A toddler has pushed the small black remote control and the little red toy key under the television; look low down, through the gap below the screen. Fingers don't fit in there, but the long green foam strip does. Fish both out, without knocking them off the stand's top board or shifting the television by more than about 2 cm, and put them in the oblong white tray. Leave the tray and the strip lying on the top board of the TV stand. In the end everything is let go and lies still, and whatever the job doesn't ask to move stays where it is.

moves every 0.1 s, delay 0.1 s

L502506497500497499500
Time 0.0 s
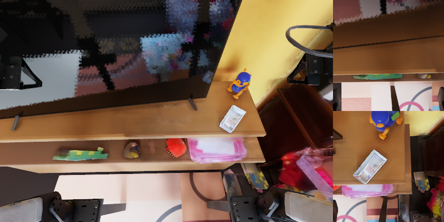C558 R587563314500589545600500498098 L409564311500590544600499502098

L504512494501494499500
L508523488502489497500
L512528483503484497500
L510524483503484497500
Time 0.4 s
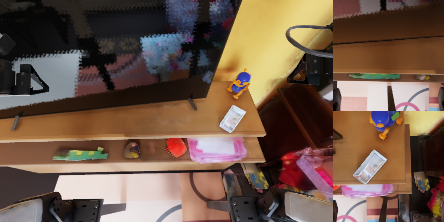C558 R587563314500589545600500498098 L412572309499590545600496509098

L508526483503482497500
L507531484503480497500
L507530483503481497500
L505530484503479497500
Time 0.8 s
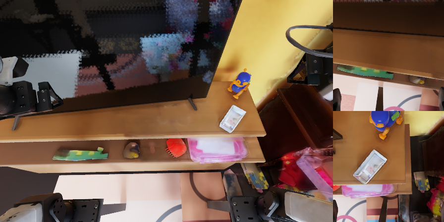C558 R587563314500589545600500498098 L416582304495589546597493524098

L505532485504477497500
L504530486504479497500
L503532486504477497494
L503533486505476497494
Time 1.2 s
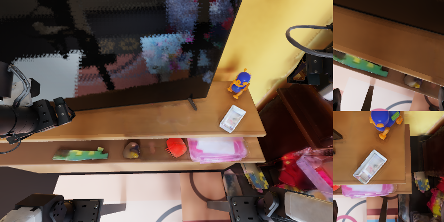C558 R587563314500589545600500498098 L420593300491588547591488540095

L502531487505478498500
L500531488506477498500
L500533489507476499500
L499531489506477499500
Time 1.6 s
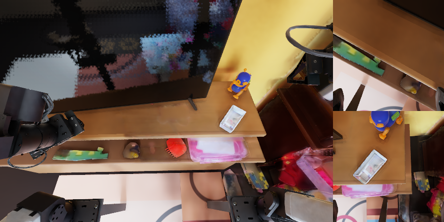C558 R587563314500589545600500498098 L423605295485587548582484554093

L498532490506476499500
L498533492508475499500
L497530492507477499500
L496531492508476500500
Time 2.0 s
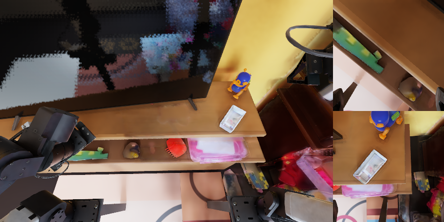C558 R587563314500589545600500498098 L425616292478585547570480568093

L497535493508476500500
L496533493507478501500
L494534493507478501495
L495534495509478501495
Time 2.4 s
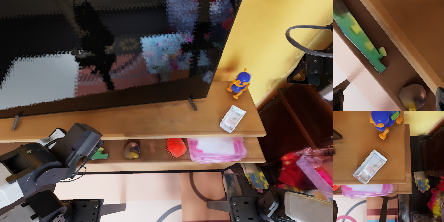C558 R587563314500589545600500498098 L427628290470583546556476579090

L494533493507480501500
L493534493506484501500
L494536496507488501500
L493538495505491502500
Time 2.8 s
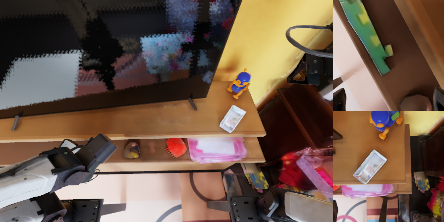C558 R587563314500589545600500498098 L428642289464582545542472586088

L490539494502494504500
L489539495501496504500
L489533495500498504500
L487528495499499505500
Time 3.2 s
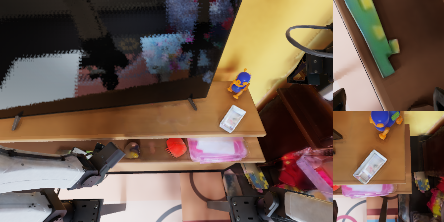C558 R587563314500589545600500498098 L427656289462581545538470587088

L488523497499499505500
L487520498499500505500
L487514497499500505500
L488511497499501505500
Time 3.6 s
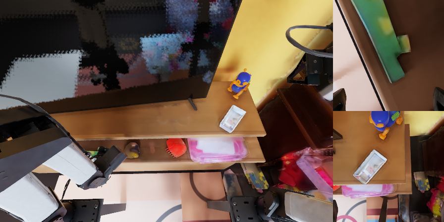C558 R587563314500589545600500498098 L426663289462581545537469588088

L490509498499501505500
L489508498498501505500
L490507499499501505500
L492506500499501504500
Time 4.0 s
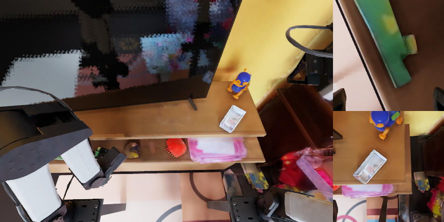C558 R587563314500589545600500498098 L426667289462581545537469588088

L492506499499501504500
L492506501500501504500
L493505501500501504500
L493502500499501504500
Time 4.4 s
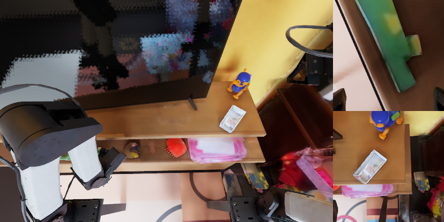C558 R587563314500589545600500498098 L424670289461581544537470588088

L495499501500501504500
L496498502500501503500
L497498502500501503500
L497498502500501503500
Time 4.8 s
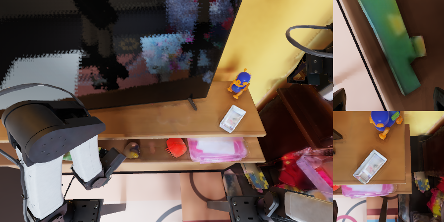C558 R587563314500589545600500498098 L424670289461581544537471588088

L497498502
L497498501
L498499501
hold
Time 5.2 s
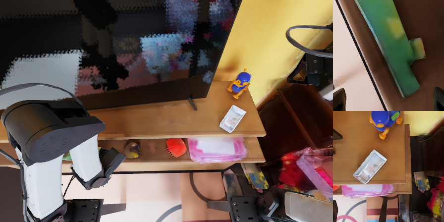C558 R587563314500589545600500498098 L423669289459580544539471588088

hold
hold
hold
L499503503
L498505505
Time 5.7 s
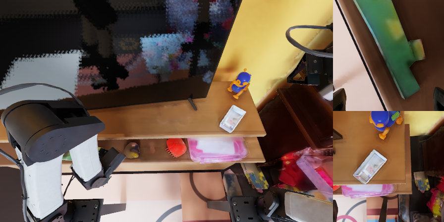C558 R587563314500589545600500498098 L423669289459580544538471588088

L496510509501500500500
L497513510
L497511507
L497510504
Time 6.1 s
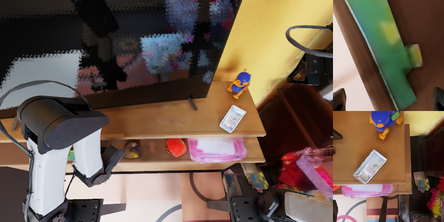C558 R587563314500589545600500498098 L422672293459579545537469588088

L498510503499502499500
L498510502
L499510499
L501511498
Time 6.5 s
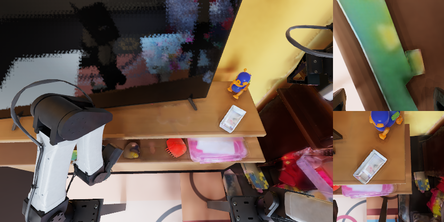C558 R587563314500589545600500498098 L420675295458578546537469587088

L502510497
L502510497
L502509498
L502507499
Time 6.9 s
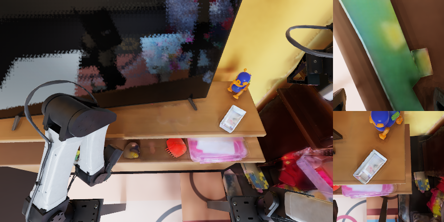C558 R587563314500589545600500498098 L420677294458578546538469587088

L502505498
L503504498
L503504498
L503504498
L503504498
L503504498
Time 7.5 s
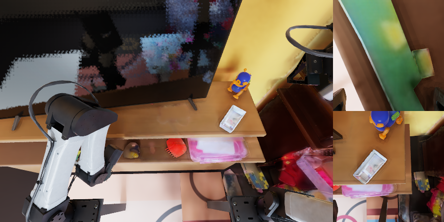C558 R587563314500589545600500498098 L420677294458578546538469587088

L503504497
L503504497
L502503497
L502503497
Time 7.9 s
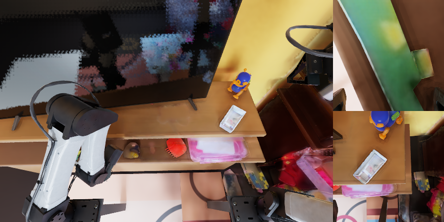C558 R587563314500589545600500498098 L420677295458578547538469587088

L502503497
L502503497
L501503492496499500500
L499503487494498500500
L500501484493497500495
L501499481492496499495
L501499480491496499490
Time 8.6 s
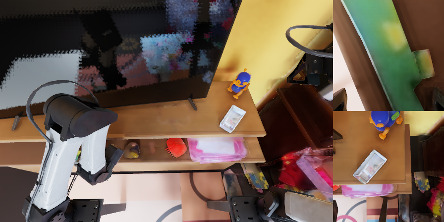C558 R587563314500589545600500498098 L419677293455578543536472589084

L504499482492496497492
L505500484493496496488
L506500485493496496492
L506500486493495495489
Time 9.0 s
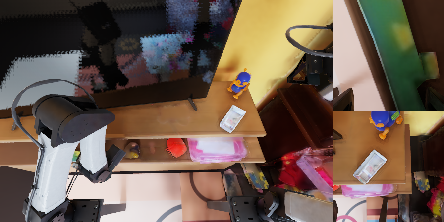C558 R587563314500589545600500498098 L419676290452580536533478592069

L506500486492495495492
L505500486493495495489
L505500487493496495492
L505500488494496495489
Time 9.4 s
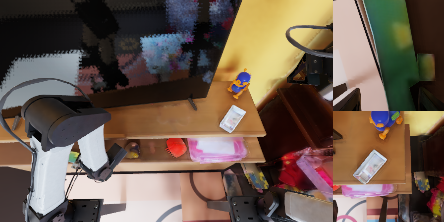C558 R587563314500589545600500498098 L419675287451582529529484594055

L504500488493495495492
L503501488494495495489
L503501488494495494492
L501501488494495495492
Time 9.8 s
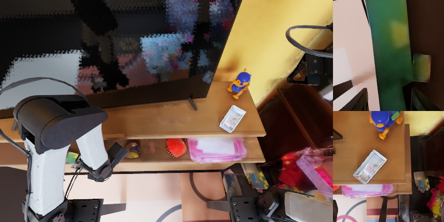C558 R587563314500589545600500498098 L419674286451583525527487595041

L500501488494495495495
L501502489495496496500
L501502489495497496500
L501502489496497497485
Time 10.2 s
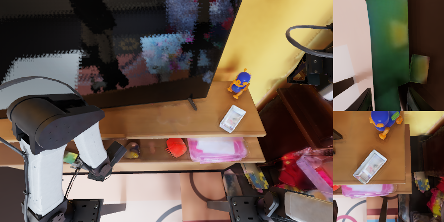C558 R587563314500589545600500498098 L419674286451584523525489596036

L501502489496497497485
L500502488495497497490
L500502488495497497491
L500502488495497497491
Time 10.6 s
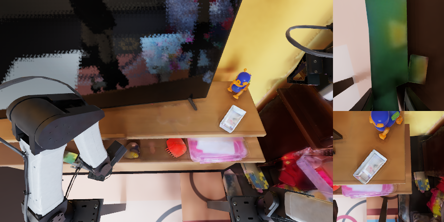C558 R587563314500589545600500498098 L419674286451584523525488596031

L500502488496497496490
L500502488496498496490
L500502487496498496490
L500502487496498497490
L500502487496498497490
L500502487496498497490
L500502487496498497490
L500502487496498497490
L500502487496498496490
L500502487496498496490
L500502487496498497490
L500502487496498497490
L500502487496498497490
L492494479493495501490
L485486470490493505490
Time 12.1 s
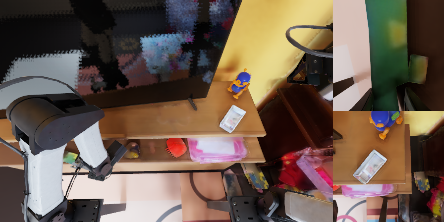C558 R587563314500589545600500498098 L419674284450584520524492597031

L483473471491492506490
L486462484498493506490
L488456491502496504490
L488455490502498502490
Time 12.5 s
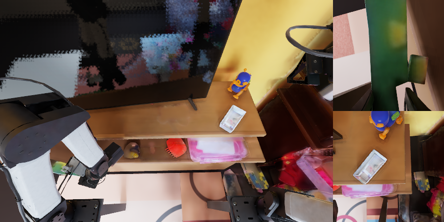C558 R587563314500589545600500498098 L414664275443582504520508598031

L489453491503498502490
L492453495504498501490
L497454502506498500490
L501455508508498499490
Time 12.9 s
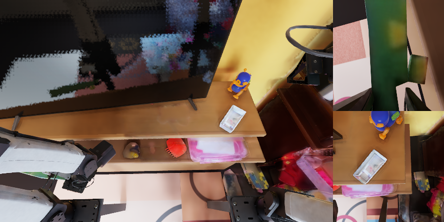C558 R587563314500589545600500498098 L410648269441581500518513597031

L506456516510499498490
L509456518510501497490
L514462520511507496490
L519468521511512495490
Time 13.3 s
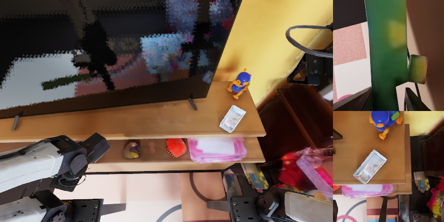C558 R587563314500589545600500498098 L412634272444583504519508598031

L525478520510518494490
L529484517508522495490
L531490514507525495490
L533493513506526495490
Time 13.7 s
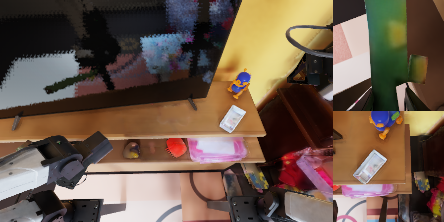C558 R587563314500589545600500498098 L421630276452585522541500591031

L533496511505526496490
L531499508504526497490
L520498505503518498490
L515500502502516500490
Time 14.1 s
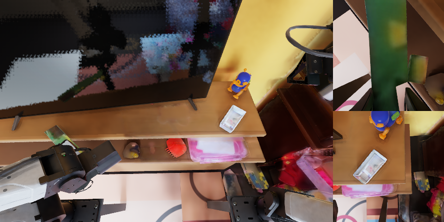C558 R587563314500589545600500498098 L431630278463586535563496577031

L514501501502516500490
L514502501502516500490
L510504499501515501490
L507504499501513501490
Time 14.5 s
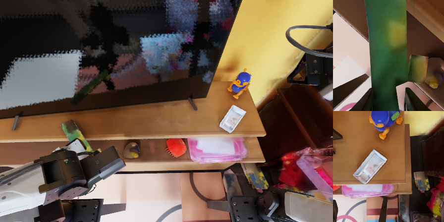C558 R587563314500589545600500498098 L436631279470586540574495567031

L506503498501512501490
L505503498501511501490
L504502499502509501490
L503502499502508501490
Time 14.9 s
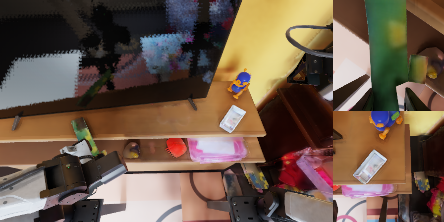C558 R587563314500589545600500498098 L439632278474587542581496558031

L504502499502508501490
L502502500502506501490
L499501500502504501490
L497501500502502501490
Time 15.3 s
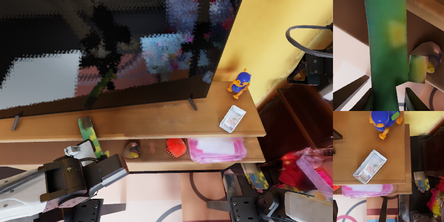C558 R587563314500589545600500498098 L440633278476587544584496554031

L497500500
L497500500
L497500500
L498499501
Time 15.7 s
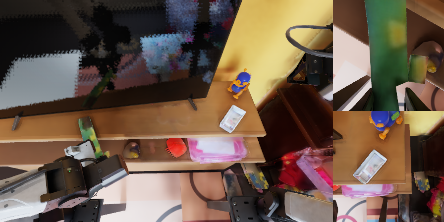C558 R587563314500589545600500498098 L440633278476587543585497553031

L499498502
L499498502
L500499502
hold
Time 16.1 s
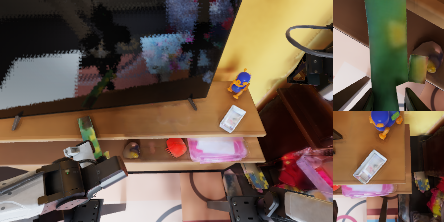C558 R587563314500589545600500498098 L440633278477586545585496552031

hold
hold
hold
hold
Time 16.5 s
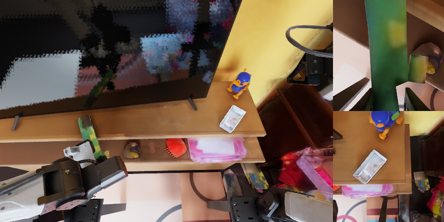C558 R587563314500589545600500498098 L440633278477586546585495552031

L503501500499507500490
L506501501498513501490
L507500502497520502490
L508500502496525502490
L507500502495528502490
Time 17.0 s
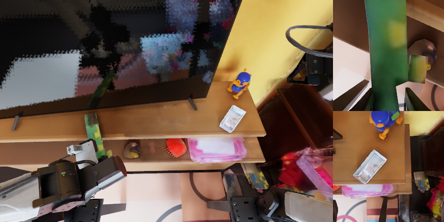C558 R587563314500589545600500498098 L442632279485586549592494539031

L505501503495529502490
L505501505496530502490
L505501505496532502490
L506500507497533502490
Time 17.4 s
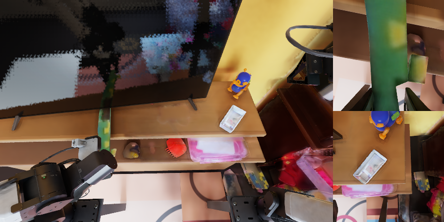C558 R587563314500589545600500498098 L443632283498586551599493515031

L507500508498534502490
L508500512499535501490
L508499514500536501490
L508497520502535501490
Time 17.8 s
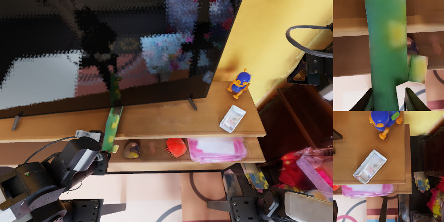C558 R587563314500589545600500498098 L442631288510585551599494490031

L509495525504535500490
L508494532504531500490
L508493536502527500490
L510491540500518499490
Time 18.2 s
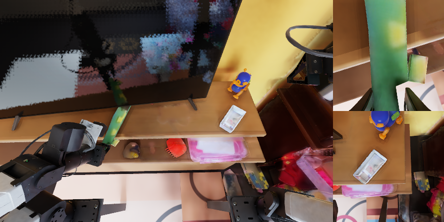C558 R587563314500589545600500498098 L440633297519586548595497469031

L512489545501509497490
L515490543501504496490
L517491542501501496490
L518493539500500496490
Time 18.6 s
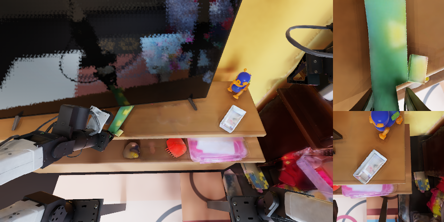C558 R587563314500589545600500498098 L443633310520587545593498463031

L518495537500499496490
L518497525499498497490
L519498514498497497490
L523499503497498498490
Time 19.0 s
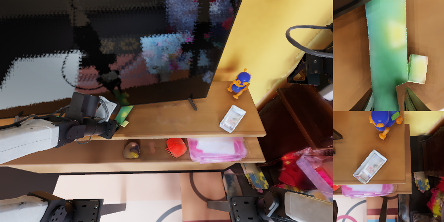C558 R587563314500589545600500498098 L447634318520587545593497464031

L527501496497499498490
L530502492496508498490
L531502490495515497490
L526501493495521497490
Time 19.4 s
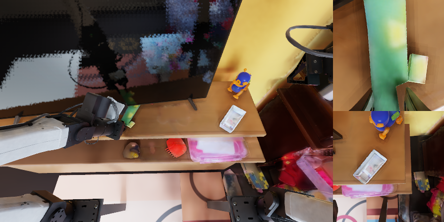C558 R587563314500589545600500498098 L454634316520588543592498461031

L524500495496527497490
L523498497496528497490
L522497499497528497490
L522496500498527496490
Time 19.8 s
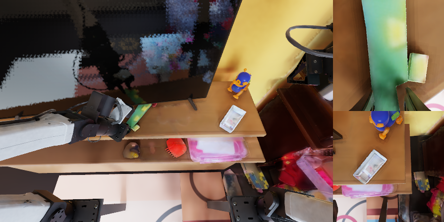C558 R587563314500589545600500498098 L459635314528590534581497441031

L521495501498527496490
L522494500499525495490
L524493500499523495490
L526493497500521495490
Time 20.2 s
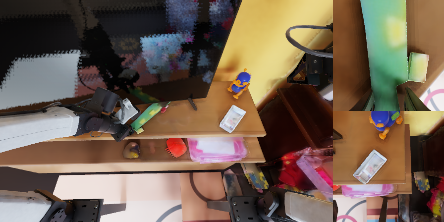C558 R587563314500589545600500498098 L462636313534591525566496425031

L527492496500519495490
L524492496500516495490
L522491497500513495490
L520492497500510495490
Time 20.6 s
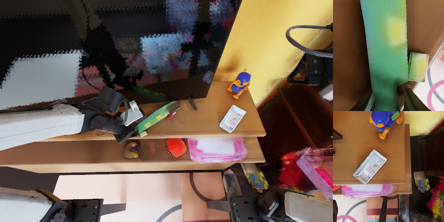C558 R587563314500589545600500498098 L467636311536591520555496417031

L520491497500509495490
L519492497499508495490
L517492498499507495490
L517491498499506495490
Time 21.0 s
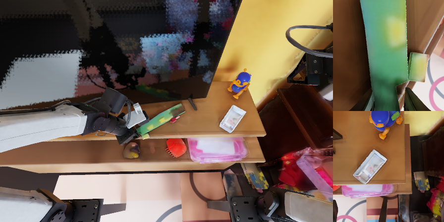C558 R587563314500589545600500498098 L469636309537591518550497413031

L517492498499506495490
L515492499499505495490
L513492501499504495490
L512492502499503495490
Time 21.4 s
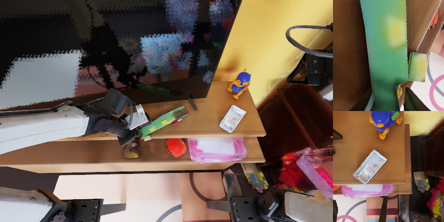C558 R587563314500589545600500498098 L471636308538591517547497412031

L511492502499503495490
L511492502499503495490
L511491503499503495490
L510493502499502495490
L507496501499502497490
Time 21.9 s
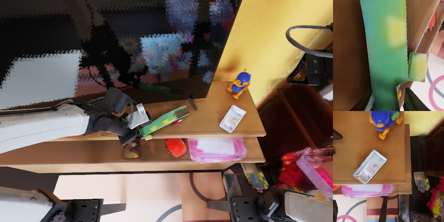C558 R587563314500589545600500498098 L473634309541590516546495411031

L503499499
hold
hold
hold
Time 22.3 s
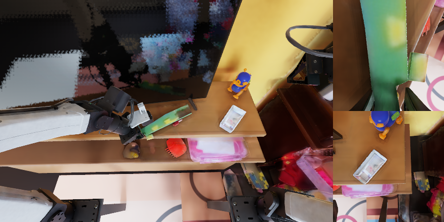C558 R587563314500589545600500498098 L474634308542589515545494411031

hold
L491501497499501501490
L483502492498502502490
L472501489498500502490
L460500488499498502490
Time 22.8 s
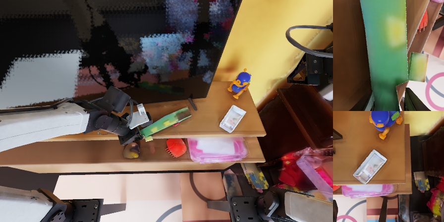C558 R587563314500589545600500498098 L471634307542590511543492410031

L459500487500497502490
L458501485500497502490
L457502483499497502490
L459502483499497502490
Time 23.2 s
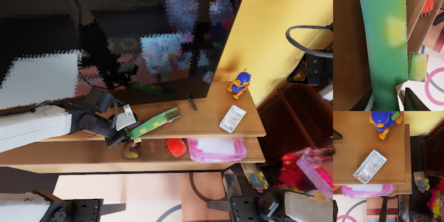C558 R587563314500589545600500498098 L458633304539591512548491413031

L459502482499497502490
L458502479499497502490
L461502480500497502490
L462503480501497502490
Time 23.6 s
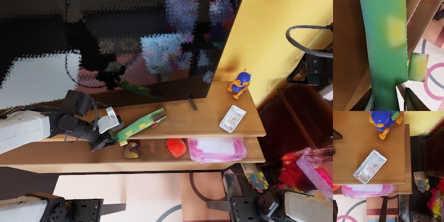C558 R587563314500589545600500498098 L445632300537592513553491416031

L461503478501497501490
L465503479501497500490
L466503479501497500490
L465504478501497500490
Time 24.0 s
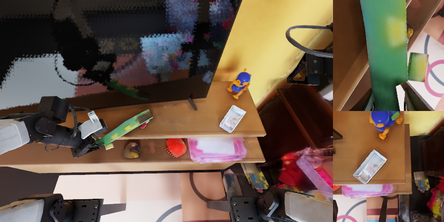C558 R587563314500589545600500498098 L432632296536592517559492419031

L468504479502497500490
L468504479502497500490
L467503478502495500490
L470504479502495500490
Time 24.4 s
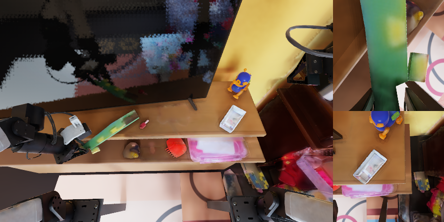C558 R587563314500589545600500498098 L419632291533592520566492425031

L470504480502493500490
L469504480501490500490
L473504481501490500490
L473504484501487500490
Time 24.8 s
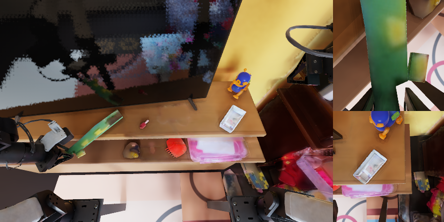C558 R587563314500589545600500498098 L407632287529592526575495434031

L470504487500482499490
L472504490500478499490
L474503494500476499490
L478501499500474500490
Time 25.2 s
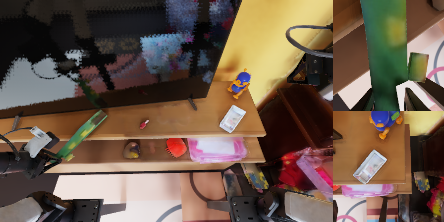C558 R587563314500589545600500498098 L397633283523592532587495450031

L482501501499472499490
L488501504499470498490
L492502505498468498490
L501502510499468498490
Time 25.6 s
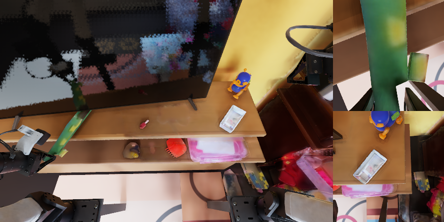C558 R587563314500589545600500498098 L391632287513592538596497473031

L509504512498468497490
L515505518499474497490
L515504523499479498490
L513504527499486498490
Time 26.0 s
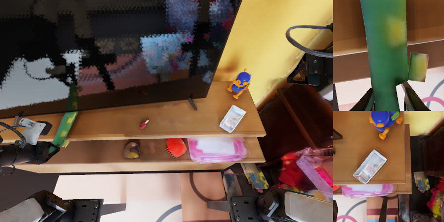C558 R587563314500589545600500498098 L395632295506591540600498492031

L509504530499491498490
L505504532499493498490
L500502535500494499490
R494505500500502500500 L502502527499494500490
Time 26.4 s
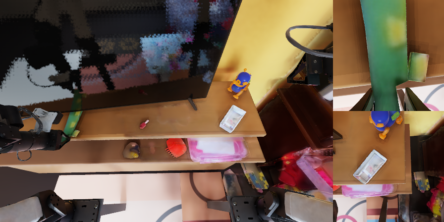C558 R587563314500589545600500498098 L399633306508591540600495493031

R487509501499505500500 L504503519498494500490
R477517500498509500489 L508503508498494501490
R471522499498513500489 L510502503498494502490
R473522498499516500494 L511502499498495502490
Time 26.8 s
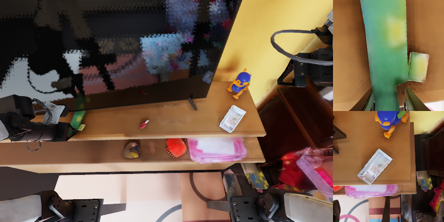C558 R579568315500590543600501497088 L404634311509592538600493494031

R474522498499519499491 L512502497498499502490
R474522499499521499491 L514503495498503501490
R473523500500522499495 L517503494498507501490
R473524501500523499491 L516503494499510501490
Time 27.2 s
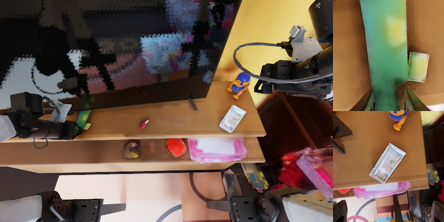C558 R567575314506591541599501485080 L409634312510593536599493490031

R473526502499523499491 L516503495499513501490
R472527503499523499495 L516502495499515501490
R472526503500522499491 L517502496499516500490
R471526503500522499491 L516502498499516500490
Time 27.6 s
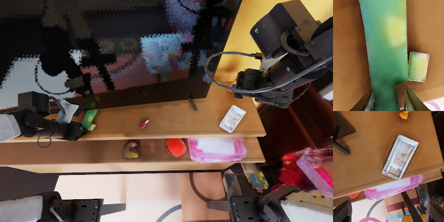C558 R555583314512592536595499469067 L414635311514593534597493477031

R471525503501522499495 L515501500499516500490
R470525504501521499491 L515501500499516500490
R469524505502521500491 L515501500500516500490
R468522506503520500495 L515501499500516500490
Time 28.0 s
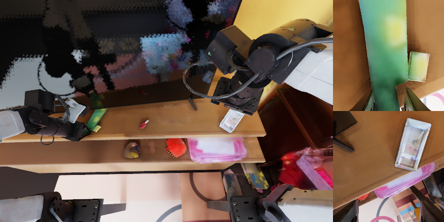C558 R544593313520594529589496454055 L418635311520593530592493463031

R465519507504520501493 L515501499500516500490
R464517508505520501493 L515501498500515501490
R464517508504519501500 L515501498500515500490
R465519507504519501500 L515500497500515500490
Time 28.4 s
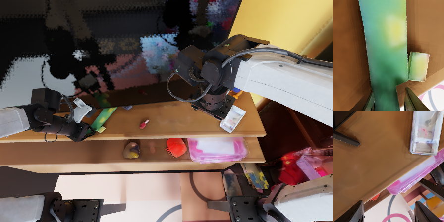C558 R532601315524594525580495440048 L423635311524594526586493449031

R465520506504518501500 L515500497500515500490
R466521504503518501500 L515500496500515500490
R466522504502517501500 L516501496500516500490
R466523504502516502500 L517501495500516500490
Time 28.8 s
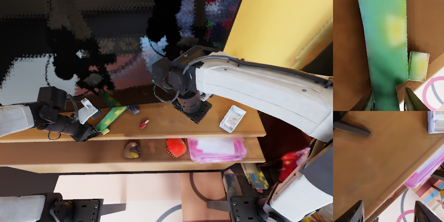C558 R521609316527594521569496428048 L427635310527594522577493437031

R471520502502513502500 L515501495500514500490
R476518501501510501500 L514500495501513500490
R479516501501508501500 L513500495501512500490
R482515501501506501500 L512500495500512500490
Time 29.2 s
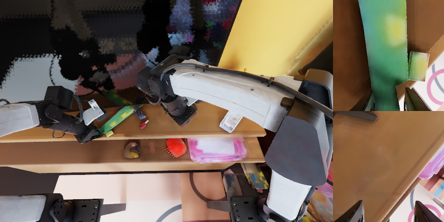C558 R513616317529594519561497421048 L432635309529594519568494427031

R486512500501504500500 L509500496500509500490
R487510501501503501500 L509500496500509500490
R488509502 L509500495500508500490
R489510502 L509500495500508500490
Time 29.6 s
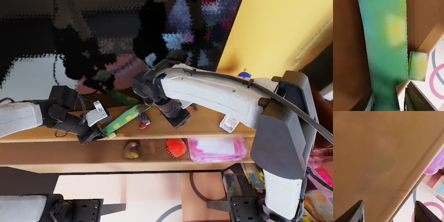C558 R511619317530594517558496419048 L435635308531594516560494421031

R489510502 L508500495500507500490
R489509501 L507501496500506500490
R490508501 L507501496500506500490
R491508502 L507501495500506500490
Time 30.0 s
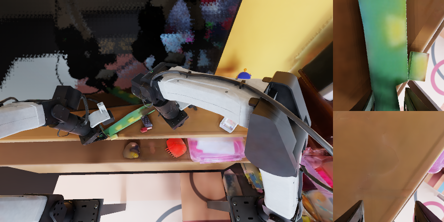C558 R509622317530594517558496419048 L437635308531594514555494417031

R492507502 L506500496500505500490
R493505501 L503500497500503500490
R494503501 L502500498
R494502501 L501500498
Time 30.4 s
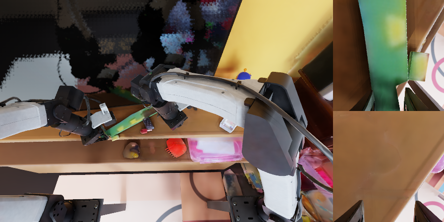C558 R509623317529594517558496419048 L438635307532594513552495415031

R494503500 L501500498
R495502500 L501500498
R497501500 L501500498
L500501498
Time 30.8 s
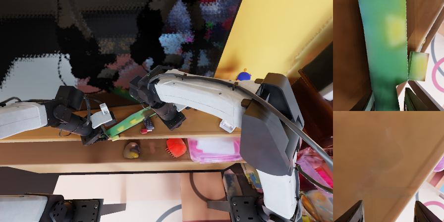C558 R507624317529594517558497419048 L438635307532594513552495415031

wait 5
L497500500501499500490
L493499501502498501490
L482497503504499503490
L472495505507499505490
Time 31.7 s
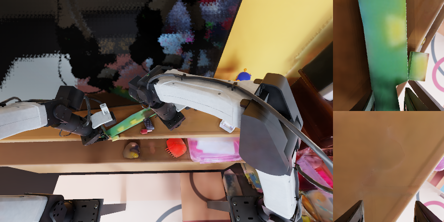C558 R507623317529594517558497419048 L438634307531594514552496414031

R499500501501497499500 L463494505509503506490
R497500501501494499500 L459496504510508507490
R494500500501487498500 L458499502508511507490
R492500499501481497500 L461501500506513506490
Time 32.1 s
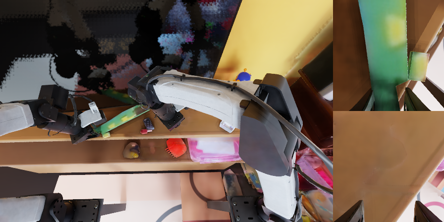C558 R505623318528594520561499421048 L425633310528593522549506413031

R491499498501476496500 L470503500504511503490
R493499497501474495500 L479505502503510501490
R496498496501472494500 L489505504502507499490
R496495496502471494500 L494503506503504499490
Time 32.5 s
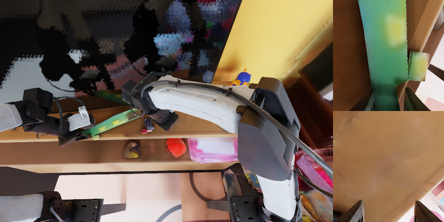C558 R500626318523593528577500437048 L418635308528594521540508409031

R496490496502471495500 L496501506
R495486496503471496500 L496500505
R494485497503471497500 L495501505501499500514
R495486496503471497500 L495501505
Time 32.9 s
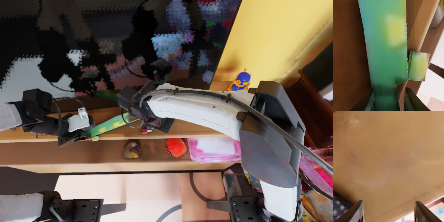C558 R495626318516592536592500460048 L418635308529593521538509408034

R495488496503471496500 L495499505501498500515
R495488495503470496500 L496497505501498500506
R494488495503470497500 L497488505501499500509
R494489495503470497500 L497480506501499500507
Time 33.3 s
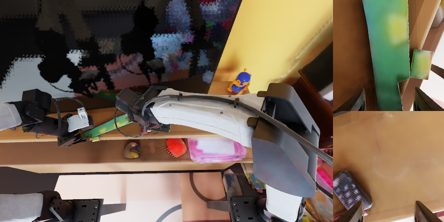C558 R491625317506591542599500486048 L418634309530593522539509408052

R494489494503471497500 L493469501501497500500
R493491493502471498500 L489460496502495501500
R496492492501477498500 L489465498504495502500
R497493492500479498500 L483467497504493502500
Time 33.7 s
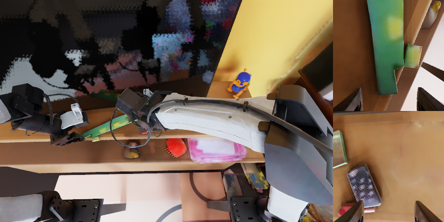C558 R488624318496589546599499511048 L416625307530593521542507410055

R496493492500479499500 L479469490501490500500
R495493492500479500500 L475467487501489500500
R496493493500481501500 L476467490502490501500
R497494493500483501500 L478472492502492501500
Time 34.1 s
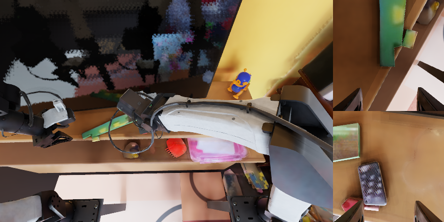C558 R485625318489588546596498528048 L409617302528593522553504415055

R498495494500485501500 L481478493502493501500
R500495495499487501500 L485482494502495502500
R501494495499489501500 L488484494502496502500
R502492496499491501500 L490485496502497502500
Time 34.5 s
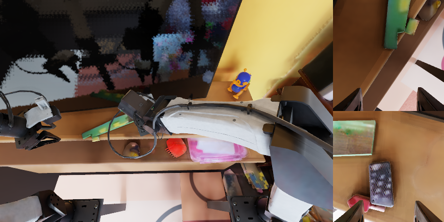C558 R483626317484588545592497539048 L404612299527593523559503419055

R502492497499493501500 L491487496502497502500
R502492497499494502500 L492488497502497501500
R502493498500495502500 L493488496502497501500
R502493498500495503500 L493487497502497501500
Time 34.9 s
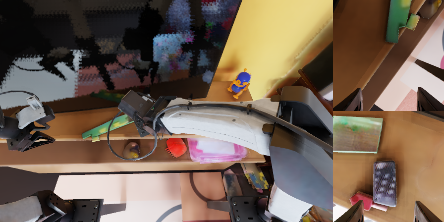C558 R482626317482588544590497543048 L401610298527593524561503421055

R503495497499495502500 L493487497502498502500
R504495497499496501500 L495489498502498502500
R504494497499497502500 L497491499
R504493498499497502500 L498492499
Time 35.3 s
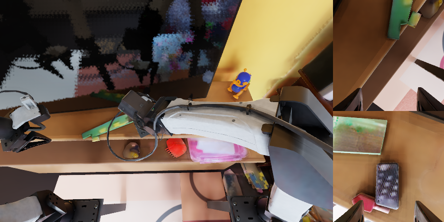C558 R481626317481587544589497545048 L400609297526593525563503422055

R504494497499497502500 L498493499
R505494497498498502500 L498493500
R505494497498498502500 L498493500
R504493499 L498494500
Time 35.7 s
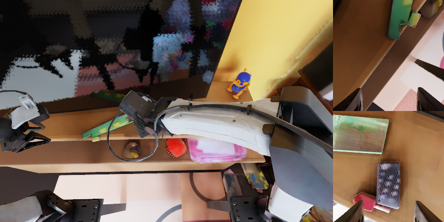C558 R481626316479588543589498546048 L400608297526593526563504422055

R503494500 L499497499
R503497500
R502501499
R501502500
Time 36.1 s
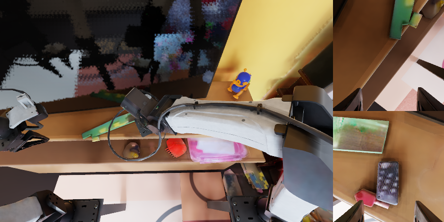C558 R482624316478588543588500547048 L400607297525593527563505423055

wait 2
R498506503
R496511507500502499500
R494518510
R492523512
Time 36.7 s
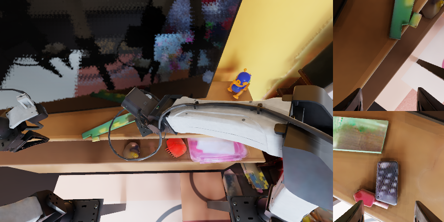C558 R482625317478588543588500547048 L400607297525593527563505423055

R491525513500503499500
R491518511
R490513511
R490510511
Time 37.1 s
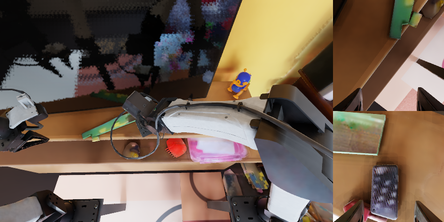C558 R481631318479588542589499546048 L400607297525593527563505423055

R490511512
R491513511
R492512510
R492511509
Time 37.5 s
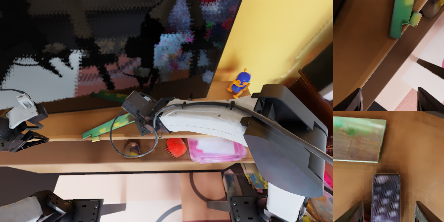C558 R480633320479588543589499545048 L400607297525593526563505423055

R491511509
R492509508
R493508507
R494506506
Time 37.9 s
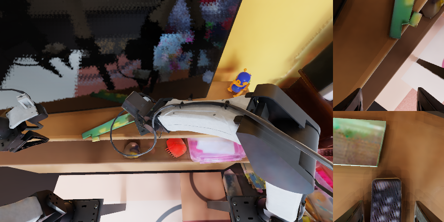C558 R480634321479588543589499545048 L400607297525593526563505423055

R494506506
R494507506
R494507505
R496506504
R498503502
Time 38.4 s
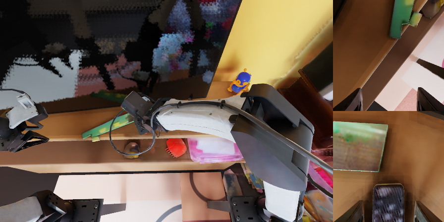C558 R478636322479588543589499545048 L400607297525593526563505423055

R498500502
hold
hold
hold
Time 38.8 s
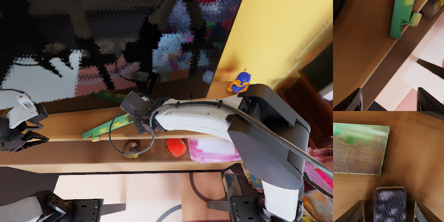C558 R478636322479588543589499545048 L400607297525593526563505423055

hold
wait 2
R500500500500500500473
R500500500500500500473
R500500500500500500487
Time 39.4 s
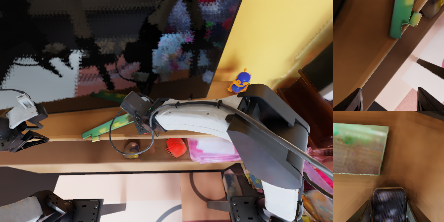C558 R478636323479588543589499545028 L400607297525593526563505423055

R500500500500500500494
R500500500500500500494
R500500500500500500493
R500496500500500500504
R499492501
R502481501
R504471501500501500490
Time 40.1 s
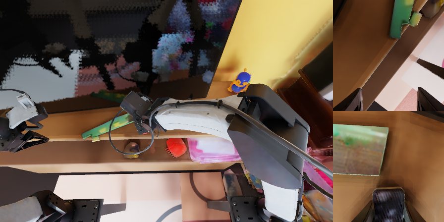C558 R478635323480588543589498545028 L400607297525593526563505423055

R518463500501507501504
R529452502503512503500
R539451503504517505500
R547461502504520504500
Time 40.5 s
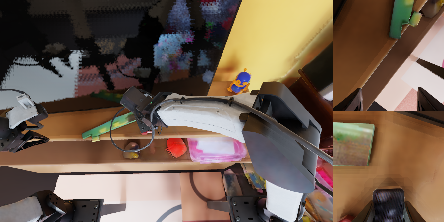C558 R484626323484589544593498538028 L400607297525593526563505423055

R546477500502520502500
R548487498500520500500
R550489497500520501500
R548486498501519501500
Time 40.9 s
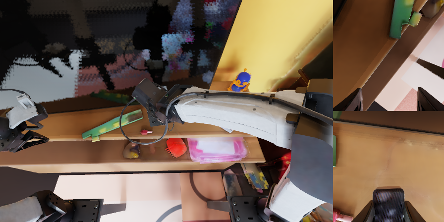C558 R498623323493589546598497519028 L400607297525593526563505423055

R548485499502520502500
R549487498502520501500
R548490496502519501500
R549492497502520501500
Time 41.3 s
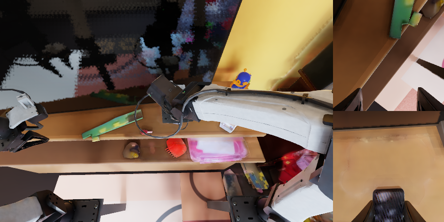C558 R511620324502588547600498500028 L400607297525593526563505423055

R550492496502520501500
R548493496501519500500
R548494496502519500500
R549495496502519500500
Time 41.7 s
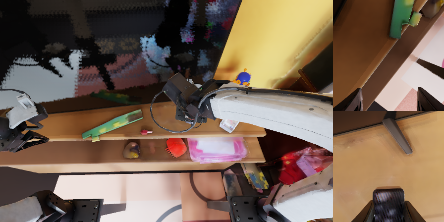C558 R525620324511588546598498481028 L400607297525593526563505423055

R548496494501519500500
R549496494501519500500
R549497494502519500500
R547498493502518500500
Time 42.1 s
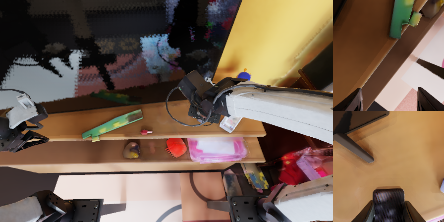C558 R539620325519588543593498462028 L400607297525593526563505423055

R548500492501518499500
R548501492501518499500
R544501492501516499500
R539502492501513499500
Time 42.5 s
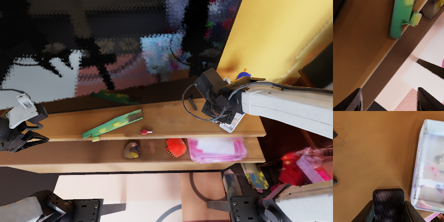C558 R552621325527588539584498446028 L400607297525593526563505423055

R533502492501510499500
R529503492501508499500
R522501493501506499500
R519501493501504499500
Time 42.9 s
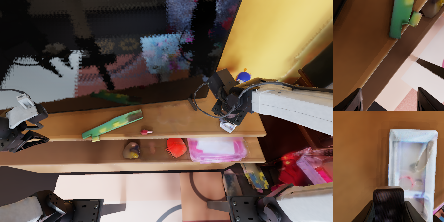C558 R561623324531588536579497438028 L400607297525593526563505423055

R516500494502503499500
R516501493
R515501492
R514500492
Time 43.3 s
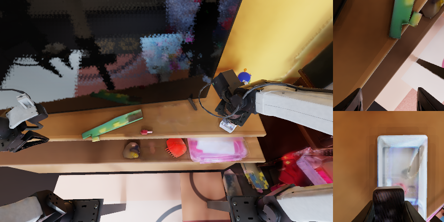C558 R564624324532588536576499435028 L400607297525593526563505423055

R513501492
R512502493
R510501492
R507500492
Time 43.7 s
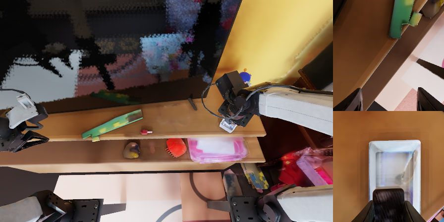C558 R567625324533587536576498435028 L400607297525593526563505423055

R505498493
R504498493
R504498493
R504498493
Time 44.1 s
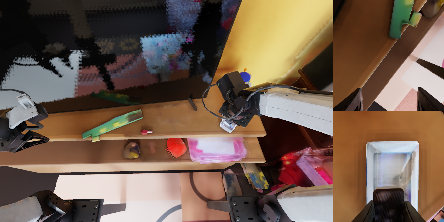C558 R567625324533587536576498436028 L400607297525593526563505423055

R503498495
R502499496
R501501497
R501501498
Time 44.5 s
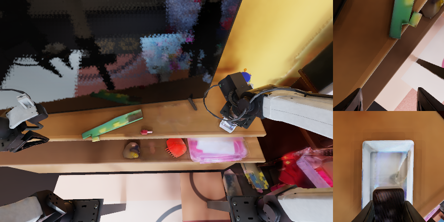C558 R568624323533587537577498436028 L400607297525593526563505423055

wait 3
R499505500500501500500
R498510499
R498514500
R498515499
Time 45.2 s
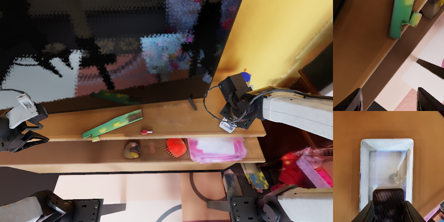C558 R568626323532587538577499436028 L400607297525593526563505423055

R499516499
R499516499
R499515499
R499515500
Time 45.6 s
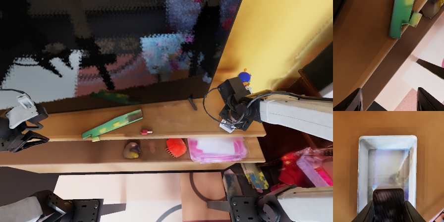C558 R568628323532587538577499436028 L400607297525593526563505423055

R499515501
R499512501
R499510499
R499507499
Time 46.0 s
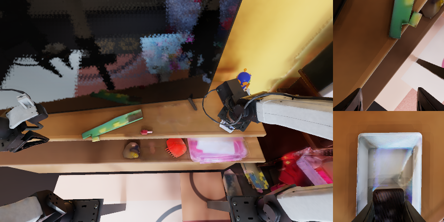C558 R568630323532587538577499436028 L400607297525593526563505423055

R499507499
R499507499
R499507499
R500506499
R500503500
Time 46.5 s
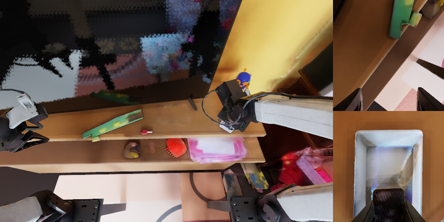C558 R568632323533587536577498436028 L400607297525593526563505423055

hold
hold
hold
hold
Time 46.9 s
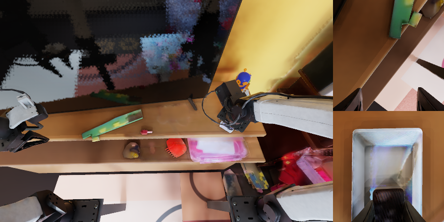C558 R568632323533587536576498435028 L400607297525593526563505423055

R499500500500500500514
R499500500500500500506
hold
hold
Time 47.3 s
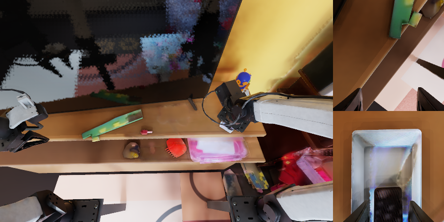C558 R568632323534587536576498435034 L400607297525593526563505423055

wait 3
R499495501
R499489502
R497475503
R494461508
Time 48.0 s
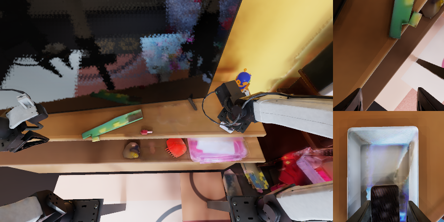C558 R569632321535588532576494435034 L400607297525593526563505423055

R485454510504495503500
R477454510505491504500
R470464506502484505500
R466474503500479505500
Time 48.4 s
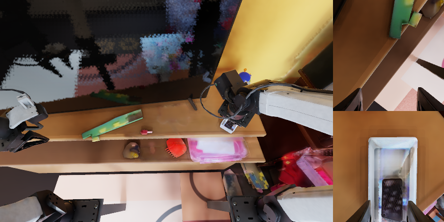C558 R564621323532588535580495440034 L400607297525593526563505423055

R464481500498475505500
R463484498497473505500
R463484498497472505500
R463484498496471505500
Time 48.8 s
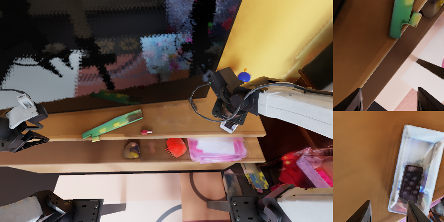C558 R554619322522590538592495460034 L400607297525593526563505423055

R462485497496471505500
R461485497496470505500
R461487496496470505500
R461488496496470504500
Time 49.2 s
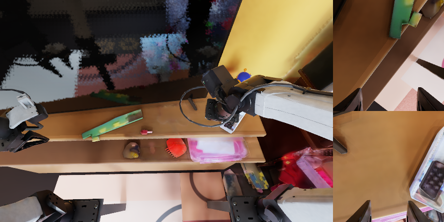C558 R544617321509592537599496486034 L400607297525593526563505423055

R461490496495470503500
R461493495494470502500
R461495494494470502500
R461494494494470502500
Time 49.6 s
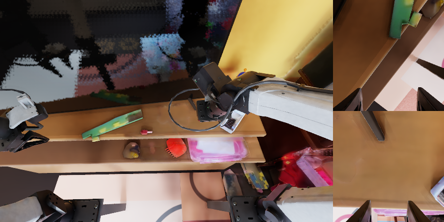C558 R534616319499594534599496513034 L400607297525593526563505423055

R461493494494470502504
R461494494495470502500
R461494494495469502500
R462495493494469501500
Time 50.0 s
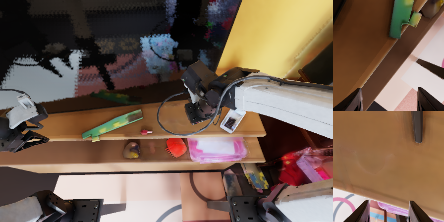C558 R524616318493596527592496539037 L400607297525593526563505423055

R461495493495469501500
R461495493495470501500
R462495492495470501500
R462495493495470501500
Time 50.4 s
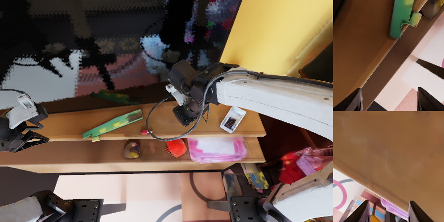C558 R513617316490598519577496563037 L400607297525593526563505423055

R462495492496470501500
R462496492496470501500
R462496492496470500500
R463497492496470500500
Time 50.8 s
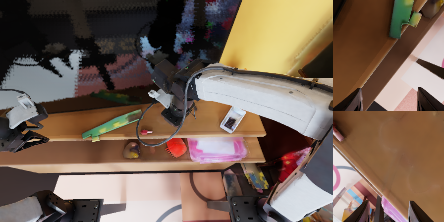C558 R503617314489599512557497582037 L400607297525593526563505423055

R463498492496470500500
R463498492496470500500
R463499492496470500500
R463500492496470500500
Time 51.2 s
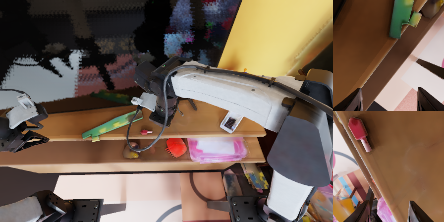C558 R493618313492599506533497594037 L400607297525593526563505423055

R466501493497472501500
R469502494497475501500
R474501494497479501500
R478502495497484502500
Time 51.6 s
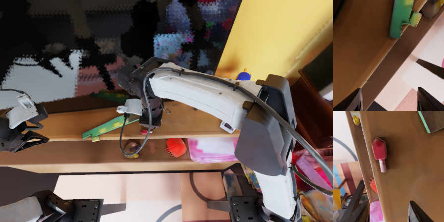C558 R484620312494600502510498600037 L400607297525593526563505423055

R482502496497488502500
R485501496497491502500
R486501496497492503500
R488501496497493503500
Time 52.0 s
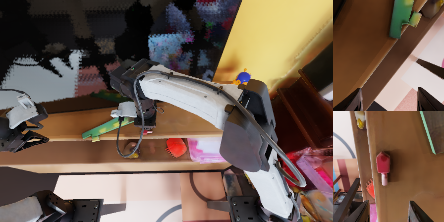C558 R480622312495600502501498600037 L400607297525593526563505423055

R488501496497494503500
R488502496497495502500
R490501495497496502500
R492500494497497502500
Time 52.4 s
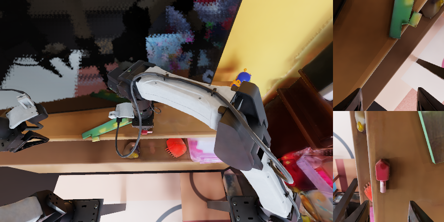C558 R478624313495600502499498600037 L400607297525593526563505423055

R494497495497497503500
R495497496497497503500
R495497496497497503500
R495497496497498503500
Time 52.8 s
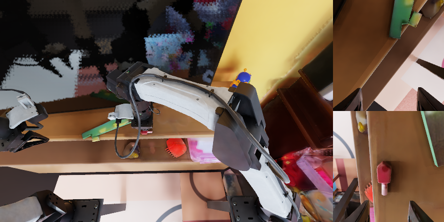C558 R478624312495600501498498600037 L400607297525593526563505423055

R495497497497498503500
R497498497498499502500
R499499498
hold
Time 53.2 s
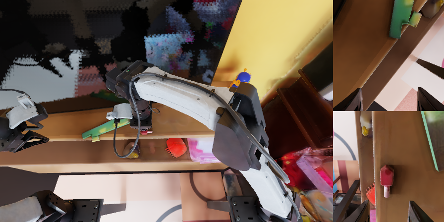C558 R477623311492600499496500600037 L400607297525593526563505423055

hold
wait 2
R501507500499500499500
R501513500
R501521499497500499500
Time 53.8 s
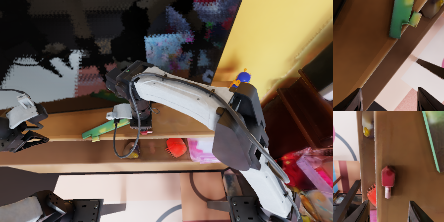C558 R476623311492600499496501600037 L400607297525593526563505423055

R503525498496500499500
R504527497496500498500
R505523497496500498500
R504519498
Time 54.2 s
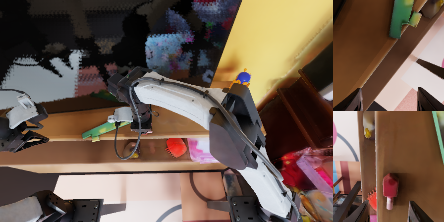C558 R476629310492600496495504600037 L400607297525593526563505423055

R503517499
R502517499
R503517499
R504516499
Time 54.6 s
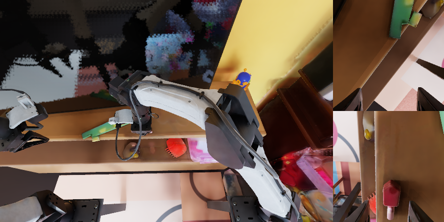C558 R475632310492600495495504600037 L400607297525593526563505423055

R504515500
R503514500
R503513500
R504511499
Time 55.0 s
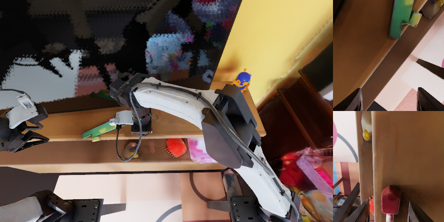C558 R475634310492600495495505600037 L400607297525593526563505423055

R504508500
R504507500
R504507500
R504507500
R503506499
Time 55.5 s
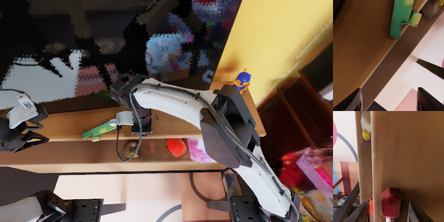C558 R475635310493600495495505600037 L400607297525593526563505423055

R503504499
R501503500
hold
hold
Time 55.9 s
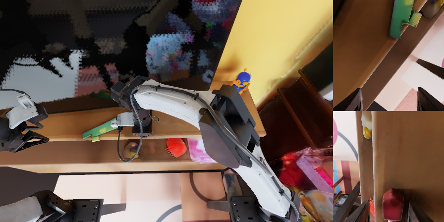C558 R476636310494600494495506600037 L400607297525593526563505423056

hold
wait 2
R500499500500501500472
R500500500500500500472
R500499500500500500487
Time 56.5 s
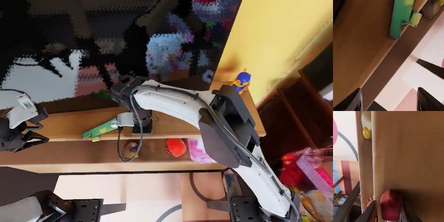C558 R476636310494600494495506600017 L400607297525593526563505423056

R500499500500500500493
R500499500500501500493
R500499500500500500493
R500496501
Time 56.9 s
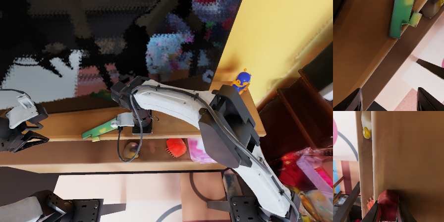C558 R476636310494600494495506600017 L400607297525593526563505423056

R499492501
R502481501
R504469502
R518460502502498503490
R531452502503496505490
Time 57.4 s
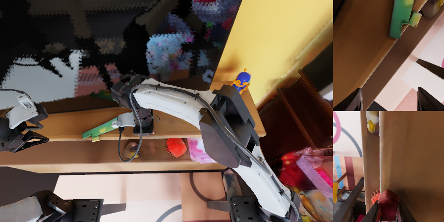C558 R479634308498600491496509600017 L400607297525593526563505423056

R541452503504494505490
R541457504504492506490
R540469504504491505490
R528480501503492503490
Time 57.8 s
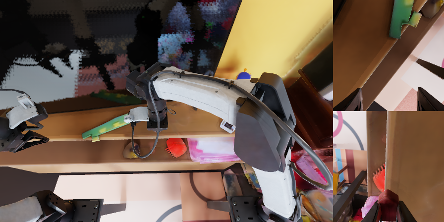C558 R494625309496600492492508599017 L400607297525593526563505423056

R528482501502492503490
R532482502503491503490
R540480503503491504490
R529479504504492504490
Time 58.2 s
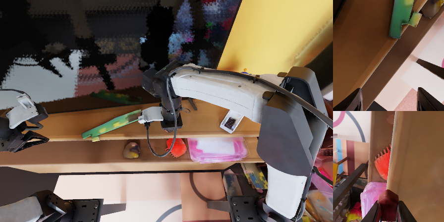C558 R505624309497599490487510599017 L400607297525593526563505423056

R528481503504492504490
R532485502503491503490
R540486501503490503490
R530485504504492503490
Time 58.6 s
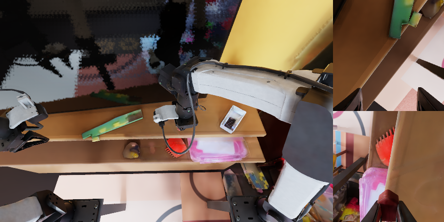C558 R517622309497599489481510598017 L400607297525593526563505423056

R530486503504491504490
R533488503504491503490
R541489502503490502490
R530488503504492503490
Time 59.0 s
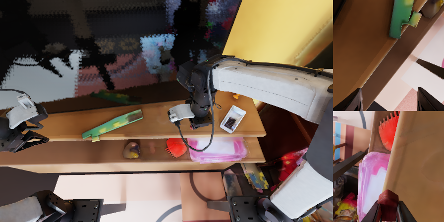C558 R528621310496599489477510597017 L400607297525593526563505423056

R530489504504491502490
R534491504504490502490
R541492505504490502490
R531491504504491502490
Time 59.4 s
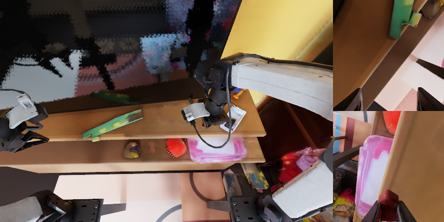C558 R539621311495599488472510595017 L400607297525593526563505423056

R530492507504490501490
R533493509504490501490
R541495510504490501490
R531494507504491500490
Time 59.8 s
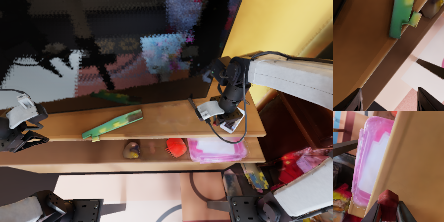C558 R550622314493599488467509594017 L400607297525593526563505423056

R529494510504490500490
R532495515504490499490
R533496518504491499490
R530498522504492499490
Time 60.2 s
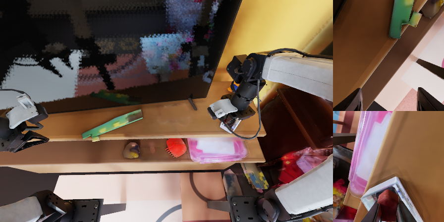C558 R560622317492599488462508592017 L400607297525593526563505423056

R524499523504492498490
R521499521504493498490
R517497517504495498490
R515496516504496498490
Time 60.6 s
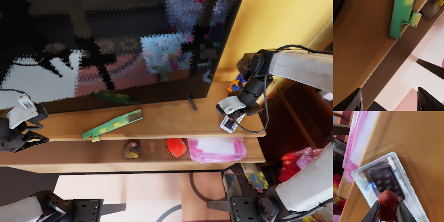C558 R566624321492599487458508591017 L400607297525593526563505423056

R513496516504497498490
R512497515503497498490
R511497513503497497490
R510496513503497497490
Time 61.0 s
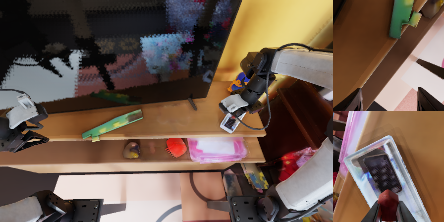C558 R569625324491599488457508590017 L400607297525593526563505423056

R510496513504498497490
R511497513504498498490
R510496511503499498490
R507495509503498497490
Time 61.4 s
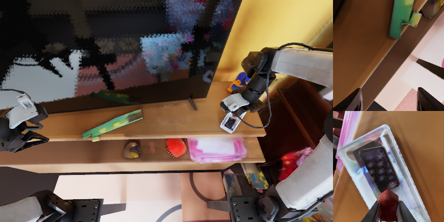C558 R570626326492599488457507590017 L400607297525593526563505423056

R505494508503498497490
R505494508503498497490
R504494508503499498490
R504494508503499498490
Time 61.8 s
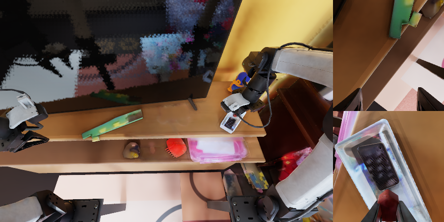C558 R571626327492599488456507590017 L400607297525593526563505423056

R504495506503499498490
R503497503
R502498501
R501498500
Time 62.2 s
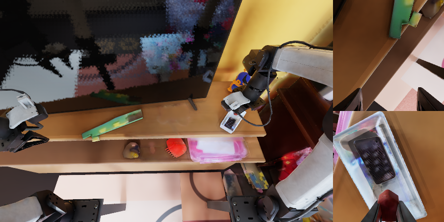C558 R572625328494599490456506589017 L400607297525593526563505423056

R500498500
R500498500
R500498500
R500498500
R500498500
R500498500
R500498500
R500498500
R500498500
R501504499
R503510498
R502511495
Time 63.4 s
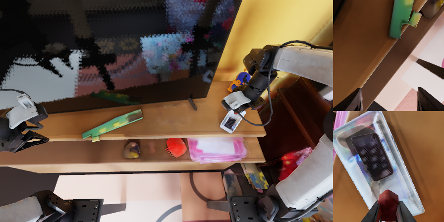C558 R572625329494600493456503590017 L400607297525593526563505423056

R501514491497499500490
R500515493497499500490
R500516493496499500504
R500517492496500500490
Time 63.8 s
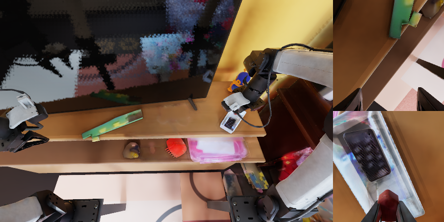C558 R573627330494600494456502590017 L400607297525593526563505423056

R500519492495500500494
R500520491495500500494
R500521493494500500494
R500520491493500500490
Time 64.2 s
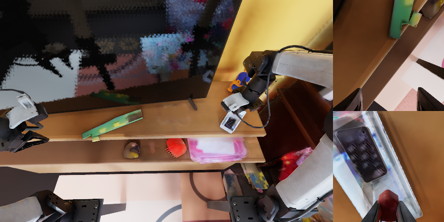C558 R573629330494600496455501590017 L400607297525593526563505423056

R500519491493500500490
R500516492494500500504
R500516492494500500500
R500516492494500500490
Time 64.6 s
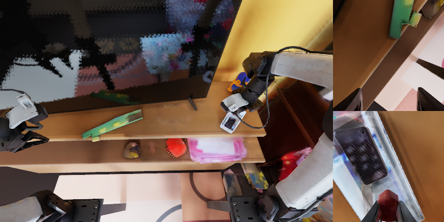C558 R573629330494600495455502590017 L400607297525593526563505423056

R500516492494500500490
R500515492494500500504
R500515492495500500500
R500515492495500500490
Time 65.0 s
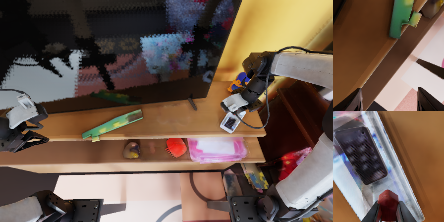C558 R573630330494600495455502590017 L400607297525593526563505423056

R500515492495500500490
R500515492495500500504
R500515491495500500500
R500515491495500500490
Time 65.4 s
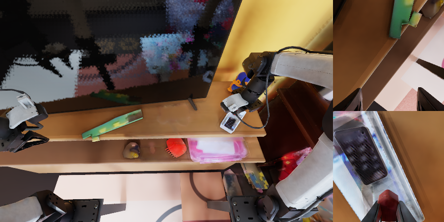C558 R573630330494600495455502590017 L400607297525593526563505423056

R500515491495500500490
R500514491495500500504
R500514491495500500500
R499506490495504500490
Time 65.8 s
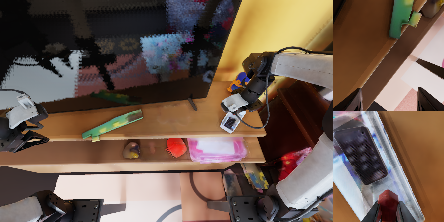C558 R573630330494600495455502590017 L400607297525593526563505423056

R499497489495509501490
R499497489496508501504
R499498490497507501500
R499502492498505501490
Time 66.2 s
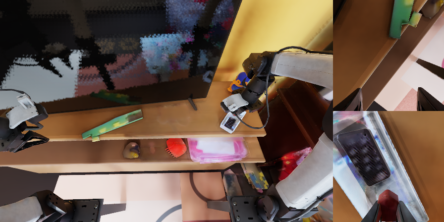C558 R573630329494600493459504591017 L400607297525593526563505423056

R498504493498504501490
R498505495499503501490
R498506497
R498505497
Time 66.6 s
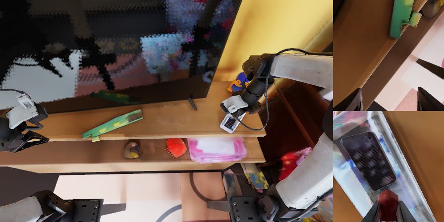C558 R573631328494600492461505592017 L400607297525593526563505423056

R498506498
R498507498
R498507498
R498507498498502501490
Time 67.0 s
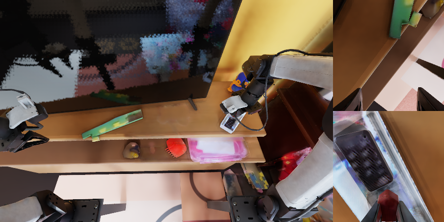C558 R573632329494600493461504592017 L400607297525593526563505423056

R498505498
R498504497
R498503497
R498503497
R498503497498502501504
R498503497
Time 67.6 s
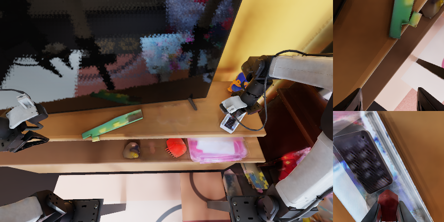C558 R573633329494600493461504592017 L400607297525593526563505423056

R498503498499501501490
R498501499
R498500499500500501504
hold
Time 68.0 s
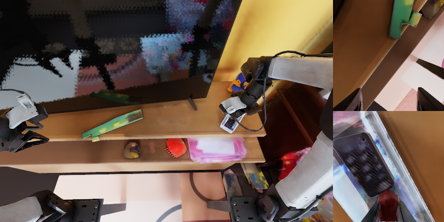C558 R573633328494599492462505592017 L400607297525593526563505423056

R498500500500500500490
R499499500
R499499500500500500504
R499500500500500500514
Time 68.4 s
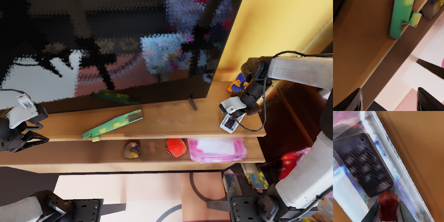C558 R573633328493599492463505593017 L400607297525593526563505423056

R499499500500500500507
R500500500
R500500501
hold
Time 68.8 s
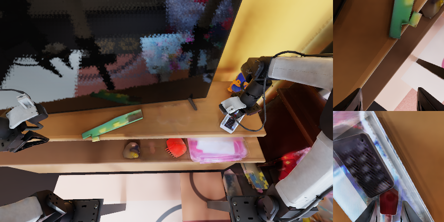C558 R573633328493599492463505593024 L400607297525593526563505423056

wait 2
R500494501
R500489502
R500475503
R500461506
R501449502505500500520
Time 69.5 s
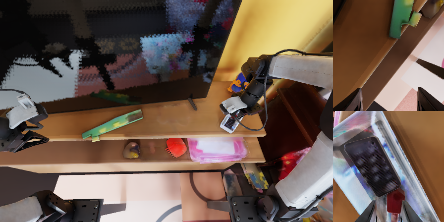C558 R573630326493599487463510592024 L400607297525593526563505423056

R501440495506500500520
R501435485507499500525
R500435481508499500516
R500449482508499500509
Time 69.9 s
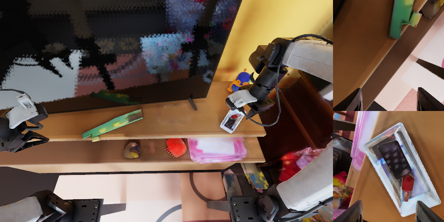C558 R573613319493599486463510592058 L400607297525593526563505423056

R501461487507499500500
R501476494505499500500
R500484499504499500500
R500487503505499500500
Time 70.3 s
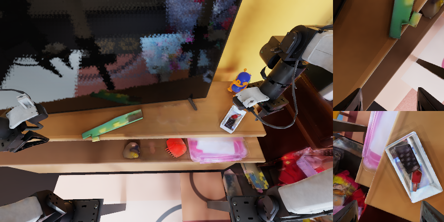C558 R573607316493599488463508593059 L400607297525593526563505423056

R500487503505499500500
R500487503504499500500
R500487503504499500500
R501489502504500500500
R501493501503500500500
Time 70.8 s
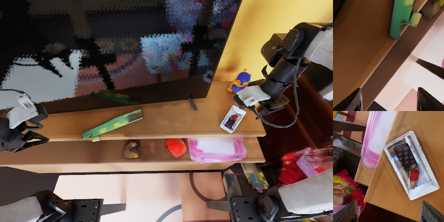C558 R573604316493599491463506593059 L400607297525593526563505423056

R500497500
hold
hold
hold
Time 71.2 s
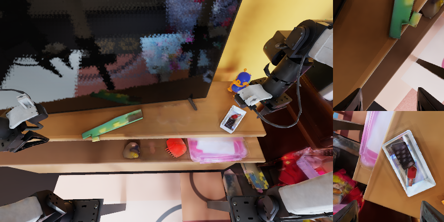C558 R573603316493599493463504593059 L400607297525593526563505423056

hold
hold
hold
hold
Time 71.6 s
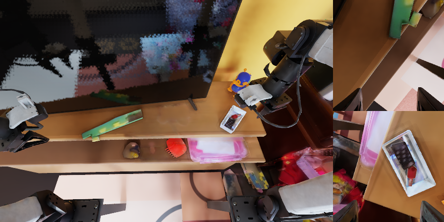C558 R573603316493599493463504593059 L400607297525593526563505423056

hold
hold
hold
hold
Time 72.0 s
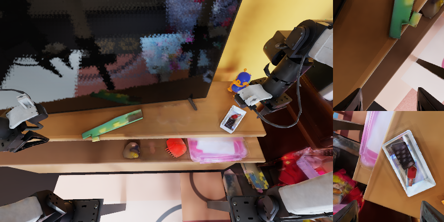C558 R573603316493599493463504593059 L400607297525593526563505423056

hold
hold
hold
hold
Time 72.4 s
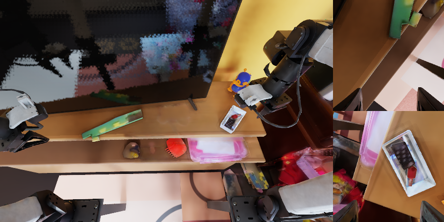C558 R573603316493599493463504593059 L400607297525593526563505423056

done
